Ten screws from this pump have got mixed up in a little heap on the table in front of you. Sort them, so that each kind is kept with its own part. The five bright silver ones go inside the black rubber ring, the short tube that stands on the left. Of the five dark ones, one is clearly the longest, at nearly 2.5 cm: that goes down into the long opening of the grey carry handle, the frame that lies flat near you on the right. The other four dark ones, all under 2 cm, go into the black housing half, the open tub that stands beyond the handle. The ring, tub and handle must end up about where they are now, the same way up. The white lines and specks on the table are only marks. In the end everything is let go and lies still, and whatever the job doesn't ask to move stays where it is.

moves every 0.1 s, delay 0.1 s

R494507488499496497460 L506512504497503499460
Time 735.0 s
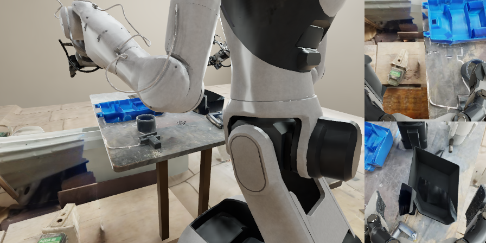C522 R533532531441559555569501573121e622527447 L416528439466556575591499542120e495521348

R488513476498492493460 L511524508493506499460
R485516470498489492460 L514530510491508498460
R484514471498489493460 L514529510492508498460
R485515471498490492460 L513529509492508498460
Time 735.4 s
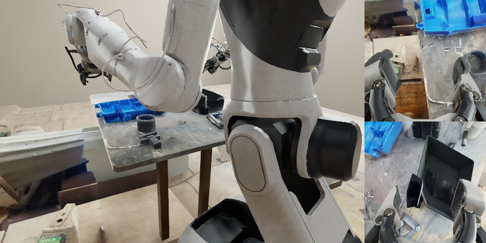C522 R527539519441567544557497582054e622527449 L422540443476566571595501531055e493520348

R485515471498490492460 L513529509492508498460
R484515471498490492462 L513528510492508498462
R485515472498490492476e496499514 L513529510492508498476
R484515471498489492491e496499515 L513528510492508499491
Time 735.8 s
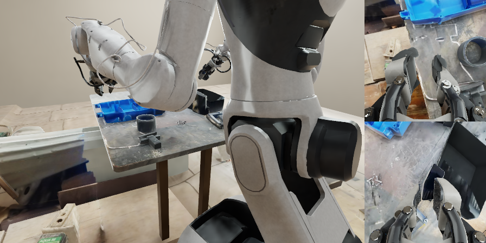C522 R522545509443574535546494588009e620527451 L427550446484573566598502521010e490520350

R485516472498489492500 L513528509492508498500
R485517472498490492500 L511524508492508498500
R485518473498490492500 L509520506491507498500
R485519473498489492500 L507515505492508499500
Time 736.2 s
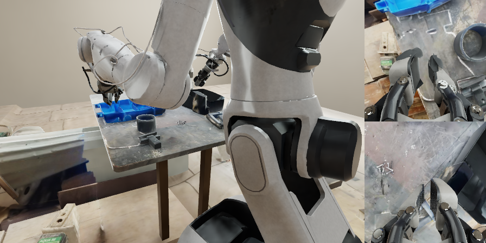C522 R516553496449583523530492595008e616527456 L432561449494582557600501509008e485519354

R486520474498490492500e489498514 L505512505493508499500e479492505
R486522474497490493500e489498515 L503509504492507498500e475490504
R488524477498489492500 L502508502491508499500
R490525479498490492500 L501503502495505500500
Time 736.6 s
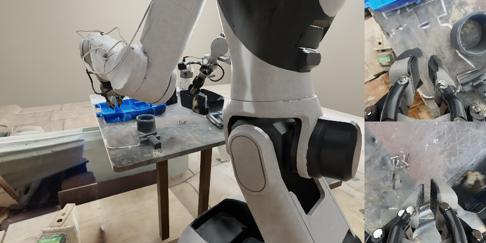C522 R510562487455589513515493599008e611527459 L433564450501588548600500498008e479516356

R490521480498492493500
R493515486499494495500e490497511 Le489493492
R493512489499494495500e491496515 Le487492491
R495512493499493495500 L498501498
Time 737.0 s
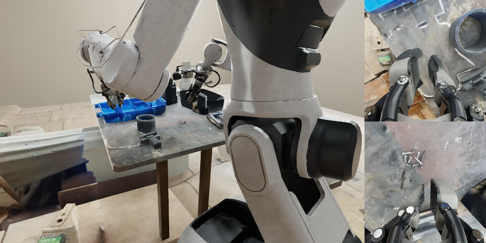C522 R507569481462592506504495600008e606526462 L433564450501588548600500498008e475515356

R496511493499494495500
R497507495499497497500
R497505495499496497500e494495513
R498505496499495496500e493493518 Le491494494
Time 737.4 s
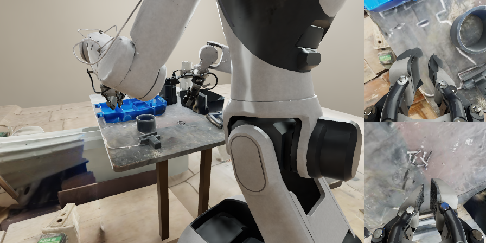C522 R506572478466594502499497600008e604525465 L433564450501588548600500498008e474513355

R498505499500494496500 Le490493493
R499505498500495496500
R499505497499495495500
R497505496498493494500e488491518
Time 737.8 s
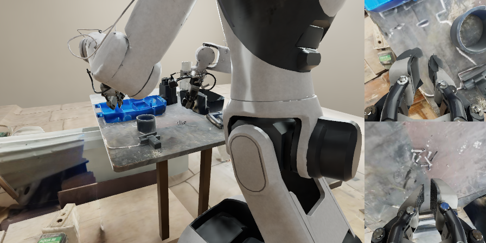C522 R506574477472596499491498600008e601523470 L433564450501588548600500497008e472512353

R497504497499494495500e489488522
R499501503501497498500 Le495496497
R500500502 Le495496497
hold
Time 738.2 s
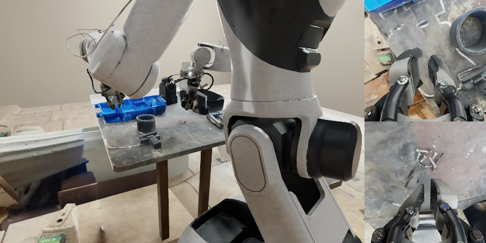C522 R505575476476597496486500599008e597521474 L433564450501588548600500498008e471511353

hold
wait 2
R496506503500507497500
R492512506499515494500
R491514506498518493500
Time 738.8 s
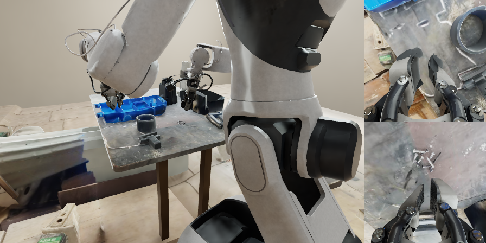C522 R504578478479598498496501600008e594520474 L433564450501588548600500498008e471511353

R491513507498518493500e478493504
R492511506499518493500e478490507
R493509508500517493500
R496505503500510496500
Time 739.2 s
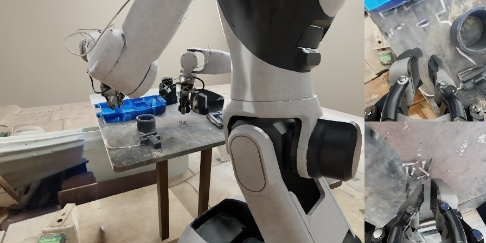C522 R501583481489599501524502597008e585518474 L433564450501588548600500498008e471511353

R497504502499510496500
R496505502499515495500e484491505
R496503502499510496500e488490509
R497503504500510496500
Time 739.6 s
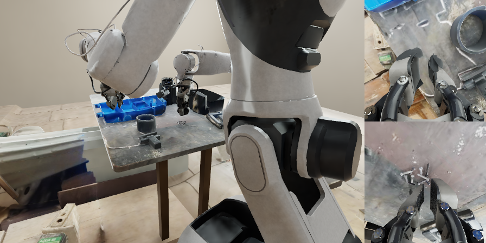C522 R500584481495600500540502592008e580516474 L433564450501588548600500498008e471511353

R497504503500516494500
R498506500499510496500
R498506500
R500506499e498495507
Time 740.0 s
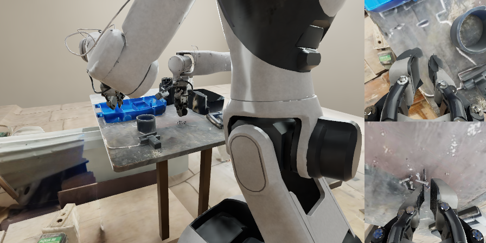C522 R499587482499600500550501586008e576514475 L433564450501588548600500498008e471511353

R500503498e499495507
R501500503
hold
hold
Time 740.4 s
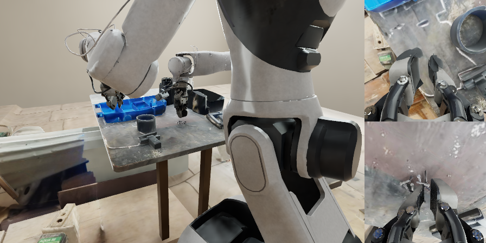C522 R499587482499600500550500586008e576513476 L433564450501588548600500498008e471511353

hold
R501503500
R502506499
R502508498
R503508496e500497505
R502508496e499495507
R501506502
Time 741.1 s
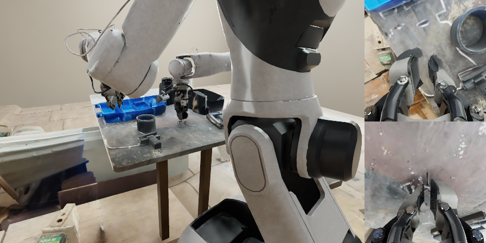C522 R500590481499600499550501587008e576512477 L433564450501588548600500498008e471511353

R500505502
R500504500
R500500500
R500500500
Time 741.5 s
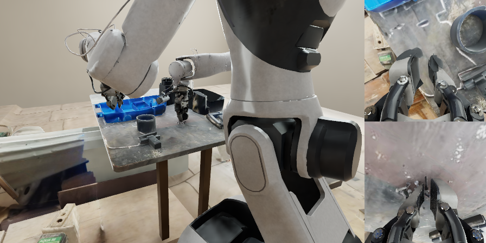C522 R500591482499600500550500586008e576512478 L433564450501588548600500498008e471511353

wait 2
R499501500
R499503500
R499502499500500500492
R499501498500500500492
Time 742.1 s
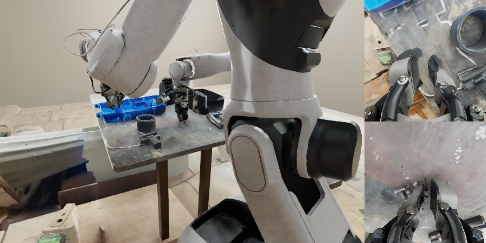C522 R500592482499600500550500586004e576512478 L433564450501588548600500498008e471511353

R500501498
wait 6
R500490499
R501479499
R499462501
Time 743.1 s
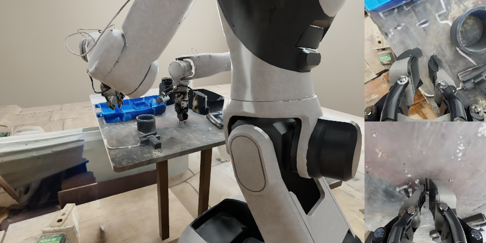C522 R500589481500600500550500586004e576510480 L433564450501588548600500498008e471511353

R498452503
R496468504e501480524
R498488507
R501499503
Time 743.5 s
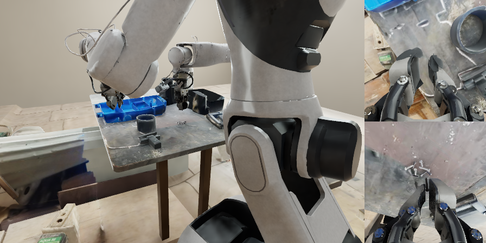C522 R500577481500600500550500587004e577506486 L433564450501588548600500498008e471511353

R500498502
R500498502
R499498501
R499498501
R499498501
R499498501
R500498501
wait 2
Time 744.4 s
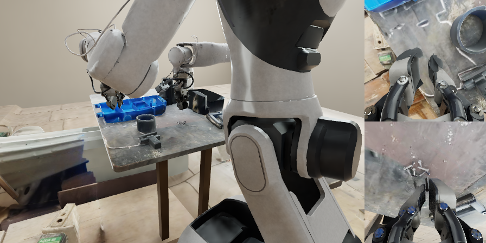C522 R500577481499600500550500587004e578506486 L433564450501588548600500498008e471511353

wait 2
R508500500500492500496
R515500499500484500496
R519500499500481500496
R520500498500481500496e516488519
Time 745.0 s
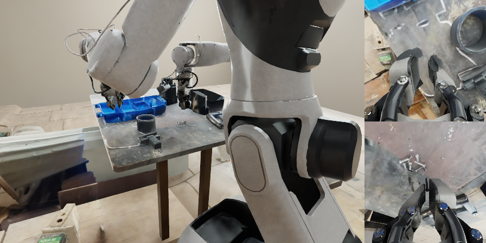C522 R504576481499600500533500594004e582505489 L433564450501588548600500498008e471511353

R521501498500481500496e515484521
R519499503502480500496
R518499502501481500496
R518499499500481500496
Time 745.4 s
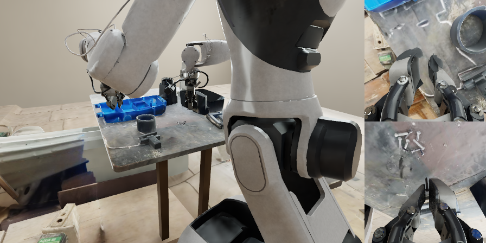C522 R514576480500600500501500600004e588500496 L433564450501588548600500498008e471511353

R519499499500481500496e512482517
R518499499500481500496e510478518
R518498504501480500496
R518498501501480501496
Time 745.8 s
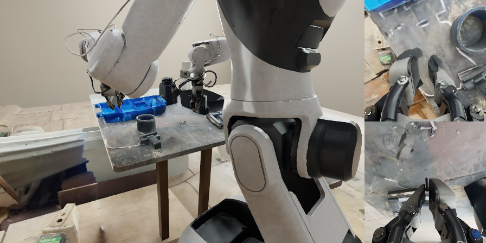C522 R520576480500600499476501597004e593495501 L433564450501588548600500498008e471511353

R519499499501481501496
R519499499500481500496e510482512
R518499500500481500496e508479512
R518498502501481500496
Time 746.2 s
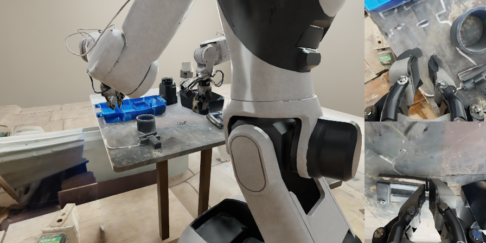C522 R529575479500600499447500585004e599489505 L433564450501588548600500498008e471511353

R519499500500481500496
R519499499500481500496
R518499499500481500496
R518499499500481500496e511486506
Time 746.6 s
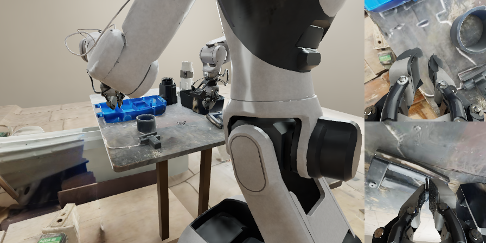C522 R536575479500600499427501569004e603485507 L433564450501588548600500498008e471511353

R518499499500481500496e510486506
R517499500500481500496
R515499499500481500496
R513499499500481500496
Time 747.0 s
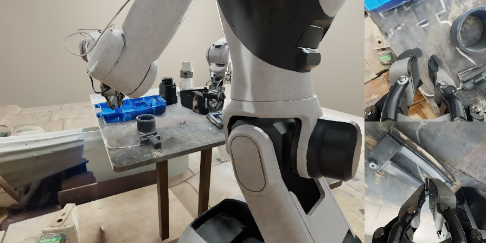C522 R543575478500600499409501542004e608481509 L433564450501588548600500498008e471511353

R511499499500481501496
R510500500500482501496
R506500499500489500496
R505500499500489499496
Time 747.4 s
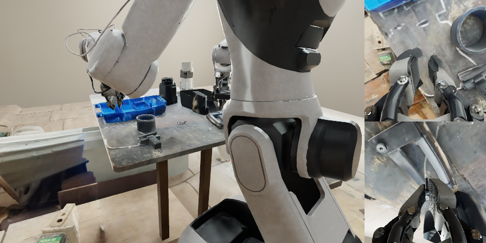C522 R546575478500600500402500521004e610479509 L433564450501588548600500498008e471511353

R505499499500483500497
R506500499500481500496e498486504
R506500500500481500496e495483505
R505499502500480500496
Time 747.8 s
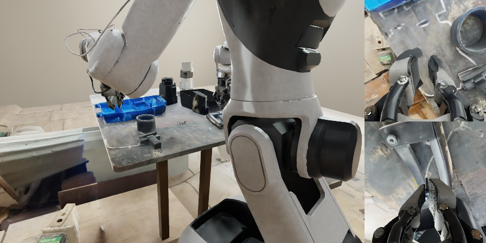C522 R548575478500600500400500497004e610476510 L433564450501588548600500498008e471511353

R504499500500481500496
R503500500500490500497e495490502
Re494492502
hold
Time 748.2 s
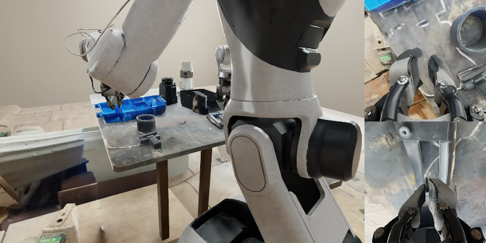C522 R550575478500600500402500481004e609472511 L433564450501588548600500498008e471511353

hold
R500499498
hold
hold
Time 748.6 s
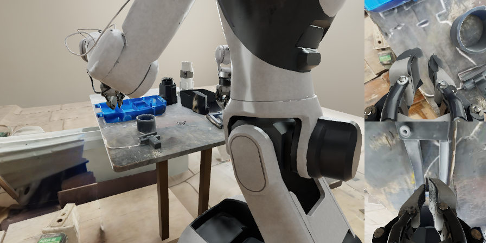C522 R550575478500600499402500481004e608472511 L433564450501588548600500498008e471511353

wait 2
R496513500 L511502505499508502500
R493525499 L521503510498515503500
R498526498 L526504513497518504500
R502520498e480497500 L525503513497518505500
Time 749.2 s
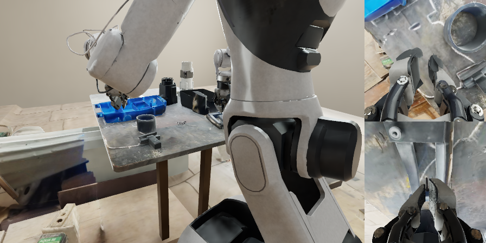C522 R548582477499600499402499481004e604474511 L441566453506590544597504477008e469510355

R502517499e478492501 L526504513497519505500e488493509
R501515504 L526503512497519505500e486491509
R501512503501500499514 L524504511496519505500
R501510500500500499505 L524504512497518505500
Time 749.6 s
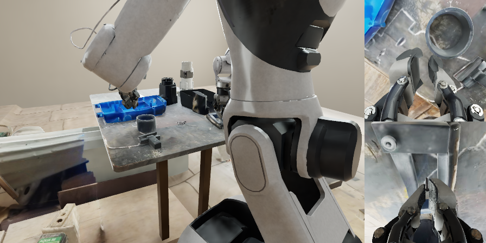C522 R548587478500600500402500481006e598473511 L450567457511592538589508455008e465508359

R501506499e486493500 L525504513497518505500e488491515
R501503500e485488501 L526504512497519504500e485488516
R500485503 L524504511497519505500
R500470502 L523504512497518505500
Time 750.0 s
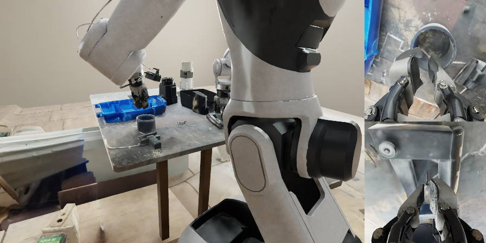C522 R549585477501600499402501480007e597469511 L462569462514594530571512430008e462505367

R500469502500508501500 L526503513497518505500e492491522
R501476503500517501500e510484503 L525503513497518505500e489488523
R504480503500519501500e510486502 L523504511497519505500
R506481505501519500500 L523504512497519505500
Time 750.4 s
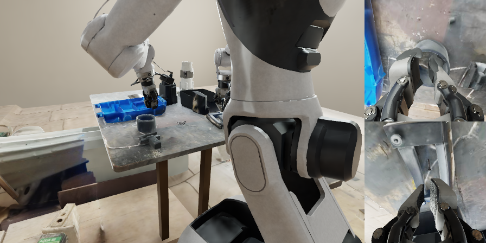C522 R549576478500600499400500500007e601464512 L470571466515596523552513415008e460502375

R507482504500519500500 L525504512497518505500
R506481503500519501500 L524504512497519506500
R503488503501511501500 L523504512497519506500e487469537
R500496501 L521504512496519506500e492468540
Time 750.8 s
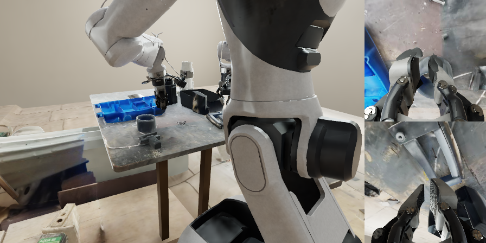C522 R552570479500600500403500523007e606461513 L482573471514598516527511404008e458495387

L520504512496519506500
L521505512497519506500
L519506511497519506500
L515506509497517506500
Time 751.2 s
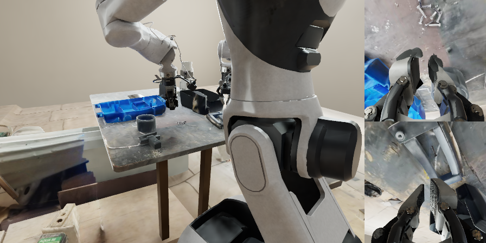C522 R552570479500600500403500523007e606461513 L492575476510599507497507400008e459484403

L507503506498511505500
L506504505498511504500
L506506504498513504500e512481524
L505505504499512505500
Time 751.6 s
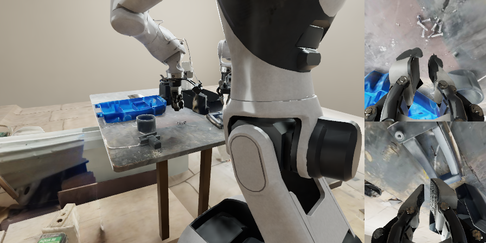C522 R552569479500600500403500523007e606461513 L496577478507600503482504402008e463478412

L501505503499512505500
L502505501498512503500
L501506501497511504500e514485518
L499503501498506503500e511485515
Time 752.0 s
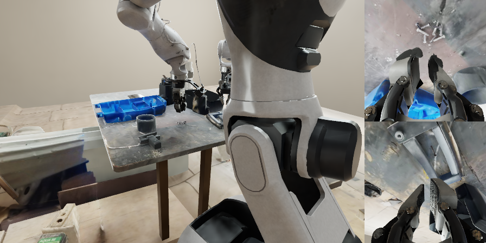C522 R552569479500600500403500523007e606461513 L497580478503600500466501406008e467474418

L497503502500503502500
L497505501
L500505500
L501503499e506492507
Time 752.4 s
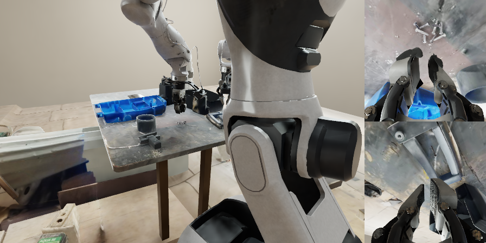C522 R552569479500600500403500523007e606461513 L497581479501600500464500407008e470471421

Le505490506
L497499501
hold
hold
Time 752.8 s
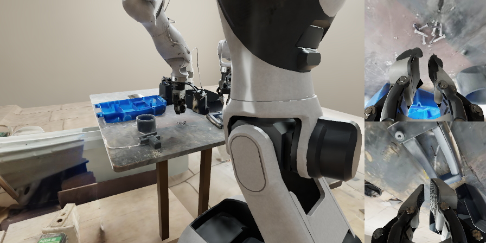C522 R552569479500600500403500523007e606461513 L497581479501600500464500407008e471469422

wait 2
L500503500
L500506501
L500508500500502500500
L501508499e510492509
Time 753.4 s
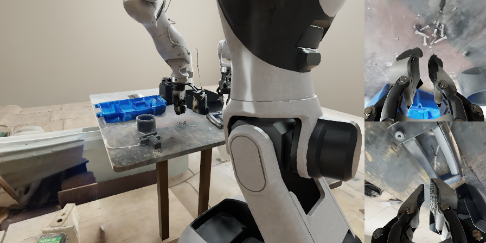C522 R552569479500600500403500523007e606461513 L497583479501600500463500407008e472469423

L500507499500502500500e512490510
L495506501500503502500
L496506501
L500507500500502500500
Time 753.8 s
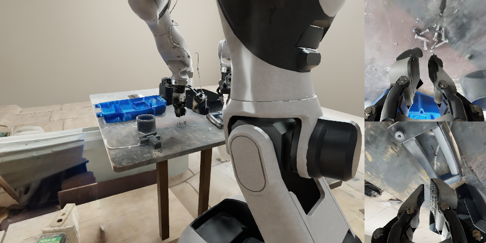C522 R552569479500600500403500523007e606461513 L497585479501600500461500408008e476468426

L501508499e509500505
L501508499e510499506
L498506500500502502500
L498506500
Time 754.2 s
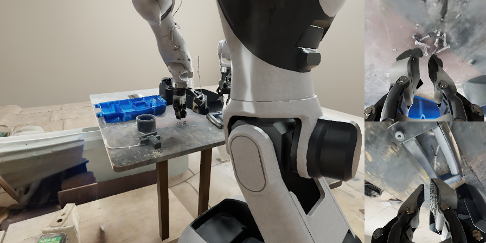C522 R552569479500600500403500523007e606461513 L497588479501600500459500409008e478469427

L500505500500502500500
L501506499
L500506500
L501506499
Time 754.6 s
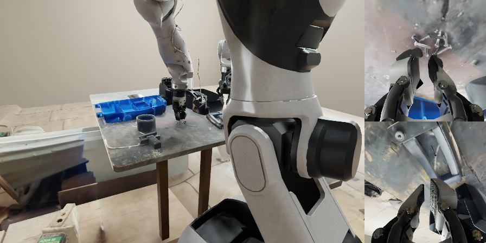C522 R552569479500600500403500523007e606461513 L497590479501600500457500410008e479470427

L500505499
L500504499
L500504499
L501503499
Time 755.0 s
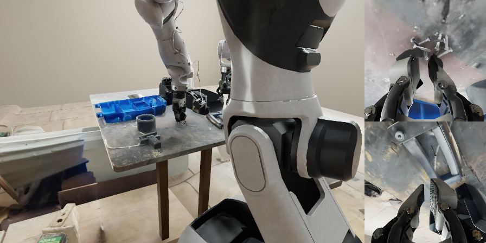C522 R552569479500600500403500523007e606461513 L497592479501600500457500410008e480471427

L501503499
L500503500
L500504499
L500504499
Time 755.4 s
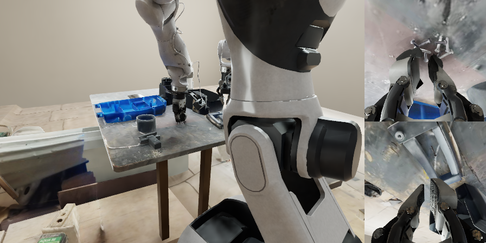C522 R552569479500600500403500523007e606461513 L497592480501600500457501410008e481472427

L501504499e505500502
L500500500
L500500500
L498499500
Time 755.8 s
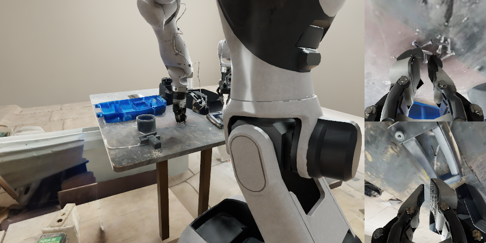C522 R552569479500600500403500523007e606461513 L497592480501600500457500409008e481471428

hold
L500501499
L500502499
L500502499500499500493
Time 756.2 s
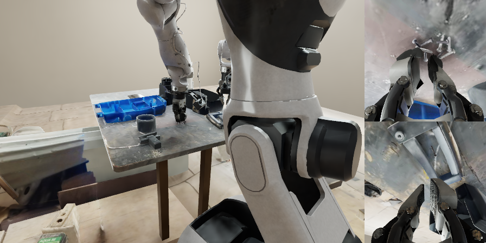C522 R552569479500600500403500523007e606461513 L497592480501600500457500410008e481471428

L500501499500499500493
hold
hold
hold
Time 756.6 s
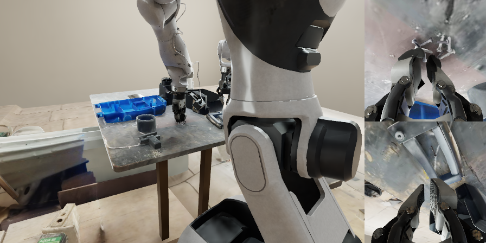C522 R552569479500600500403500523007e606461513 L497593480501600500458501409004e481471428

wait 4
L501490499
L500479499
L499462503
L498452503
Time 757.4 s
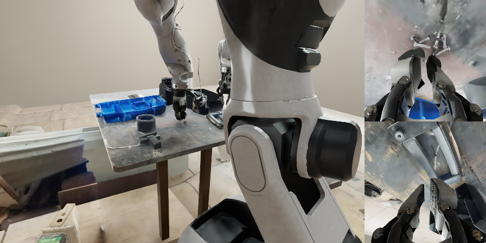C522 R552569479500600500403500523007e606461513 L497583479501600499459500409004e478465427

L499468504
L498489503
hold
hold
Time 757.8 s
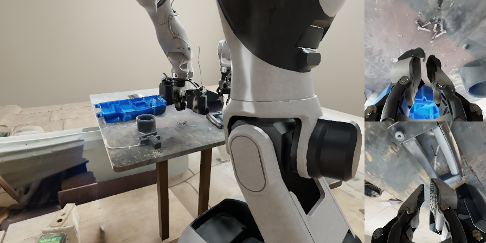C522 R552569479500600500403500523007e606461513 L497577480501600500458501409004e474458426

hold
L488496494500497500497
L477493487500493500497
L471492485500491500497
L473492485500492500497
L472493485500492500497e486484490
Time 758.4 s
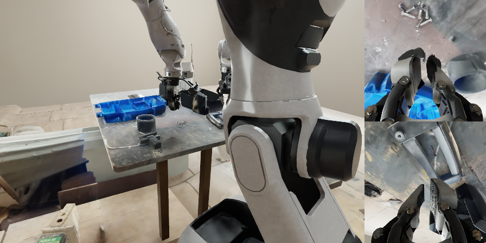C522 R552569479500600500403500523007e606461513 L486575473502600500470500405004e467454422

L472493485500492500497e488483490
L470494485500492501497
L470495485500491501497
L471496484500491500497
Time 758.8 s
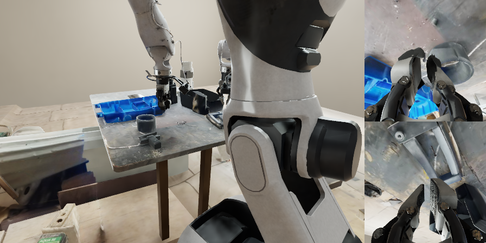C522 R552569479500600500403500523007e606461513 L474573466502600500482500402004e461450417

L472497484501492500497
L472499484500492501497
L472500484500491500497
L474507487500491500497
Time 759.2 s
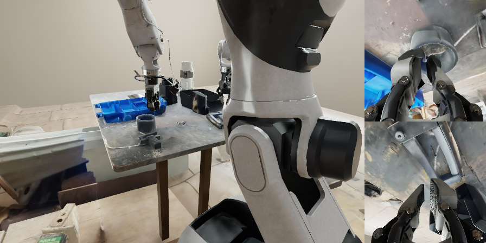C522 R552569479500600500403500523007e606461513 L463573460502600500494500400004e456449411

L477514488500491500497
L488522493500495500497
L495527497
L500524500
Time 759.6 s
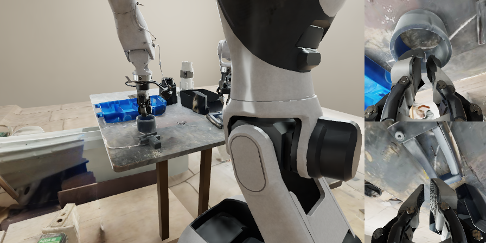C522 R552569479500600500403500523007e606461513 L459581458502600500500500400004e455454410

L500518500
R486503500499506500500 L499512501500500501514
R473506500499512500500 L499509501500500500506
R465508501501514500500 L499505501
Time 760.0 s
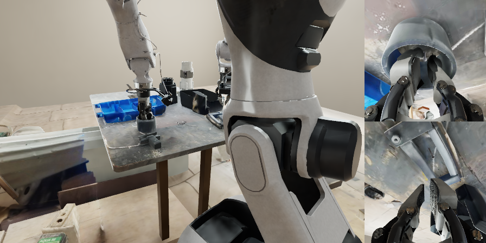C522 R547571479500600499405500532007e602463512 L459586458502600500500500400011e456458411

R466509499501513500500 L499502501
R469508499500511500500 L499485501
R473507499500511500500 L499470501
R477506500500509500500e486514495 L498466503
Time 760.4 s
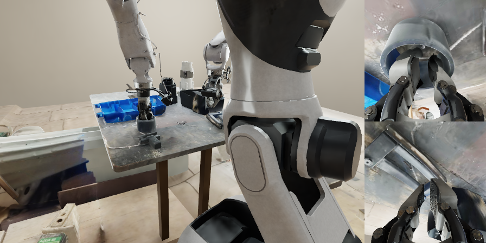C522 R535574479500600500413500549007e592467511 L459581457502600499500499400008e455455410

R474507499500510500500e484516493 L490474500
R469509498500513500500 L480479496
R465509498500514500500 L472486493
R466509499500514500500 L470491493
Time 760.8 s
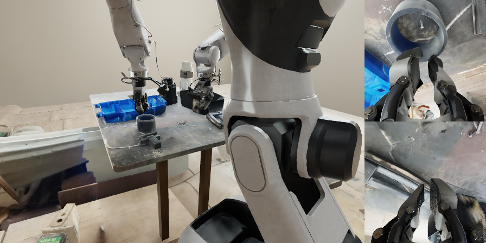C522 R523577479500600500423500564007e583473508 L453572456502600500500500400008e452448406

R467509499500513500500 L470495492
R471509498500512500500 L473496494
R480507498500508501500e488514490 L481498496
R485507499500508500500e492513492 L485498497
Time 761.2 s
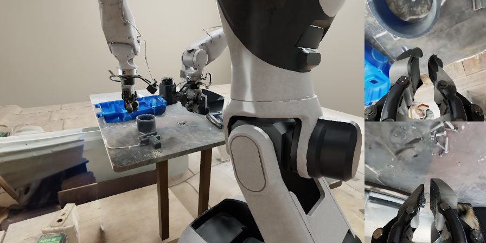C522 R512580479499600500434500575007e575478503 L443571453502600500500500400008e450447403

R486508499499509500500 L486498497
R486507498499508500500 L486498498
R492504498500505500500 L491499500
R494505498500506500500 L493499500
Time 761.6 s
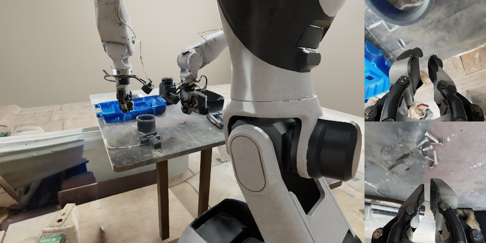C522 R507582479500600500444500583007e573482500 L439571452502600500500500400008e450446402

R495506499500507500500 L493499499e502496503
R496506499500507500500 L492499499e502496503
R497505499500506500500 L492498500
R498506499500503500500 L493499501
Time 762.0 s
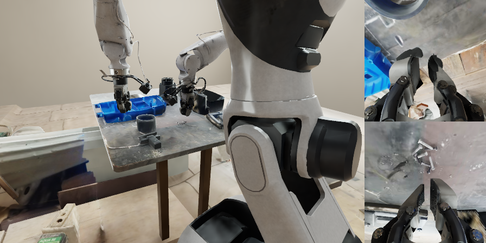C522 R506585479499600500451500587007e571483499 L437570451502600500500500400008e450446403

R499506499 L493499500
R499506499 L493499500
R499504499 L495499500
R500502499 L497499501
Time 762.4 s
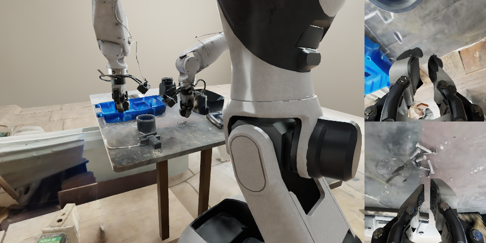C522 R506586479500600500452500588007e571485498 L436570451502600500500500400008e450446402

hold
hold
R499505499500507500500
R499509500500513500500
R500508499499511500500
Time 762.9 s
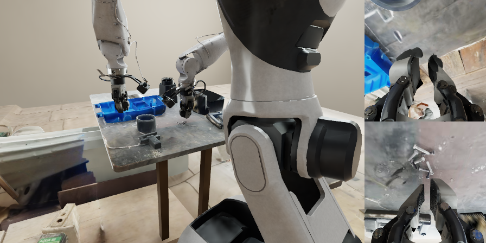C522 R506588479499600500462500592007e571486497 L435570451502600500500500400008e450446402

R500507499499505500500
R499507499
R499505499
R499504499
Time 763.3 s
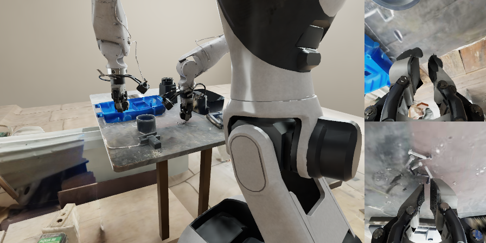C522 R506591479499600500465500594007e571488496 L435570451502600500500500400008e450446402

R499503500
R500503500
R500503499
R500503499
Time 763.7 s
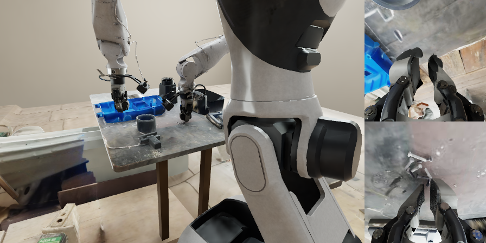C522 R506591479499600500465500594007e571488496 L435570451502600500500500400008e450446402

R500503499
R500503499500500500493
R500503499500500500493
R501503498
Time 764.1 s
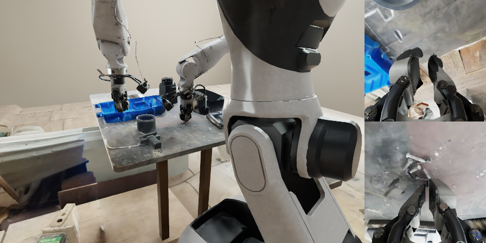C522 R506591479499600500465500594004e571488496 L435570451502600500500500400008e450446402

R501503498
R501503498
R501503498
R501503498
R501503498
R501503498
R501503498
R501503498
R501503498
R502503498
R502492498
R501481498
R499463501
R497452502
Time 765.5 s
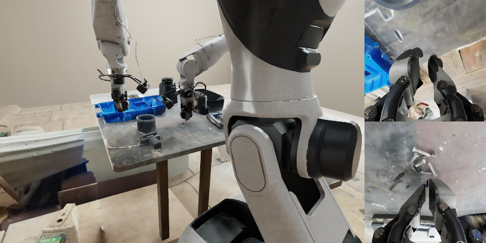C522 R507582478500600499465501594004e572485498 L435570451502600500500500400008e450446402

R496468502
R497488502
hold
hold
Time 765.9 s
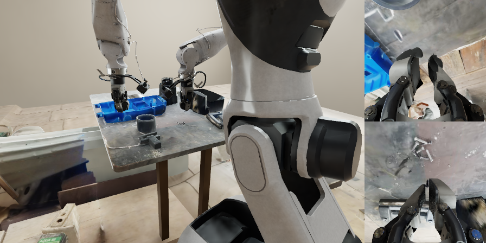C522 R506577479499600500464500593004e575480502 L435570451502600500500500400008e450446402

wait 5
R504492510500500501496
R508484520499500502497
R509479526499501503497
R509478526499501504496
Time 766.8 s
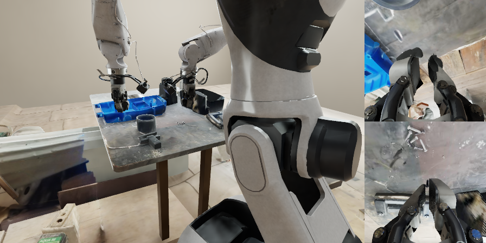C522 R510571486497600498465500594000e580477505 L435570451502600500500500400008e450446402

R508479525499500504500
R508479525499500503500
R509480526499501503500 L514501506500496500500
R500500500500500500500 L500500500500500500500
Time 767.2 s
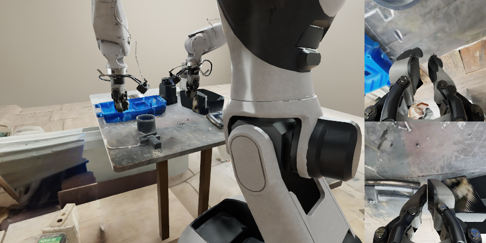C522 R513564495493600497465500594000e587473509 L436570452501600500502500400008e450446402

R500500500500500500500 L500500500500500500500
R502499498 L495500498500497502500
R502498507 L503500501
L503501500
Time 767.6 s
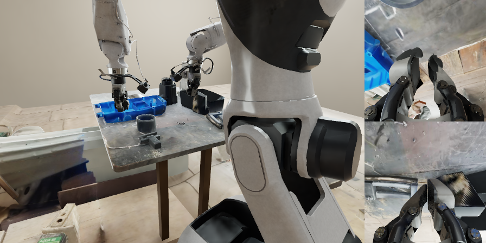C522 R514564495494600497465501594000e588473509 L435570452500600500503500400008e450446402

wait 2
R496510495500500500514
R494521490501500499509
R494528485500500498506
R495529485500500498500
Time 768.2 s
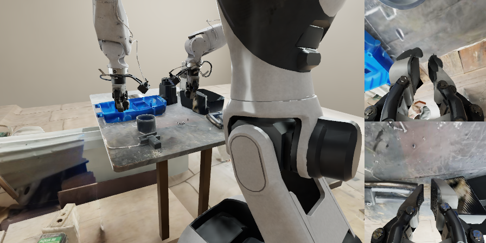C522 R511571492495600498465500594009e584476507 L436570452500600500503500400008e450446402

R495527487501501498500
R496524488
R497517491500500498500
R498514493
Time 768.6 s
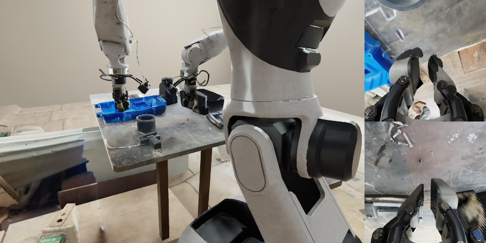C522 R509579488497600499466500594009e579480504 L436570452500600500503500400008e450446402

R498513493
R498512494500500498500
R499510495
R499509495501501499500e496509494
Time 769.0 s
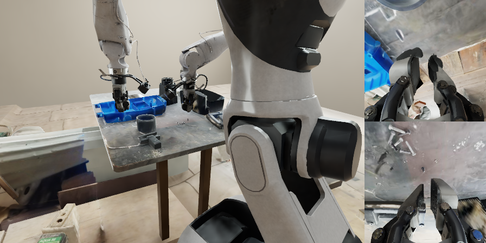C522 R508582487498600499466500594009e577483502 L436570452500600500503500400008e450446402

R500509495
R500506495
R499505498
R499507499
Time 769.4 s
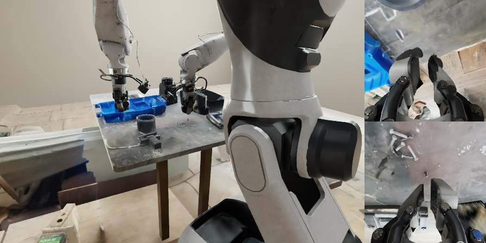C522 R508584486499600500467500594009e576485501 L436570452500600500503500400008e450446402

R500507498
R501504498
R501502499
R500502499
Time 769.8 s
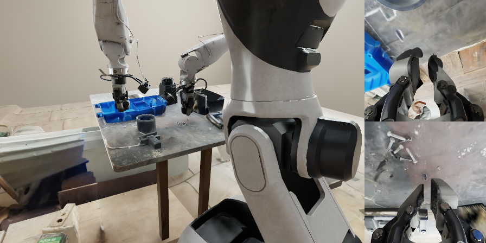C522 R508586486499600500467500594009e575485500 L436570452500600500503500400008e450446402

R500502499
R500502499
R501502498
R501502498
R501502498
R500501498
R500501498
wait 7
R500503499
R500506498
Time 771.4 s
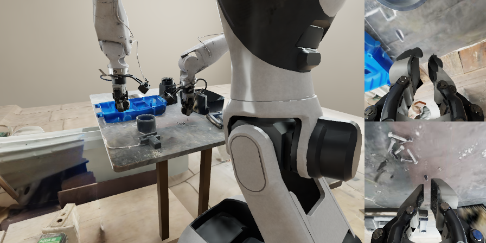C522 R508587485499600500467500594009e575486500 L436570452500600500503500400008e450446402

R500508499
R500508500
R500508500
R500505500
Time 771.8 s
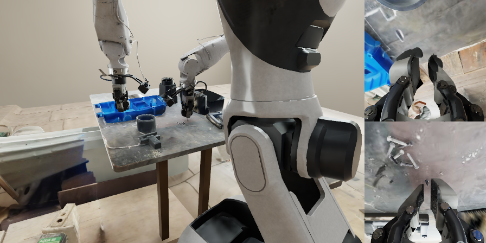C522 R507589485499600500467500594009e574487499 L436570452500600500503500400008e450446402

R500504500
R500503501
R500502500500500499491
R500501500500500499491
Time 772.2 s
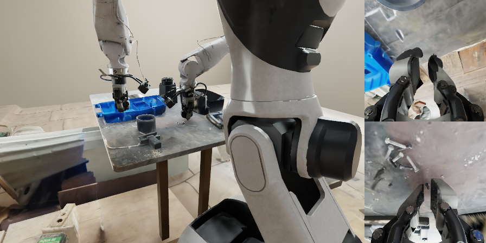C522 R507591485499600500467500594003e574488498 L436570452500600500503500400008e450446402

hold
hold
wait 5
R500489501
R500478501
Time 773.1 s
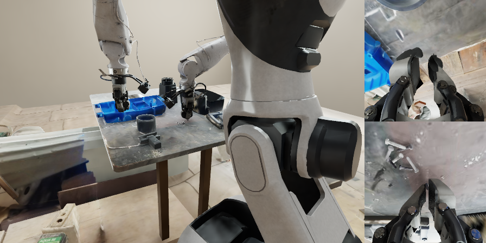C522 R508590485501600499467501594003e574487499 L436570452500600500503500400008e450446402

R496461502
R496452502
R495467502
R496487502
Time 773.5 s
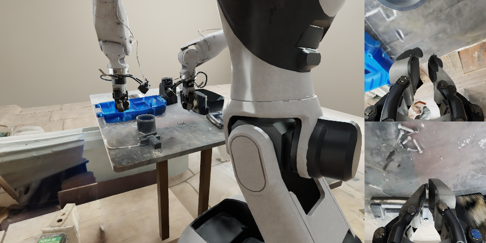C522 R508576485500600499467500594003e576482502 L436570452500600500503500400008e450446402

R499498501
R499498501
R499498501
R499498501
R499498501
R499498501
R498499501
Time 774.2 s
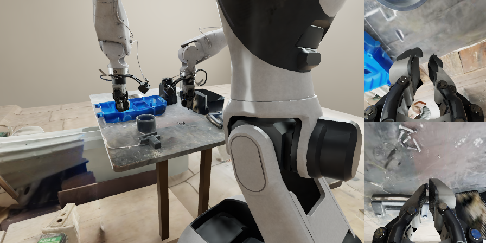C522 R508575485500600500467500594003e578480504 L436570452500600500503500400008e450446402

R499499500
hold
R503490509500500502498
R507480519499500503498
R508475525499500504498
R507475524499500504498
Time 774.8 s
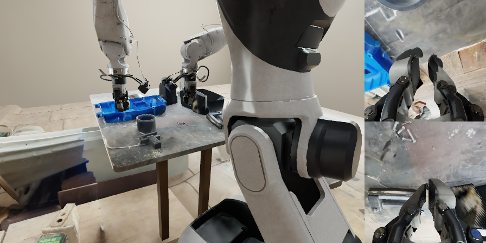C522 R511570491497600499467500594003e583477506 L436570452500600500503500400008e450446403

R508477524499500504498 L513500505500495500500
R509477525499500504498 L526501511500490499500
R510480527499500504498 L535502514500490499500
R510483528499500504498 L534502513500490500500
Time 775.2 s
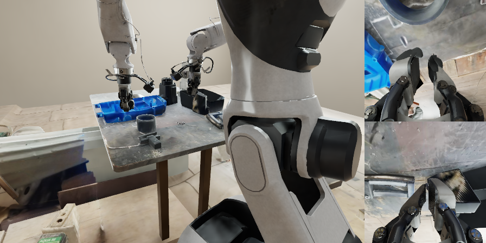C522 R516560502492600497466500594003e594472510 L446570456500600501517501401008e451447405

R511487530499501503498 L534502513500490499500
R511489531499501503498 L533502513500490499500
R511493533499501504498 L533502513500490500500
R512496534499501504498 L534502513500490500500
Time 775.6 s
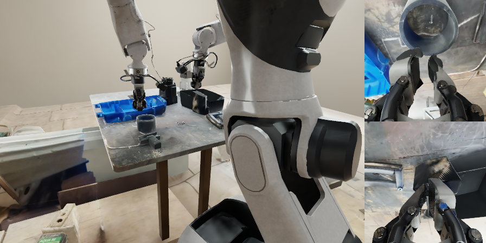C522 R521557514487599494465501594003e602469512 L459571461500600501533501406008e454448409

R513498533499501503498 L533502513500490499500
R513498533500501503498 L533502513500490499500
R513501534500501504498 L532502513500490500500
R513503534499501504498 L533503514500490500500
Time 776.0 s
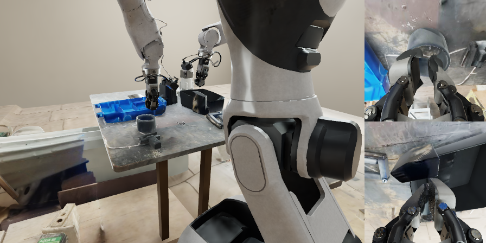C522 R526557527483598493465500594003e608469512 L472572466501600501548500412008e459451414

R513510531499502503498 L533504514500490500500e508515509
R512517527499501503498 L532504514500490500500e508517507
R510526519499501503498 L533505514501489498500
R509531515499501502498 L533505515501489499500
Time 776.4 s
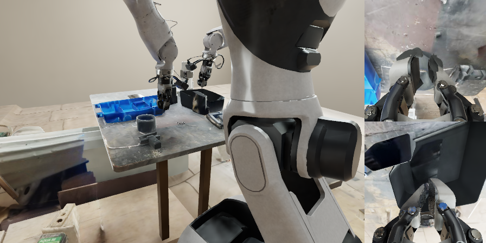C522 R530564537477597493466499594003e609472511 L486574471501600501561500421008e463456419

R506535506498500502498 L531506513500489500500
R502533501e495521495 L529506512500490500500
R502523498499500501498e497516496 L518505508500494500500
R499519497 L513505507500494499500
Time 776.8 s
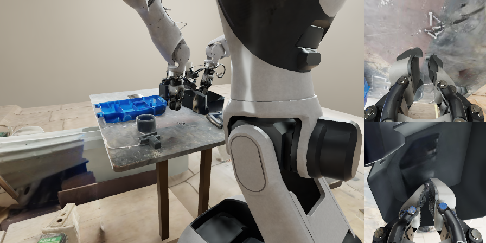C522 R532574538475597491466500594003e608476510 L495576475501600501569500428008e468461422

R499517499 L511506506500493500500e505513501
R501518498 L511506506500494500500
R501512498 L508504504500496499500
R501510499 L504504503501495500500
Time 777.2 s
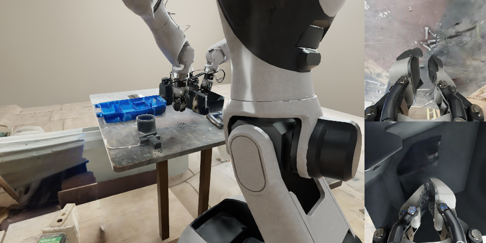C522 R531580538475596492467499594003e606480509 L500578477501600501576500435008e470465423

R499510499 L502506502501494500500
R500510498 L503506501500494500500
R500509498 L503505502500495500500
R500506499 L502503502
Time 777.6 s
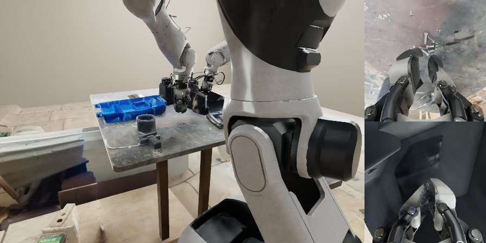C522 R531582538475596492467499594003e605481509 L501580477501600502580500440008e471467423

R500505499499500499514 L500504501
R500506499499500500507 L499506501
R500506498 L499506500
R501505498 L498504500
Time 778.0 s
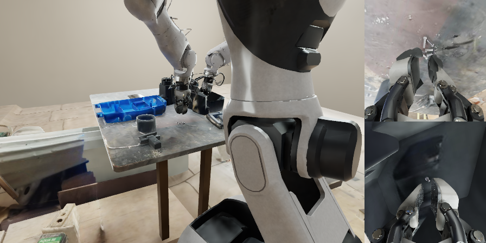C522 R531584538475596491467500594009e604482509 L501582477501600501581500441008e472468423

R500502499 L498501501
hold
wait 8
R500486500 L500510500500502500500
R500471500 L499520501500504500500
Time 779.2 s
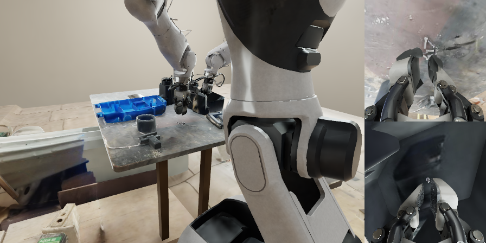C522 R532583537476596490466501594008e605481509 L501583478501600502580500440008e473470424

R498460503 L499525499499505500500
R497469503 L499518499499504500500
R498473502 L500510499
R499475501 L500505500
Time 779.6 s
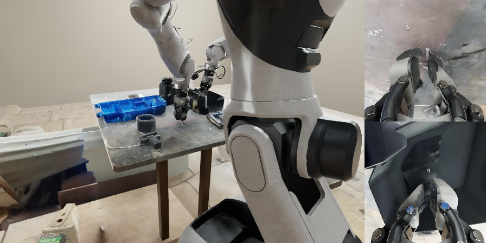C522 R532572537476596490466501594008e609476510 L500590478501600501576500435008e476474424

R498475503 L501503500
R498479502 L501503500
R499483502 L500503499
R499486502 L500502499
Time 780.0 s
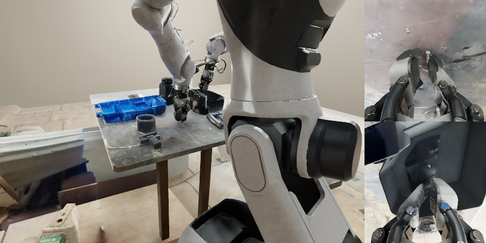C522 R532564537475596490466501594008e612473511 L500591478501600501576500435008e477475424

R499488502
R499490501 L500501499e498505497
R499490501 L501502499e498505497
R499493502 L502502499
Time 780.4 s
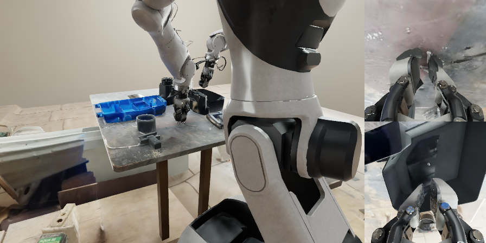C522 R532561537475596490466501594008e612472511 L500591478501600501576500435008e477476424

R499495502 L500502500
R500497501 L500503500
R500497501 L500503499
R499497502 L501504498
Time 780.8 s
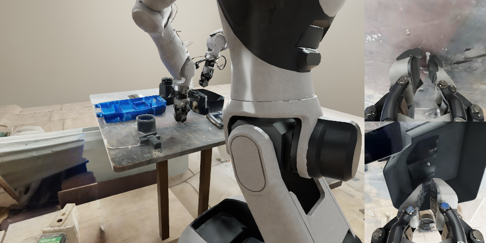C522 R532561537475596490466501594008e613471511 L500592478501600501576500435008e477477424

R499497502 L501505498
R499497502 L500505498
R500500500 L500500500
L500500500
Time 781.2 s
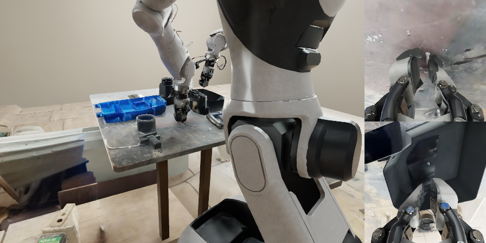C522 R532561538475596491466500594008e613471511 L500592479501600501576500435008e477476424

L500496499
L500496499
L500486500500500500492
L500477500500500500492
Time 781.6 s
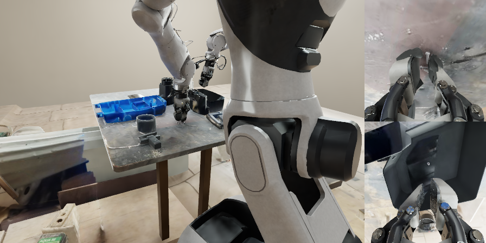C522 R532561538475596491466500594008e613471511 L500588478501600501576500435001e475473423

L500462501
L501453501
L501469502
L501489502e494498496
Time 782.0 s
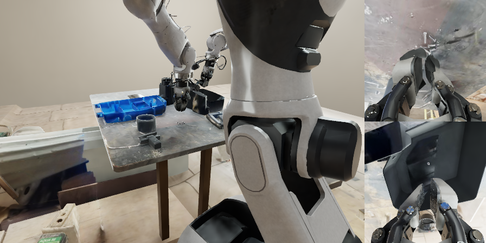C522 R532560538475596491467500594008e613471511 L500575479501600501576500435000e471467423

L500500500
L500500500500500500500
hold
hold
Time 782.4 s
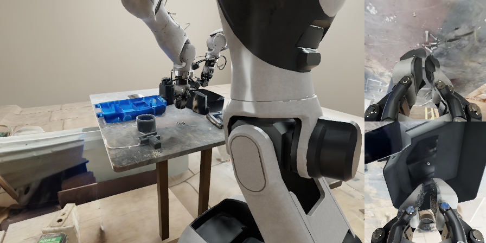C522 R532560538475596491467500594008e613471511 L500575479501600501576500435000e470467422

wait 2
L500505499500499500514
L501509499500499500508
L502509498500499500506
L502507499
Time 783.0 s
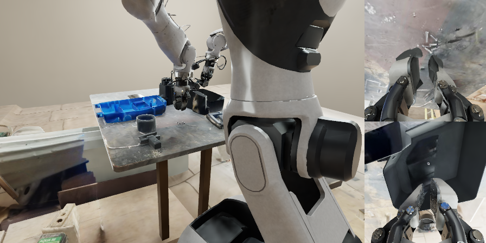C522 R532560538475596491467500594008e613471511 L500577478500600501576501435008e470467422

L501507499
L501507499499499500500
L501507499
L501507499
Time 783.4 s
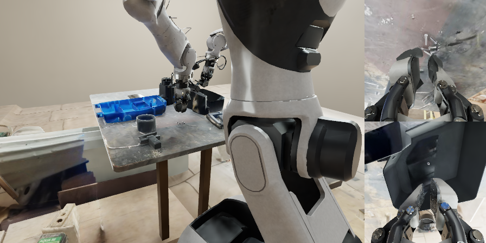C522 R532560538475596491467500594008e613471511 L500580478500600501577501436008e471469423

L501507499
L501504500
hold
hold
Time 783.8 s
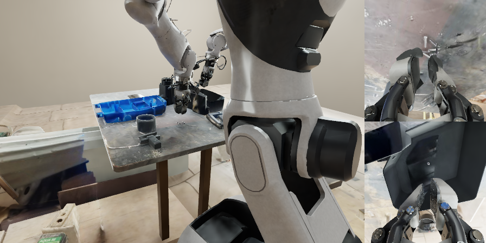C522 R532560538475596491467500594008e613471511 L500581478500600501577500436008e472470423

hold
L501503500
L501506500
L501507500
L501507501
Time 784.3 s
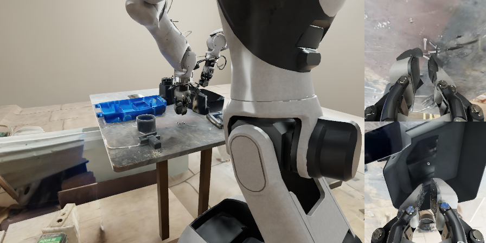C522 R532560538475596491467500594008e613471511 L501583478500600501577500436008e473472423

L501507501
L501507500
L501507500
L501507501
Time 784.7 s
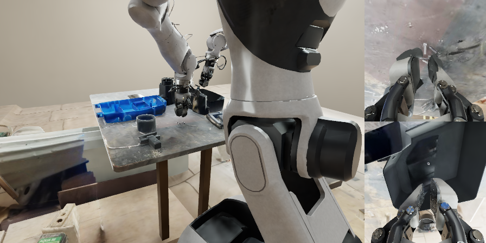C522 R532560538475596491467500594008e613471511 L501586479500600501577500436008e475474423

L501507501
L501507501
L501507500
L501507500
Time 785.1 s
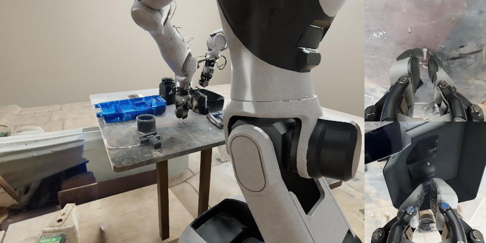C522 R532560538475596491467500594008e613471511 L502589479500600501577500436008e477476424

L500506500
L500505500
L500506500
L500505500
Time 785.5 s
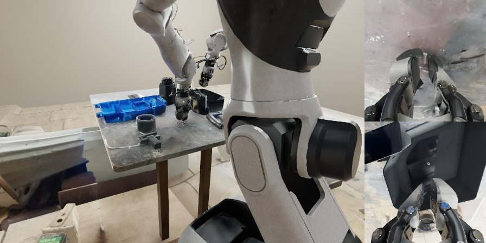C522 R532560538475596491467500594008e613471511 L502590479500600501577500436008e478477424

L500504500
L500503500e499506497
L500503500e499506496
L501503499
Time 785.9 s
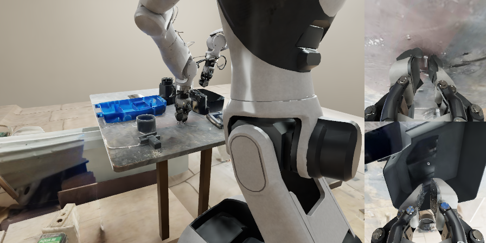C522 R532560538475596491467500594008e613471511 L502592479500600501577500436008e478479423

L500502500
L500502500
L500503500
L500503500
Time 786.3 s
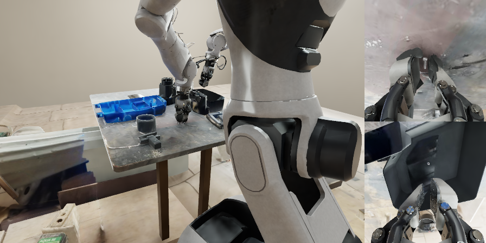C522 R532560538475596491467500594008e613471511 L502593479500600501577500436008e479480423

L500500500
L500500500
L500499500
hold
L500500499
L500501500
L500501500500500500493
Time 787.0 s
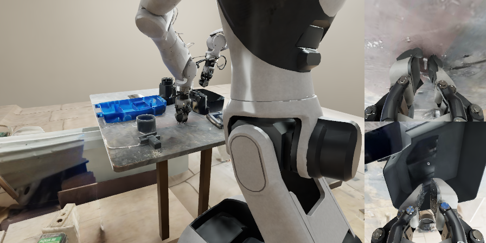C522 R532560538475596491467500594008e613471511 L502593480500600501577500436008e479480423

L500501500500500500493
hold
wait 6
L500490499
L500479499
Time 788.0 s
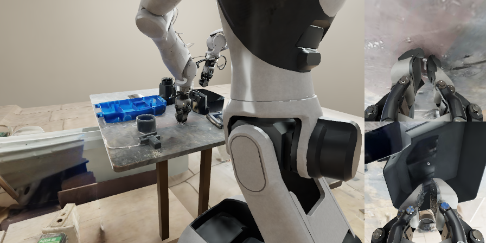C522 R532560538475596491467500594008e613471511 L502592479500600500577500436004e477478423

L500462502
L500452502
L500468503
L500488503e494497497
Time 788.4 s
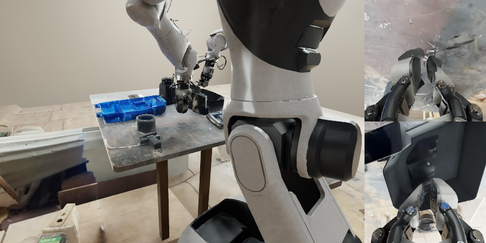C522 R532560538475596491467500594008e613471511 L502578480500600501577500436004e472472422

Le497504497
hold
hold
hold
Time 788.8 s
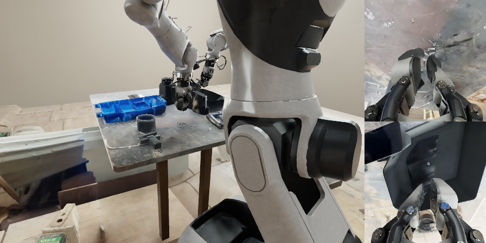C522 R532560538475596491467500594008e613471511 L502577480500600501577500436004e470470421

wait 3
L487497493500504500497
L475494486500507500497
L467492484500507501497
L469492484500508500497
L470493484500509500497
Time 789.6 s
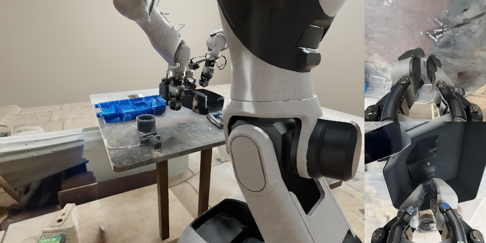C522 R532560538475596491467500594008e613471511 L491575474501600500569500428004e463467416

L469493484500508500497e479493479
L469494484500508500497e480495478
L470495484500507500497
L471496484500508500497
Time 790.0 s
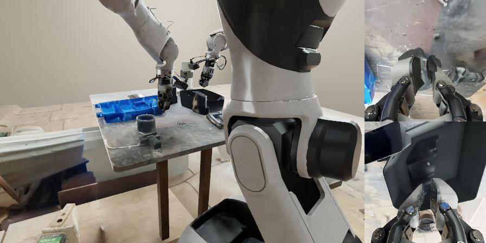C522 R532560538475596491467500594008e613471511 L477572466501600500558500418004e454463408

L469496484500508500497
L469498484500507500497
L469500484500507500497
L472508485500508500497e490505482
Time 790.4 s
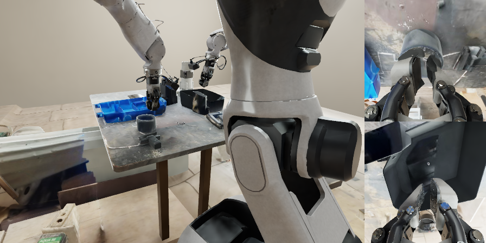C522 R532560538475596491467500594008e613471511 L464572460501600501547500412004e449462401

L475515486500508500497e493510485
R495493489500497499500 L488523491500503499497
R491486478501494498500 L496526497
R486488472502493498500 L500523499
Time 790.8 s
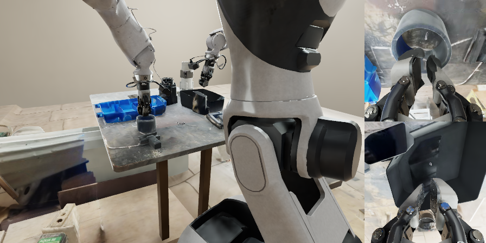C522 R530558532477597491462500593008e612471511 L460581458501600501543500409004e449466399

R485494470502493498500 L500519499
R486498467502492498500 L499513500500500500514
R486499468502492498500 L500509500500500500506
R486500468502493497500 L499505500
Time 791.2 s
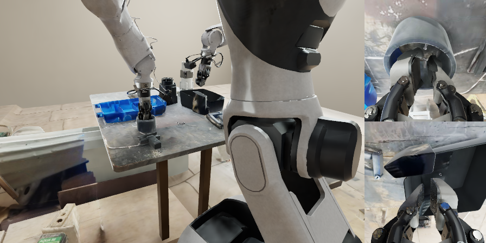C522 R525557521480598491455499589008e609470512 L460585458501600501542500409011e450468400

R486500468502493497500 L499502500
R487501471501493498500 L499486500
R489502475501494498500 L500470500
R491503480501495498500 L499466503
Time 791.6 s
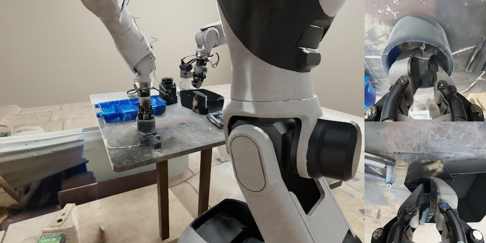C522 R519557511484598492448499585008e603471512 L460580457501600500543499410008e449466398

R490506476501494498500 L488473500
R489510472502493498500 L477479495
R489513468502492497500 L468486493
R489515469501493497500 L467492492
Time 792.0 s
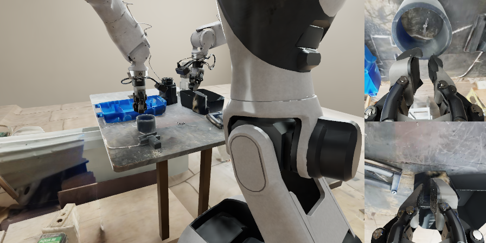C522 R514561499488599493439498579008e595473510 L451571455502600501542500409008e445460393

R489518471501493497500e479515492 L469496492
R490520474502493497500e479517491 L473497493
R490520472502493497500 L479498495
R489520473502494498500 L482498496
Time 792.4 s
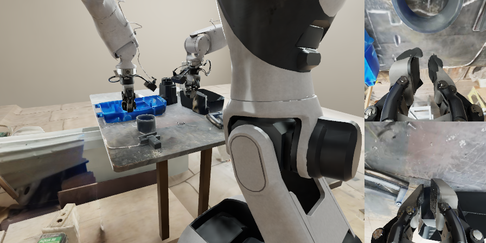C522 R509568488492600495432498573008e586478507 L441570452501600501542500409008e444459391

R490521474501494497500 L486498497
R491521474501493497500 L488499498e501492504
R491521476502493498500 L493499499e502490506
R492520478501494498500 L496498500
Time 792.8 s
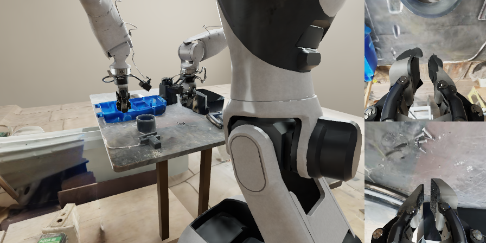C522 R505575480495600496426499567008e578482503 L438570451502600500542500409008e444458390

R495514485501496498500
R496512489501496498500
R497512491501496498500
R497511491501496498500 Le503492508
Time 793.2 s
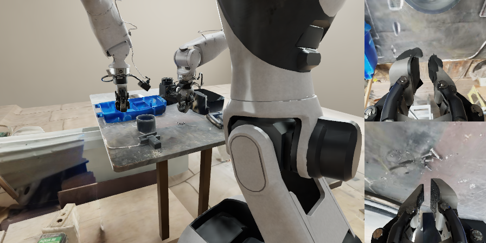C522 R503580475497600497422500563008e573485499 L438570451501600501543500410008e444456391

R498507494501497499500 Le503491509
R499507496501497499500 L498500500
R500508497501497498500
R500508497501496498500
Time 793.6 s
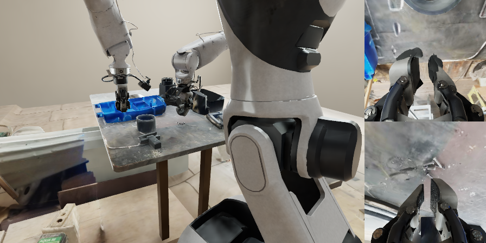C522 R502583473500600498419501559008e570486496 L438570452501600501542500409008e445454393

R499506498501497499500
R500506499 Le503493506
R500507499 Le503492507
R501507499 L497498499
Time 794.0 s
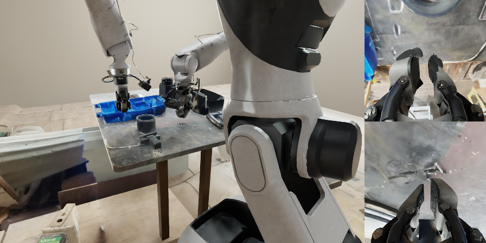C522 R502585472500600499418500557008e569487495 L438570452501600501543500410008e445453394

R501504499e502506498 L498499500
R500502499e502505498
hold
hold
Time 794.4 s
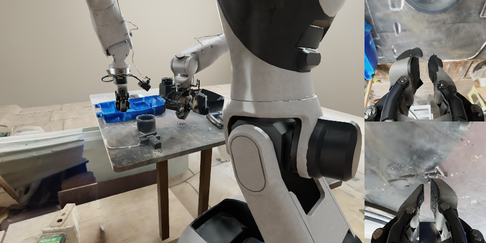C522 R502586472500600499418501557008e569489494 L438570452501600501543500409008e445452395

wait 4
R500503501
R500507502
R500505501
R501506499
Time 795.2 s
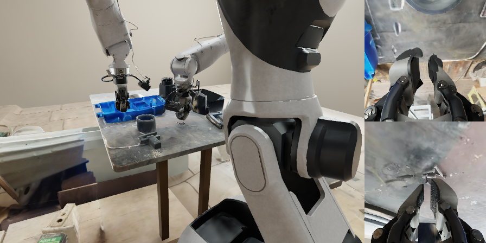C522 R502587473500600499418501557008e569490494 L438570452501600501543500410008e445452395

R500507499
R501508499
R501506499
R501505499
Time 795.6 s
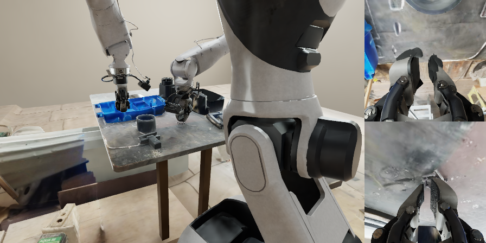C522 R502590473500600499418501557008e568491493 L438570452501600501543500410008e445452395

R500504499
R500503499500500500491
R501502499500500500491
hold
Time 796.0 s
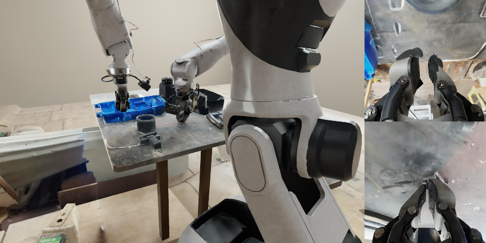C522 R502591473500600499418500557003e568491493 L438570452501600501543500410008e445452395

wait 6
R501489500
R501479500
R496462502
R495451503
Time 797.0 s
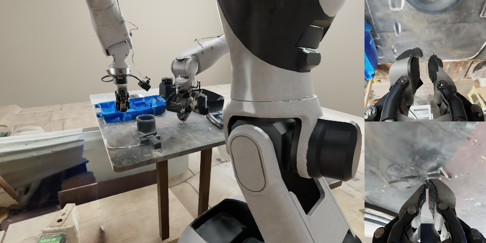C522 R503581472502600499418502557003e569488495 L438570452501600501543500410008e445452395

R495466503
R495487502
R498497501
R498498501
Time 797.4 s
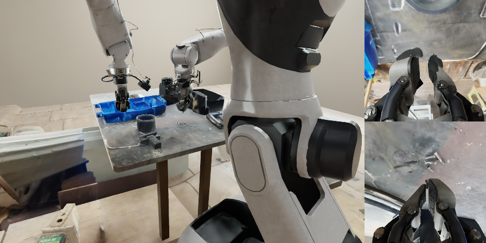C522 R502576472500600499418501557003e571484498 L438570452501600501543500410008e445452395

R498498501
R498498501
R498498501
R498497501
R498498501
R499498500
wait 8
R504493512499502501498
R509487523498505502498
R510483530498507503498
R510483527498507503498
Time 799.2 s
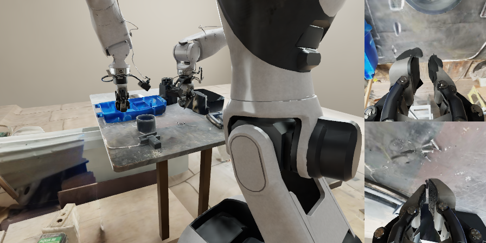C522 R506570481498600497422500563003e578481503 L438570452501600501543500410008e445452395

R510483527499507502498
R511483527498506502498 Le503494506
R511483528498506503498 Le503493507
R511483528499507503498 L497499500
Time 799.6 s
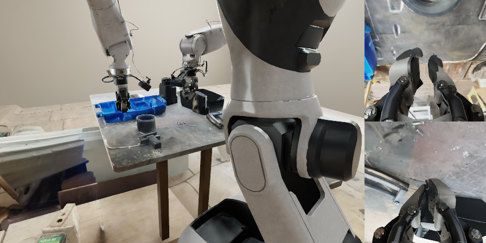C522 R511564492494600495429499570003e587477508 L438570452502600500543500410008e446451396

R511485528498507502498 L498499500
R511486529498506502498
R511489531499507503498 L513499505500504500500
R511490531499507503498 L527500509500508500500
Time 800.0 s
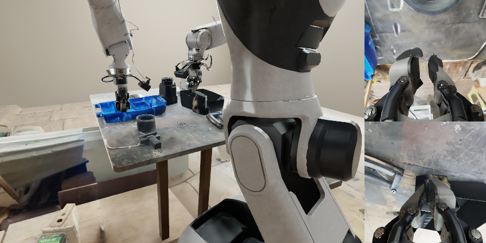C522 R515559503491599494435499576003e595474510 L439570452501600500541500409008e447451398

R512493530498507502498 L536501512500510500500
R512495532498507502498 L536501511501510500500
R513497533498507503498 L536500511501511500500
R513498533498507503498 L535500511500511500500
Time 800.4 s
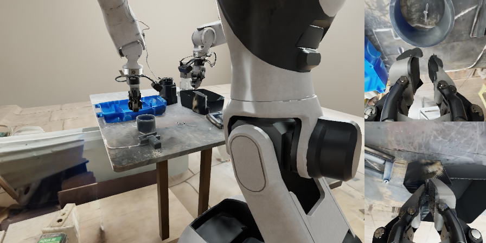C522 R521557516486599491443499582003e603472511 L455571456501600500526500403008e450450403

R514500534499507502498 L535500512500510500500
R513500533499507502498 L534501511500510500500
R513502533498507502498 L535502510500510500500
R513504533498508502498 L535502510500510500500
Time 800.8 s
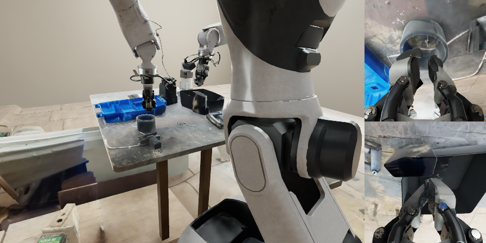C522 R525556527483598491449499586003e608472511 L467571460501600500514500401008e454451408

R513512530499508502498 L536503511500510500500
R513519527498507502498 L535504511500510500500
R511527519498507502498 L535504510500510500500
R508532514498507501498 L534505510500510500500
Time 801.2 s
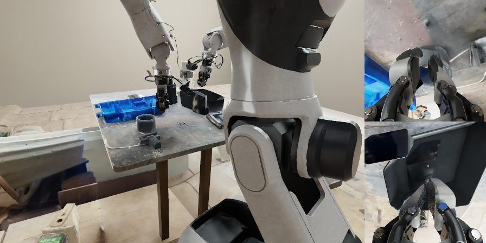C522 R530562539478597491459499591003e609474511 L482573465501600500500500400008e459453415

R504535504497506501498 L533506510501510500500
R502533501498506501498 L530506509501509500500
R502524498499504501498 L520505507500506500500
R502520498 L515505506500506500500
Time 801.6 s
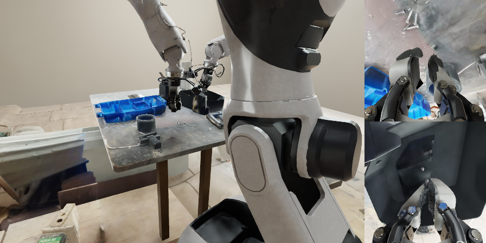C522 R531573540475596491466500594003e607479509 L493575468502600500488500401008e465455420

R501519498 L512506505500506500500
R502519498 L513506503500505500500
R501514498 L508504503500503500500
R502511498 L505505502500504500500
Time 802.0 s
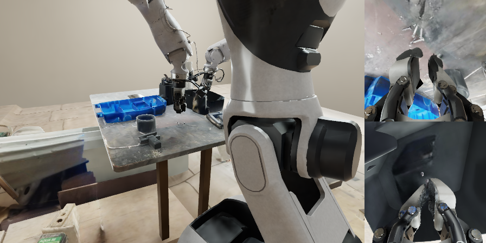C522 R531579541475596491467500594003e605482509 L498577469502600500481500402008e469457423

R501511498 L503506502500505500500e509499506
R501511498 L503506500500505500500e510498507
R501510497 L500505502501505502500
R501507498 L498503502
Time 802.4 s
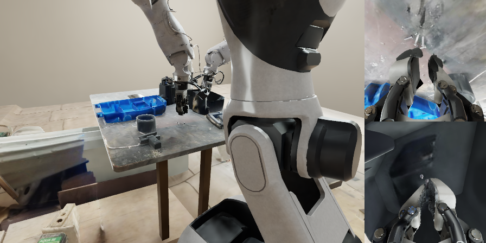C522 R531582541475596491467500594003e604483508 L499579470501600500474500403008e471458425

R502507498499500499514 L500504501
R501507498499500499506 L499505501
R501507498 L500506500
R501505498 L499503500
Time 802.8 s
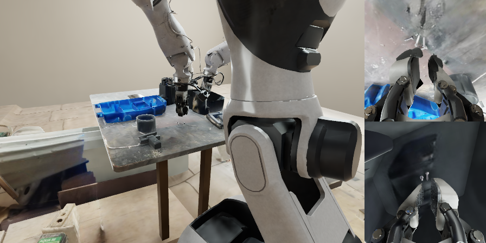C522 R531584541475596491467501594007e603484508 L499581470501600500474500403008e472458425

R501504498 Le503498502
R501503498
R501503498
R501503498
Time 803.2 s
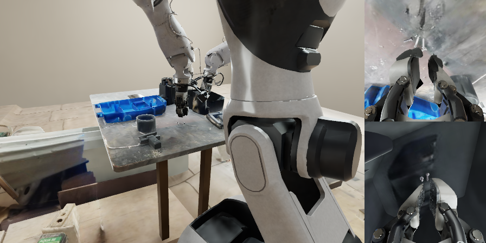C522 R531584541475596491467501594007e602484508 L499581470501600500474500404008e473458426

R501503498
R501503498
R501502499
hold
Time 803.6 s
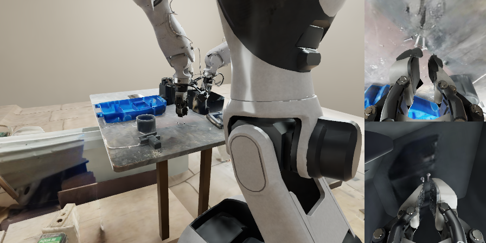C522 R531584540475596490467501594007e603484508 L499581470501600500474500403008e473459426

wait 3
R500485499 L501510500
R500470499 L502520499
R498460503 L502526498
R497469504 L502519498
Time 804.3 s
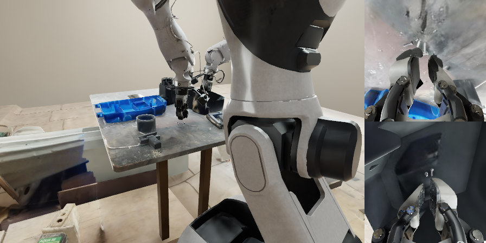C522 R532576539476597490467502594007e606481509 L500587470501600500474500404008e474462426

R498474503 L501510499
R499475501 L500505500
R498475503 L499504500
R498479503 L499504500
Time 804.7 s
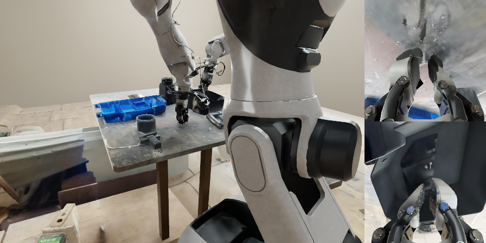C522 R531567540476597490467502594007e609477510 L500590470501600500474500403008e476465426

R499483502 L500503500
R499486501 L500502500
R499488502
R499490502 L499502500
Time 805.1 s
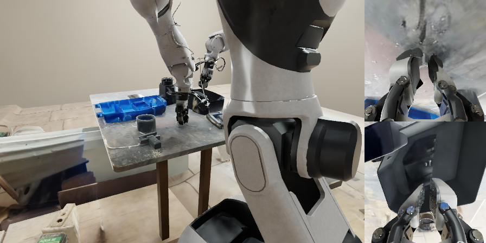C522 R531562540476597490467502594007e611474511 L500591470501600500474500403008e476466426

R499490502 L500502500
R499493501
R499495502 L500502500
R500497501 L499503500
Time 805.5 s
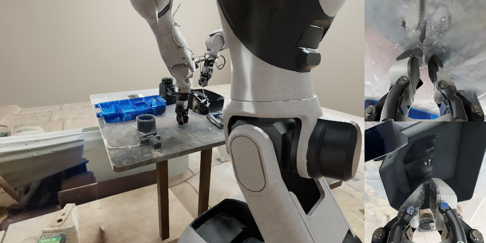C522 R531561540476596490466502594007e611474511 L500591470501600500474500403008e476467426

R500497501 L499504500
R500497502 L499504500
R500497502 L500503500
R499497502 L500503500
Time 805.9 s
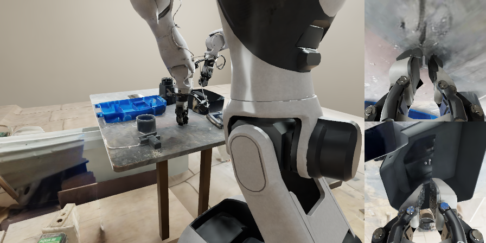C522 R531561540476596490466502594007e611474511 L500592470501600500474500403008e476467426

R499497502 L500502500500500500492
R500497502 L500501500500500500492
R500497502
R499497502
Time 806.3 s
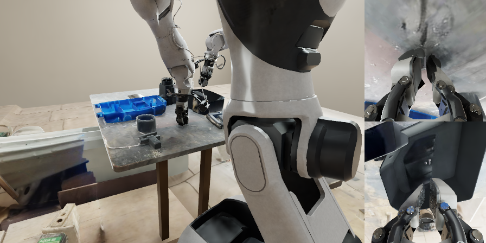C522 R531560540476597490467501594007e611474511 L500593470501600500474500403003e476466426

R499498502
R500498502
R499497501
R499497501
R499498501
R499498501
R499497501
R499497501
R499498501
R499498501
R499497501
R499497501
R499498501
R499498501
R499497501
R499497501
R499498501
R499498501
R499497501
R499497501
R499498501
R499498501
R499497501
R499497501
R499498501
R499498501
R499497501 L499490499
R499497501 L499479499
R499498501 L499463501
R499498501 L500453502
R499497501 L500469503
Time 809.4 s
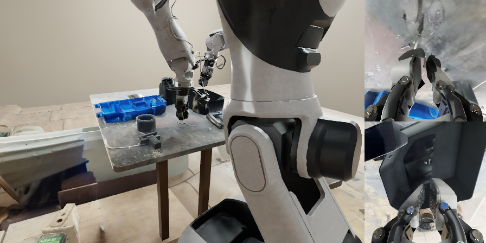C522 R531560540476597490467501594007e611474511 L500580469501600499474500403003e473460426

R499497501 L500489502
R499498501
R499498501
R499497501
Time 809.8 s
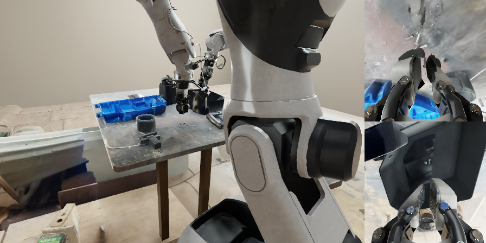C522 R531560540476597490467501594007e611474511 L499577469501600500475500403003e470454424

R499497501
R499498501
R499498501
R499497501
R499497501
R499498501
R499498501
R499497501
R499497501
R499498501
R499498501
R499497501
R499497501
R499498501
R499498501
R499497501
R499497501
R499498501
R499498501
R499497501
R499497501 L488496497500496500498
R499498501 L476493493500493500498
R499498501 L469492492500492500498
R499498501 L470493491500492500498
R499497501 L470493491500491500498
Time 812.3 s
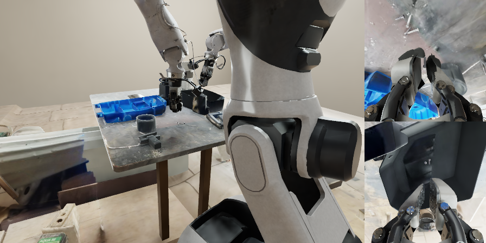C522 R531560540476597490467501594007e611474511 L490575467501600500485501401003e465452421

R499498501 L470494490499491500498
R499498501 L470495491500492500498
R500498501 L470495490500492500498
R500498501 L470496490500491500498
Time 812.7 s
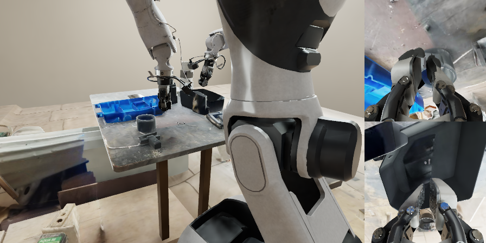C522 R531560540476596490467501594007e611474511 L477572463502600500497500400003e459449415

R499498501 L470498491500491500498
R499498501 L470500490500492500498
R500498501 L468501491500491501498
R495492489502494500500 L471508492500491501498
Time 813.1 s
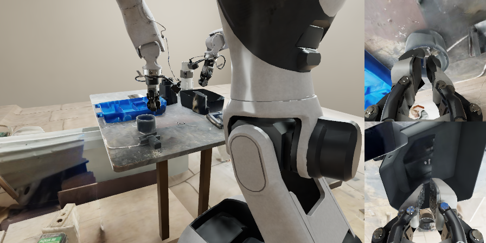C522 R531560540476596490467501594007e611473511 L466572459502600501509500400003e455449410

R489486477503488499500 L475515493500491500498
R485489469502486499500e494491502 L487523494499495500498
R485494468503486498500 L495527497
R486498467503486498500 L501524499e502523502
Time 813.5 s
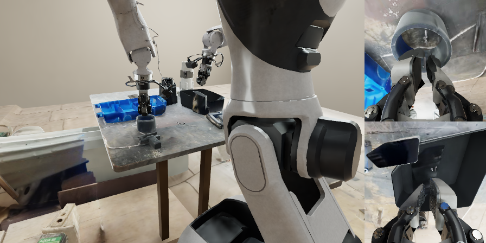C522 R526557527480597490449499586007e609471511 L459580458501600501517500401003e454454409

R485498466503486499500 L500520499e501519500
R486499467503486498500 L501513500500499499514
R486499466502486498500 L501509500500500500507
R486501467502486498500 L500505501
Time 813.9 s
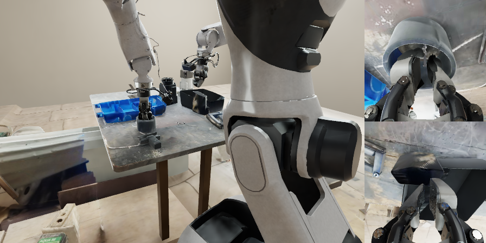C522 R520557516484598489435498576007e604471511 L459585458501600501517500402011e454459409

R486504468503486498500 L500503500
R488506471503487498500 L499486500
R490508473502489498500 L500471500
R493508478501491499500 L499467501
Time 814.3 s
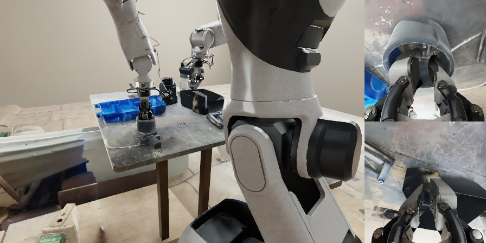C522 R515559503489599491421497562007e596473510 L459579457501600500517500402009e453455407

R492512476502489499500 L489474498
R490516472502487498500 L478478495
R489520468502486497500 L473486494
R489522472502487498500e472505491 L475492494
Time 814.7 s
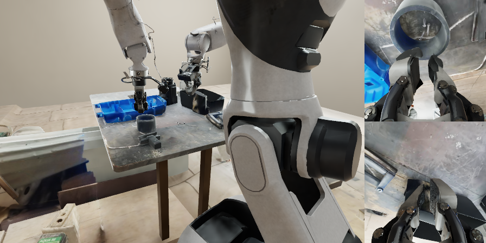C522 R510566493492599492411497546007e587476508 L452571456501600501517500401009e450449404

R490524473502487498500e473504490 L480496494
R491523476503486497500 L483497496
R491522476502487498500 L488498497
R492522478502489498500 L490499497
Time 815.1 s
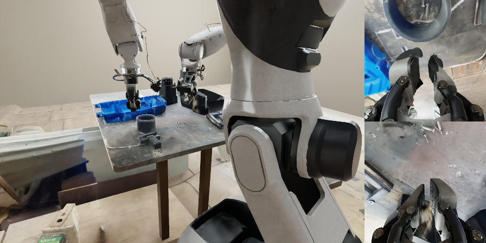C522 R506574484496600495405497530007e579478504 L447570455501600501517500401009e449448402

R496516485501492498500e480499491 L493500498
R496513488501492499500e481494492 L495500499
R496511495503491499500 L498500499e504495506
R496511494503492499500 Le505494507
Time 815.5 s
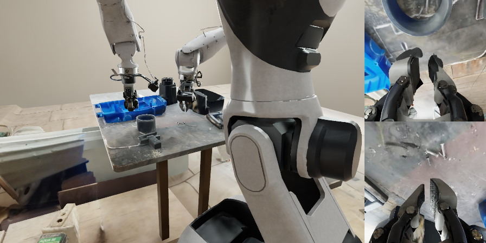C522 R504580479498600497401499516007e571478500 L445570454501600501517501402009e449447402

R498507495501496499500 L498500499
R500507495501495499500e487491495
R500507498501493499500e484488494
R499506501503492499500
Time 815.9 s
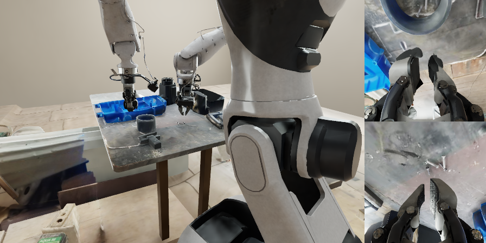C522 R504583476500600497400500509007e567478498 L445570454501600501517500401009e450446403

R498505503502494499500
R499505500 Le504496506
R501507500e490492495 Le505495506
R501507499e488489495 L498499500
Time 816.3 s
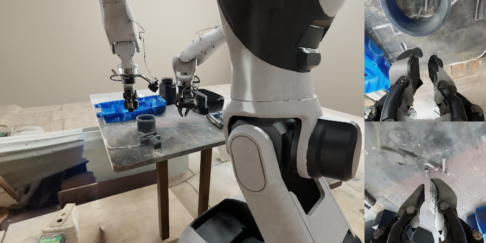C522 R503586475501600498400501504007e564476496 L445570454501600500517500401009e451446404

R500501504
R499499504
hold
hold
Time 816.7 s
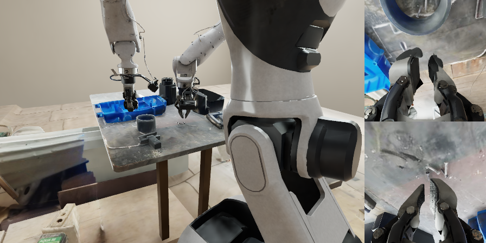C522 R503586476501600499400501504007e562475495 L445570454501600501517500401009e451445405

hold
R499504501
R498508501
R500509500
R501509498e492498494
R501508499e491496493
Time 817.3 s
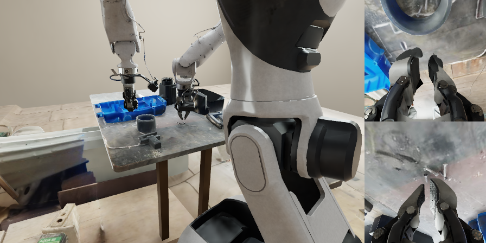C522 R503590476501600498400501504007e560475494 L445570454501600501517500401009e451445405

R500505502
R500503503
R500503500
R501504499
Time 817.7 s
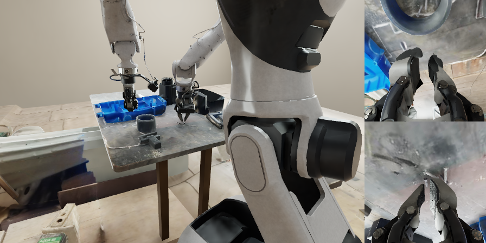C522 R503591477501600499400501504007e558474493 L445570454501600500517500401009e451445405

R501504499e493496495
R501503499e492494495
R500501502
R500501503501500500493
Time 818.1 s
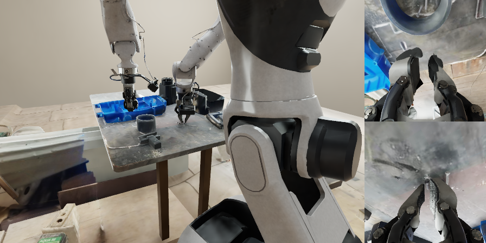C522 R503592476501600499400501504007e557474492 L445570454501600500517500401009e451445405

R500500501501500500493
hold
hold
hold
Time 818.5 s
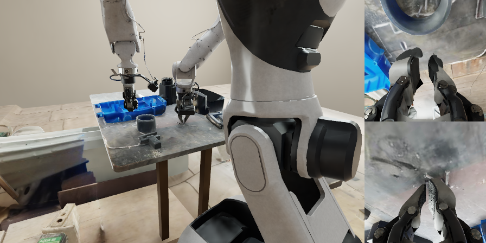C522 R503592476501600500400501504003e557472492 L445570454501600500517500401009e451445405

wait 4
R500489500
R500479500
R498463501
R498453502
R497469502
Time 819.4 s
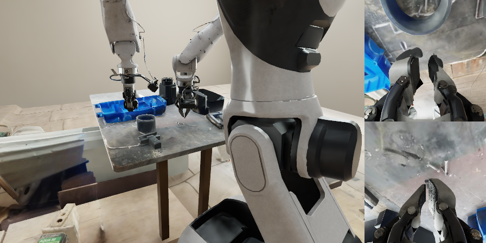C522 R503578476501600500400501504003e558466495 L445570454501600500517500401009e451445405

R498489502
hold
hold
hold
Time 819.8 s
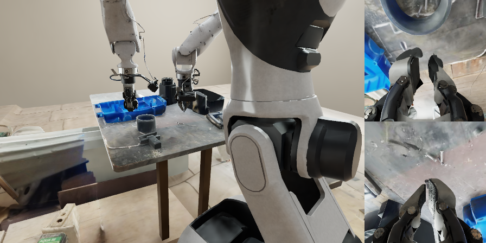C522 R503576476501600500400501504003e560461497 L445570454501600500517500401009e451445405

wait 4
R504492511498506501498
R509484523497512502498
R510479532498514502497
R511479530498513502497
R510479529498513502497
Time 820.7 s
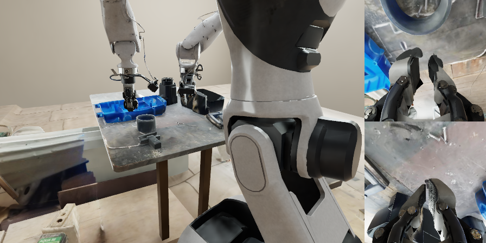C522 R507570486498600495402499521003e568456502 L445570454501600500517500401009e451445405

R511479529498514502498e522481511
R510480530498514502498
R512482532498513502498 Le504497505
R513485532498513502498 L512501504500492500500e505498507
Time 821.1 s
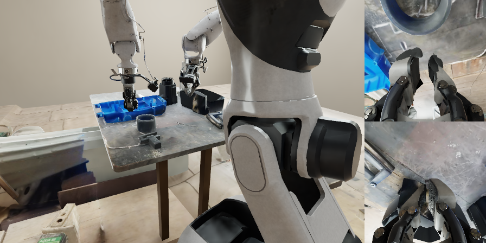C522 R512562498494600493409497540003e577451507 L445570454501600500517500402009e452445405

R514487532498513502498 L523501508500484500500
R513490533498514502498 L532502510500483499500
R513493534497514502498 L532503509500483499500
R513496535497514502497 L532503508500483500500
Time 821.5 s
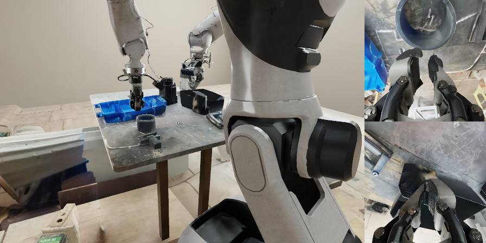C522 R518557512489599490420497559003e588449510 L456570458501600501545501411009e454446408

R514498536498514502497 L531502508500483500500
R514499535498514502498 L532502508500483499500e502510504
R514499535498514501497 L532503509500483499500e502513503
R515501536497514501497 L533504508500482499500
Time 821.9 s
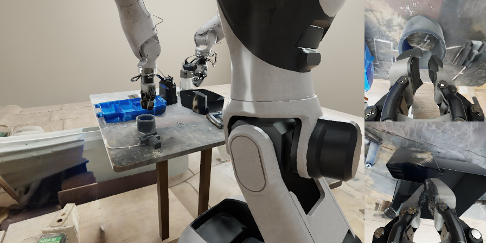C522 R523556524485598490431497572003e593450511 L467571461500600501565501424009e456448411

R515504535497514502498 L533504508500482499500
R515512533498514502498 L533504508500483499500
R514517530498513501498 L532505508500483499500
R512526523497514501497 L532505508499483500500
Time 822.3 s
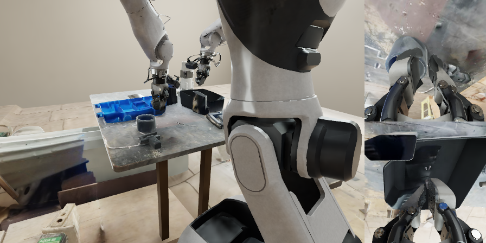C522 R528560539479597490449498586003e596455512 L481572465500600501585501447009e459453414

R509533517497514501498 L531506509499482500500
R506537508497513501498 L530507509500482499500e506522505
R502534502497512502498 L525508507500484499500e504522502
R501524499498508501498 L519506504500489499500
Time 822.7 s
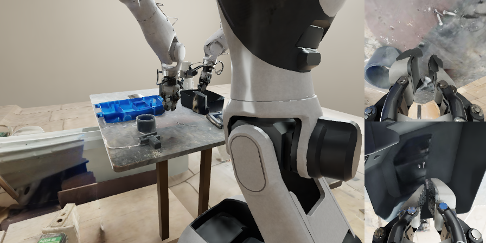C522 R530573543475596490465500594003e595462512 L491575468500600501595500469009e462459417

R501520499 L514506503500490500500
R499518499 L511507503500489500500
R500517498 L510507502500490499500
R500512499 L507504501500493499500
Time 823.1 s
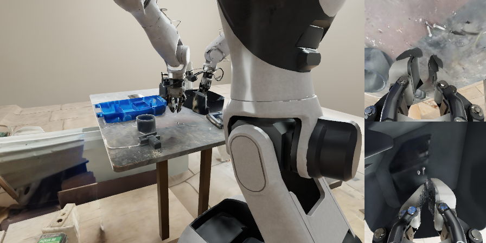C522 R530579542475596491467501594003e593467511 L495577469500600501598500482009e463463418

R499509500 L505505501500492500500
R499509500 L504506501500490500500
R499509499 L504506500500491500500
R500508498 L503505500500492500500
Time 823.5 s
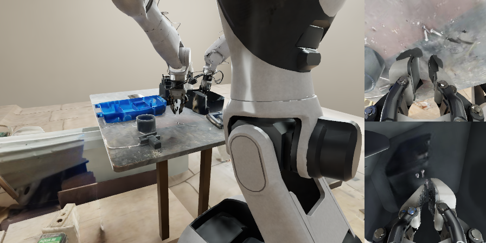C522 R530582543475596491467501594003e592469511 L496579470499600501600501496009e464466418

R499505499 L502503500500495499500
R499505499500499500514 L501504500
R499505499500499500506 L500506500
R500506499 L501506499
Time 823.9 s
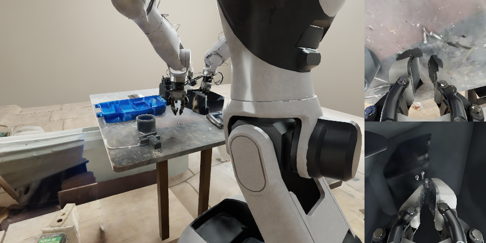C522 R530584543475596491466501594010e591471510 L496580470500600502600500499009e464467418

R500504499 L501504499
R500502499
hold
hold
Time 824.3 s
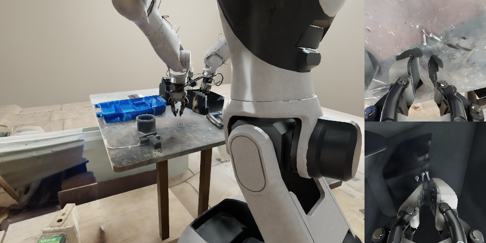C522 R530584543476596491466501594007e591471510 L497581470500600501600500499009e465468418

hold
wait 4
R500485500 L500510500
R500470500 L500520499
R498461503 L501525497
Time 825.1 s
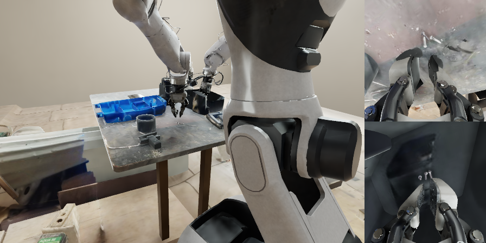C522 R531578542476597490466501594007e593467511 L497586470500600502600500498009e466471418

R498470503 L500518498
R499475501 L500510499
R500477500 L500505500
R499477502 L500504500
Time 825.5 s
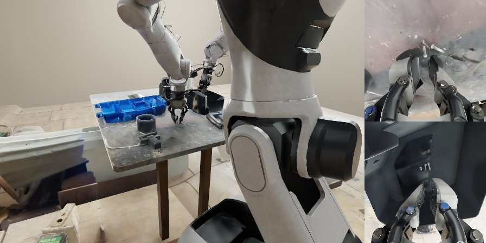C522 R530568542476597490466501594007e597461512 L497591469500600501600500499009e468474418

R499481502e511493501 L500503500
R500485501e510495501 L500502500
R499488500 L500502500
R499490500
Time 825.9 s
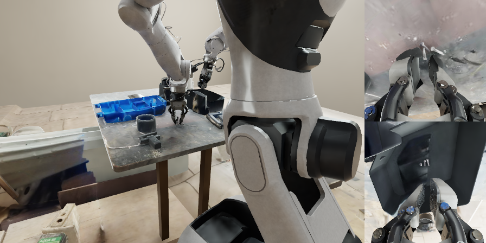C522 R530563542476597490466501594007e600458513 L497591469500600501600500499009e468475418

R499491501 L500502500
R500491500
R500491500
R500494501 L500502500
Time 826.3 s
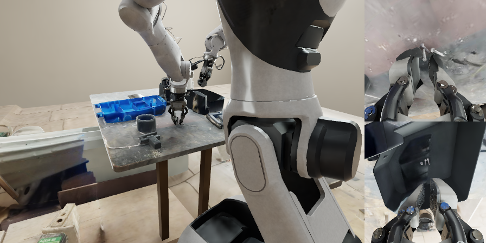C522 R530561542476597490466501594007e601457513 L497592469500600501600500499009e469476418

R500497501 L500504500
L500503500500500500492
R500498500 L500501500500500500492
R500498500
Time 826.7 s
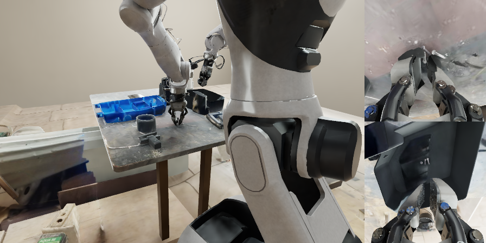C522 R530560542476597490466501594007e601456513 L497593470500600502600500499004e469476418

hold
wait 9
L501490499
L501479499
L499462501
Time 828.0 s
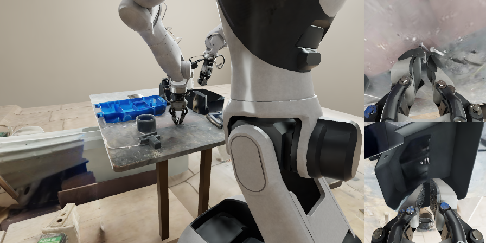C522 R530560542476596490466501594007e601456513 L497589469500600501600500498004e467473418

L499452502
L499468503
L500488503
hold
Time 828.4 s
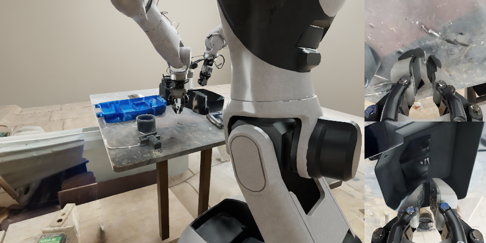C522 R530560542476596490466501594007e601456513 L497578469500600502600500498004e463466417

Le498503498
Le498503498
hold
hold
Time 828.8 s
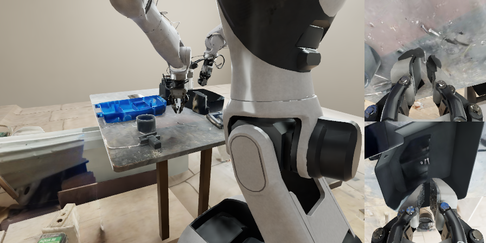C522 R530560542476596490466501594007e601456513 L497578469500600501600500498004e462466416

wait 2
L487496496500504500497
L475492492500509500497
L467490491500510501497
L468490491500509501497
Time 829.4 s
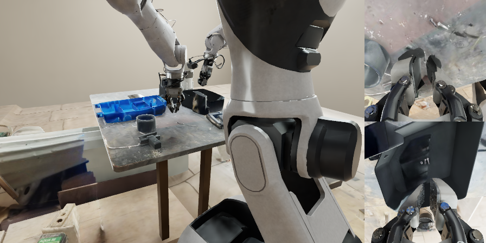C522 R530560542476596490466501594007e601456513 L488575467501600501599500486004e458462413

L468492490500509501497
L468493490500509501497
L468494490500509500497e486495482
L468495490500510500497e486497481
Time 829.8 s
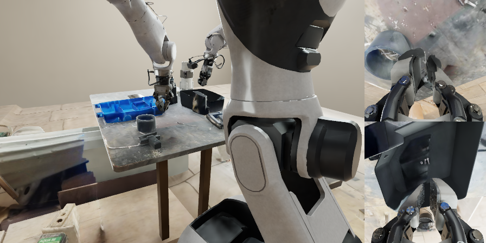C522 R530560542476596490466501594007e601455513 L476572463500600501597501474004e454458408

R494494489500505499500 L469499490500509500497
R488489478499510498500 L470501490500509500497
R484490470499510498500 L470508491500509500497
R484495469499510497500 L473514492500509500497
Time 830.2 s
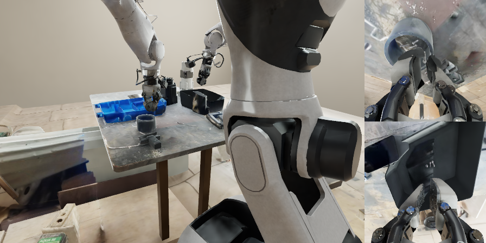C522 R526557534477597494481502598007e600453513 L463574459501600502591500458004e450459403

R483498466499509497500 L485522495500505501497
R483499467499509498500 L494526497
R484500467499510498500 L501523499e504521502
R484501467499510497500 L500518499e503518500
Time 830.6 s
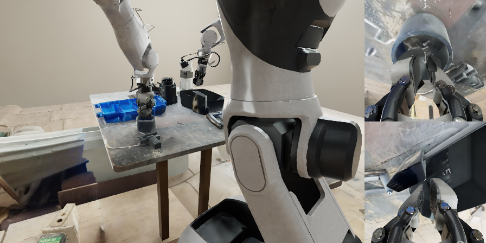C522 R520556524479598496496503600007e597453512 L460582458499600502589501455004e451462403

R484503466499509497500 L501513500500499499514
R484505466499509497500e485512498 L500509500500499499506
R485508466499510497500e484515497 L500504501
R484511465498510497500
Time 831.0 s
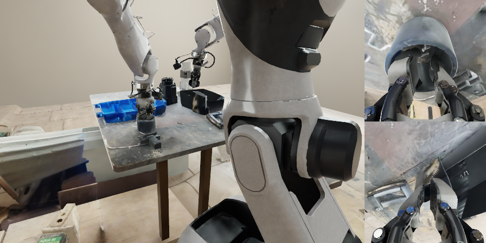C522 R513558510484599499514504599007e590455511 L460586458500600501590500456009e451465403

R487513469498508497500 L501485501
R489513474499508498500 L501470501
R491511480499507498500 L499467503
R489514478499507498500 L489474499
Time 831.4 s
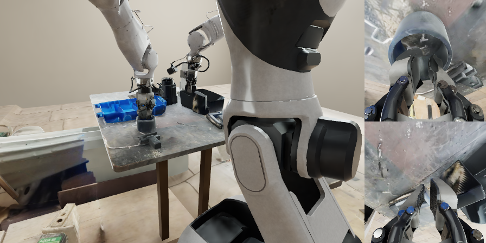C522 R509562501487599499526504596007e582460509 L460576458501600501590500456008e449461400

R487518475500510498500 L480479495
R487521471499510497500 L473485493
R487521471498510497500 L473491492e492499484
R486521473499511498500e481527487 L475495493e494503486
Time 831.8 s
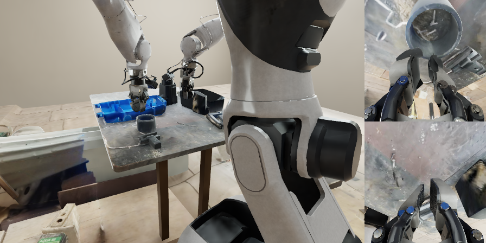C522 R504569492491600500540504592007e576467506 L452571456500600501590500456008e446457396

R486522473499511497500e482528485 L480497494
R487522472499510497500 L485499496
R489520475499509498500 L487499497
R492515482499506499500 L491499498
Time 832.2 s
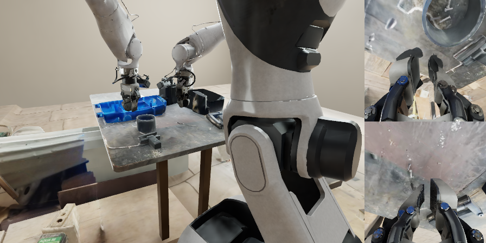C522 R499577481495600501554502584007e568476500 L445570454501600501590500456008e444457393

R495513487499506498500 L493499498
R495513490499508498500 L494499499
R495512490499507499500 L494499498
R497508493500504499500 L495499499
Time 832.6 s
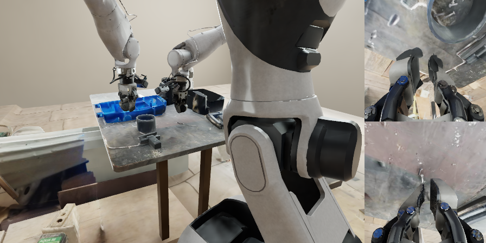C522 R497581478497600500562502578007e565481496 L443570453501600501590500456008e444457392

R498507495500504499500 L497499500
R498508496500505499500
R498509496500506499500
R498507496499505499500e493500494
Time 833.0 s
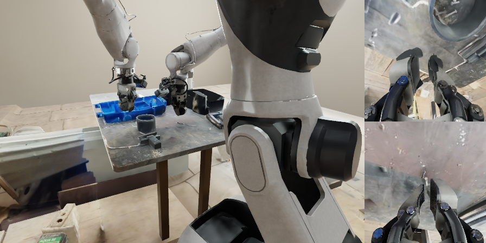C522 R496584476499600500568501573007e563483494 L443570453501600501590500457008e444457392

R499507497e493498496
R499507503
R500506502
R500504500
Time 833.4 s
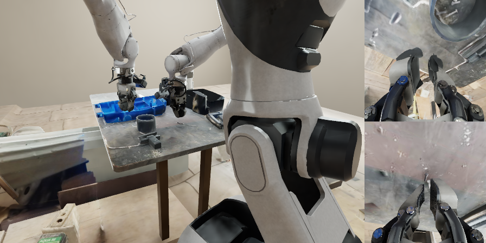C522 R496586476499600499569501573007e562483493 L443570453501600501590500457008e444457392

R500503499
R500502499
R501502499
R501502499
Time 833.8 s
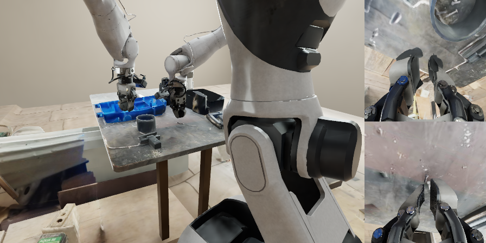C522 R496586476499600499569501573007e562483492 L443570453501600502590500457008e444457392

R501502499
R501502499
R501502499
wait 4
R499505499500507500500
R499509498500512500500
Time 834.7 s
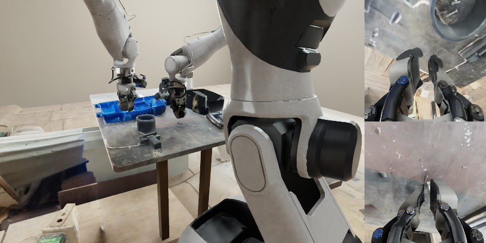C522 R496587476499600500573501568007e563485492 L443570453501600502590500457008e444457392

R500509497499512500500
R500507498499506500500
R500507501
R499507502
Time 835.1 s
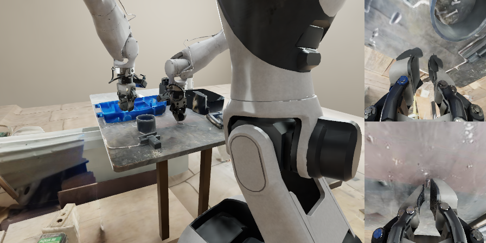C522 R496590476499600500578501563007e563488490 L443570453501600502590500457008e444457392

R500505501e494496497
R501504500e494494498
R500503503
R500503503501501500492
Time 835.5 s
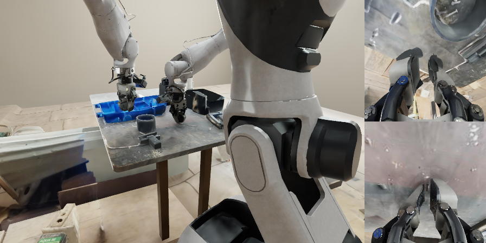C522 R496592475498600499578502563006e561487489 L443570453501600502590500457008e444457392

R501502503501501499493
R502502502
R502502502
R502502502
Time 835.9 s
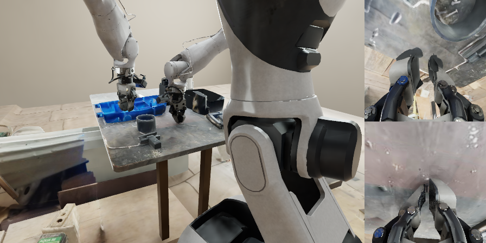C522 R495592475499600500578501562004e561487490 L443570453501600502590500457008e444457392

R502502502
R502502502
R502502502
R502502502
R502502502
R502502502
R502502502
R502502502
R502491502
R502480502
R499463502
R497452502
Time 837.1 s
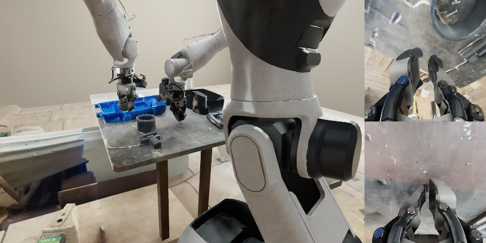C522 R497585475500600500578499562004e562483492 L443570453501600502590500457008e444457392

R496467502
R497487506
R502499504
R501499503
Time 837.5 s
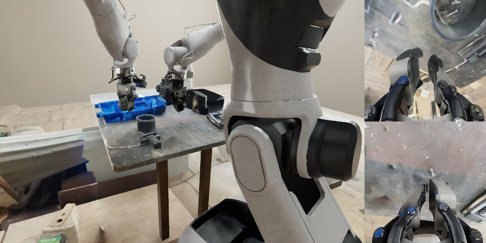C522 R496577475499600500578501563004e562477495 L443570453501600502590500457008e444457392

R500499503
R499499502
R499499502
R499499502
R499499502
R499499502
hold
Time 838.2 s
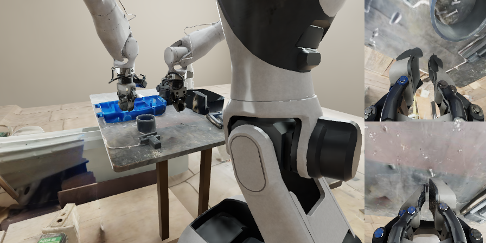C522 R496577476499600500578500562004e563476496 L443570453501600502590500457008e444457392

hold
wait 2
R506493511501499501496
R511486523501497502496
R514482531502497503496
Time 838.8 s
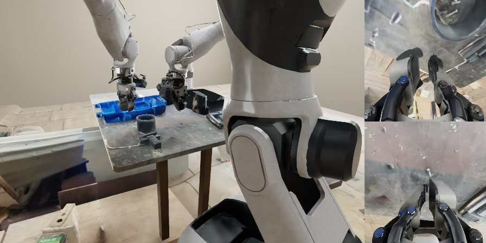C522 R498574480498600501577501564004e565474498 L443570453501600502590500457008e444457392

R514482530503497502496
R514483528502497502496e514471514
R513482528502497502496e513469512
R514481533503497502496 L511501504500509500500
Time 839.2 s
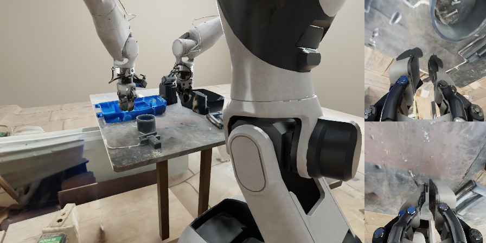C522 R504566492494600504574502568004e573464505 L443570453500600502589500454008e445457393

R514482530502497502496 L522502507500517500500
R515484530502498502496 L530502509499519500500
R515485529502498502496 L529501509499519500500
R516488530502497502496e517480506 L528501510500520500500
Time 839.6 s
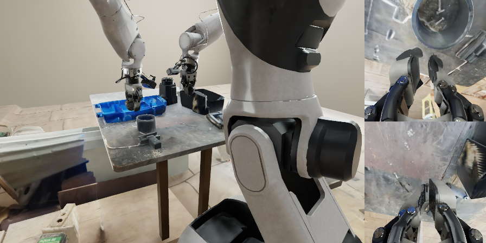C522 R509561503491599506571502570004e579456508 L452570457500600501576500435008e446457396

R516489531502497502496e516481505 L527501509500520500500e505504508
R516491533503498502496 L528501508500519499500e505506508
R516493532503498502496 L531502508500519499500
R517497531502497501496 L530502509500519499500
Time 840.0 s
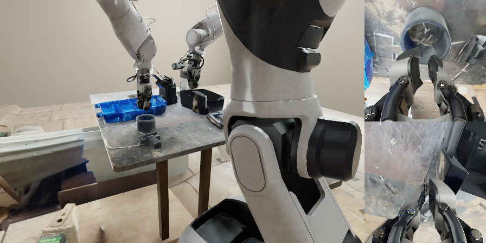C522 R515557515488599509568502573004e587450510 L462571460500600501554501416008e449458401

R517498532502497501496 L530502509500519499500
R517499534502498502496 L528503508500519500500
R517499533502498502496 L529504507499520500500
R517501533502498502496 L529504507499520500500
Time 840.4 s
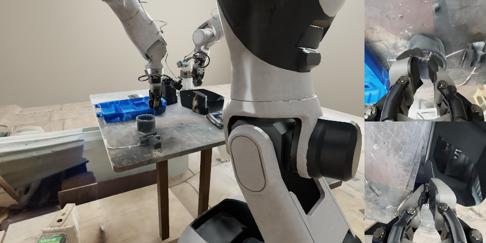C522 R522557529484598511564502577004e594449511 L475572465501600500525500403008e453459408

R516503533502498502496e518507504 L528504508500519500500
R516510531502499501496e515512503 L527504509500519500500
R515517526501499502496 L527505508500519499500
R512526519501498502496 L527506508500519499500
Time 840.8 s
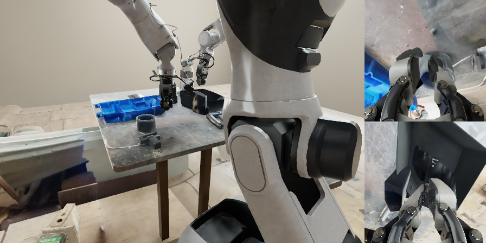C522 R527560540481597513561502579004e598452512 L485573468501600501500501400008e458460413

R510532515502498501496 L527506508499519500500
R507537506501497501496 L526507508499519500500
R504535501501497501496 L522507507500517500500
R504524499 L513505503500510500500e516492515
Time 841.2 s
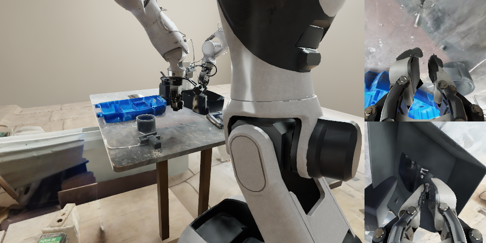C522 R529573545478597514558501581004e597460512 L496576471502600500471500404008e465461420

R502519498e500516499 L510505502500510500500e516489515
R500518499e499517499 L504505504500512502500
R501519497 L505505503500511501500
R501512499 L504504501500507500500
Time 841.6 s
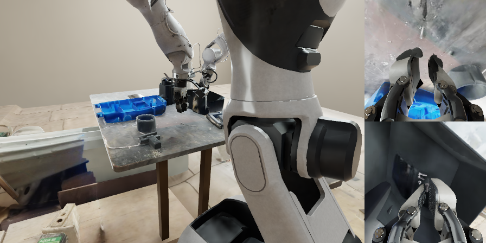C522 R530579545479597515558501581004e596465512 L499577473501600500457500410008e471459424

R499509499 L503505500500507500500e512492509
R499509499 L502505501500509500500e515491511
R499509498 L499504502500510501500
R500508498 L499504502500509501500
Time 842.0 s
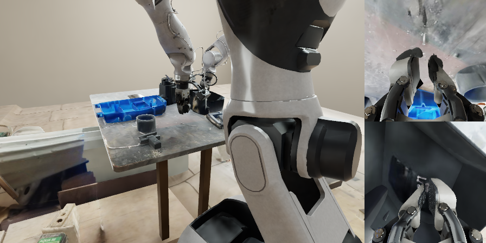C522 R530582545479597515558500582004e595467511 L500579473501600499446500416008e474457426

R499505499 L500502500500505500500
R499505498500500501514 L500503500
R499506498500500501505 L499506501
R500506498 L500507500e506501503
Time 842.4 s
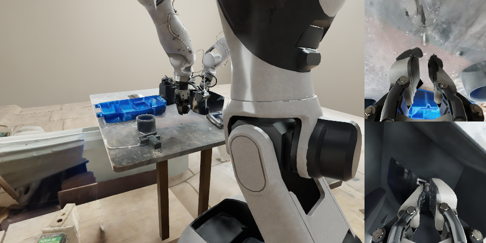C522 R530584545478596515558501581010e594468511 L500581473502600499444500417008e476457427

R500504499 L501504499e505499503
R499501499
hold
R499501498
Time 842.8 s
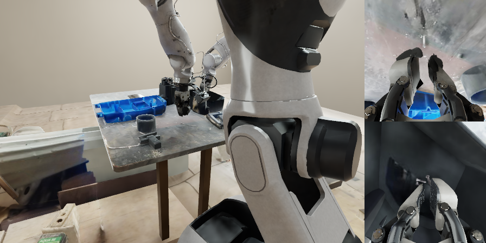C522 R529585544478596515558501582008e595468511 L500581473501600499444500417008e477459428

R499501498
R499501498
R499501498
R499501498
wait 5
R500485500 L500510501
R500470500 L500520501
R500461504 L501525499
R501471504 L501519499
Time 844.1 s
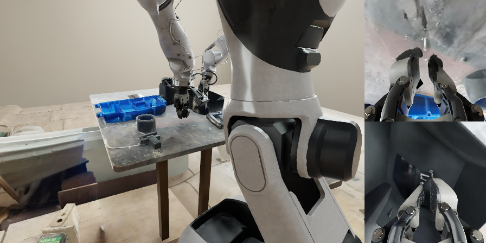C522 R529575544478596514558501582008e597463512 L500588474501600499444500417008e478462428

R501475503 L501511499
R502477502 L502506500
R501478503e512492501 L502505500
R501483502e511495501 L501504499
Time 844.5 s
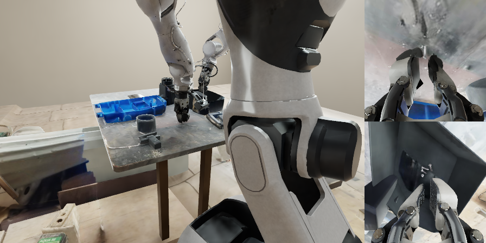C522 R529567544478596515558501582008e601458513 L500590474501600499444500417008e479465428

R500486501 L501503499
R500488501 L501503499
R501489503 L501503500
R501491502 L502502500
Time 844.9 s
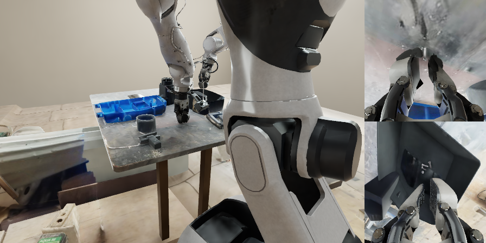C522 R529563544478596514558501582008e603457513 L500591474501600499444500417008e480466428

R501491502 L502502500
R501492502 L501502499e497505497
R501495502 L501503499e497506497
R501497502 L502504499
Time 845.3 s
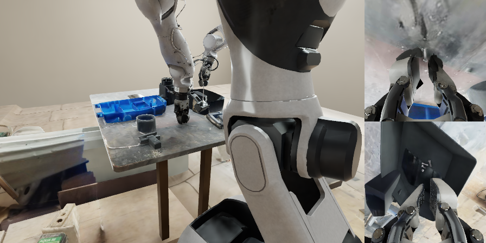C522 R529560544478596514558501582008e604455513 L500592474501600499444500417008e479467428

R501498501 L502503499500500500492
R501498502 L501502499500500500492
R501498502 L502501499
R501498502 L502501499
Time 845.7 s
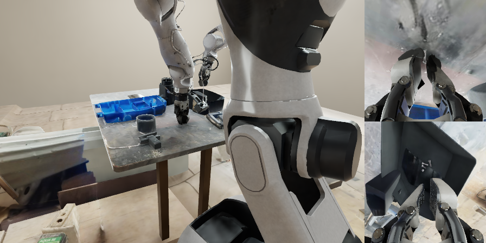C522 R530560544478596515558501582008e604455513 L500593474501600500444500417004e479467427

R501498502 L502501499
R501499502 L502501499
L502501499
L502501499
L502501499
L502501499
L502501499
L502501499
L502501499
L502490499
L502479499
L500463501
L500453501
L500469502
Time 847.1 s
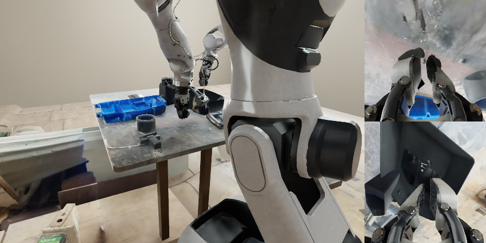C522 R530560544478596515558501582008e604455513 L500580473501600499444500417004e476460427

L500489502
hold
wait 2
L488497494500497500497
L476494490500493500497
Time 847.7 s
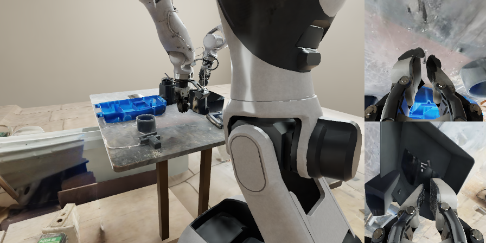C522 R530560544478596515558501582008e604455513 L499577473502600499445500416004e473455426

L469492489500491501497
L470492489500492500497
L471493489500492500497
L470493488500491500497e488486490
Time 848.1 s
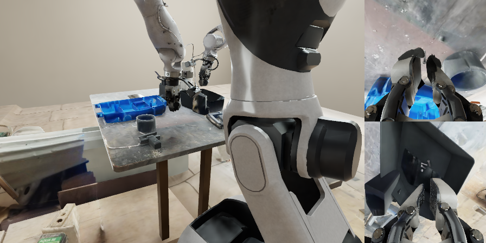C522 R530560544478596515558501582008e604455513 L486574468501600499456500410004e466451421

L470494488500491500497e489487490
L467495488500492501497
L469497488500492500497
L470498488500491500497
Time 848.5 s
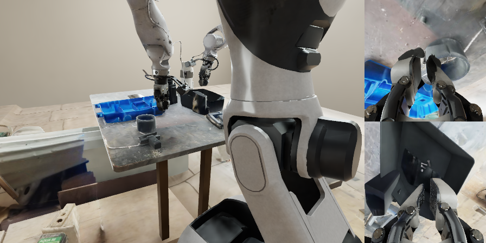C522 R530560544478596515558501582008e604455513 L473572463501600500469500405004e460447415

L470499488500491500497
L469501488500491500497
L472508490500491500497
L476514492500492501497
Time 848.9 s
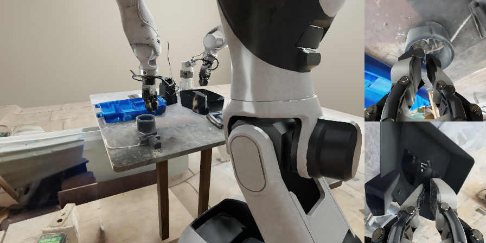C522 R530560544478596515558501582008e604455513 L462573459501600500480500402004e456448411

L487512494500495500497
L495513497
L499515500
L500516499
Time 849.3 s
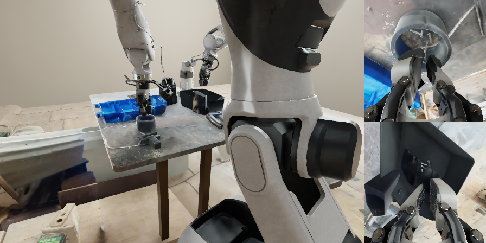C522 R530560544478596515558501582008e604455513 L459578458501600500484500401004e455451410

L500512500
L500510500
L500509500
L500508500
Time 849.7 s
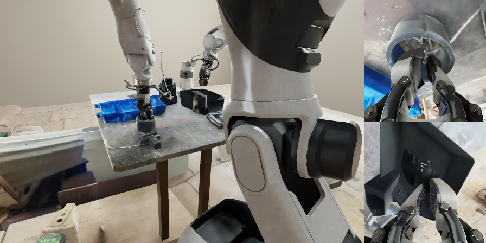C522 R530560544478596515558501582008e604455513 L459583458502600500484500401004e456455411

L500508500
L500505500
L500505500500500500514
L500506501500500500506
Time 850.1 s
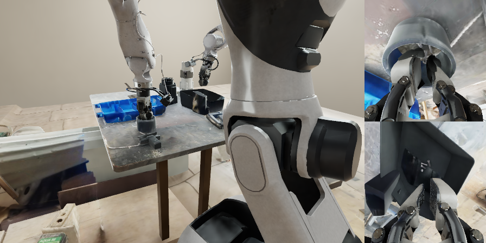C522 R530560544478596515558501582008e604455513 L459585458502600500484500401009e456457412

L500505500
L500503500
hold
hold
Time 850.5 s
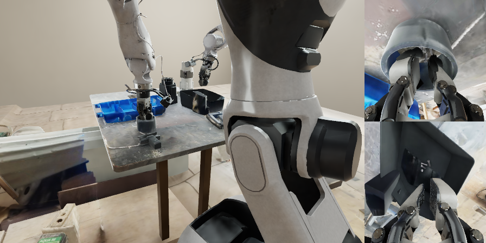C522 R530560544478596515558501582008e604455513 L459585458502600500484500401008e456455411

hold
L500486501
L500470500
L499464502
L500469502
L500476501
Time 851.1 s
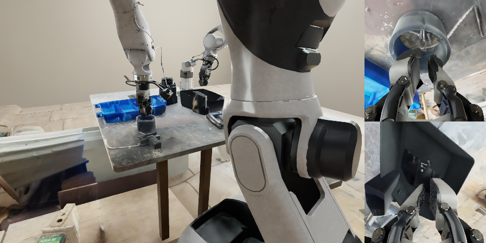C522 R530560544478596515558501582008e604455513 L459574458501600500484500401008e455449410

L500486501
R500500500500500500522 L500489501500500500523
R500500500500500500522 L501488499500500500523
R500500500500500500514 L501487500500500500514
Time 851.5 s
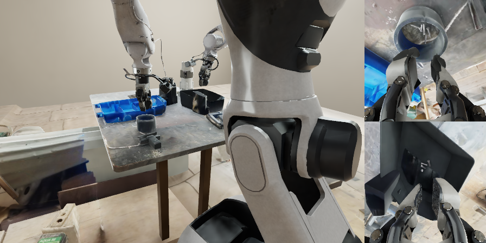C522 R530560544478596515558501582027e604455513 L459569458501600500484500401028e454445408

L501490500
L500492501
L500492500e504489502
L501492500e504488503
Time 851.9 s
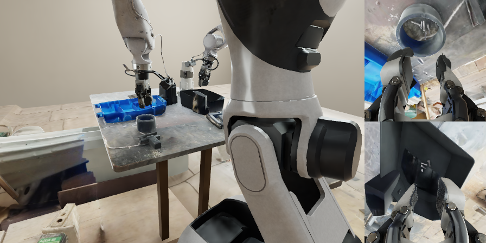C522 R530560544478596515558501582029e604455513 L459566458502600500484500401030e454441408

L500492500
L500494500
L500497500
hold
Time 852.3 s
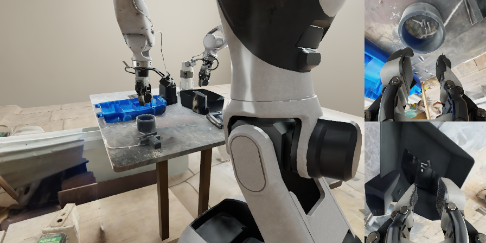C522 R530560544478596515558501582029e604455513 L459563458501600500484500401030e455439408

hold
hold
hold
hold
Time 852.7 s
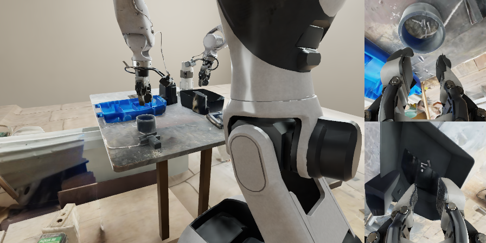C522 R530560544478596515558501582029e604455513 L459563458501600500484500401030e455439408

hold
hold
hold
hold
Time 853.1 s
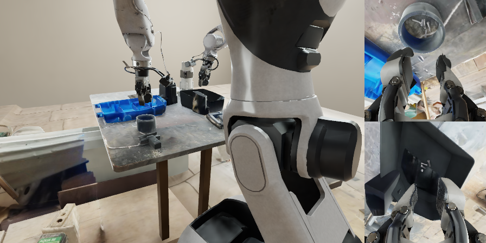C522 R530560544478596515558501582029e604455513 L459563458501600500484500401030e455439408

hold
hold
hold
hold
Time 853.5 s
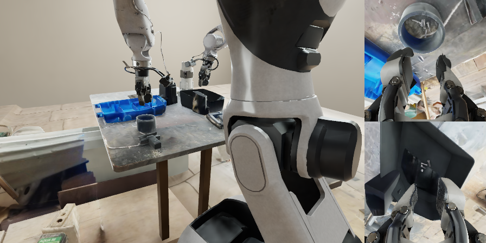C522 R530560544478596515558501582029e604455513 L459563458501600500484500401030e455439408

done
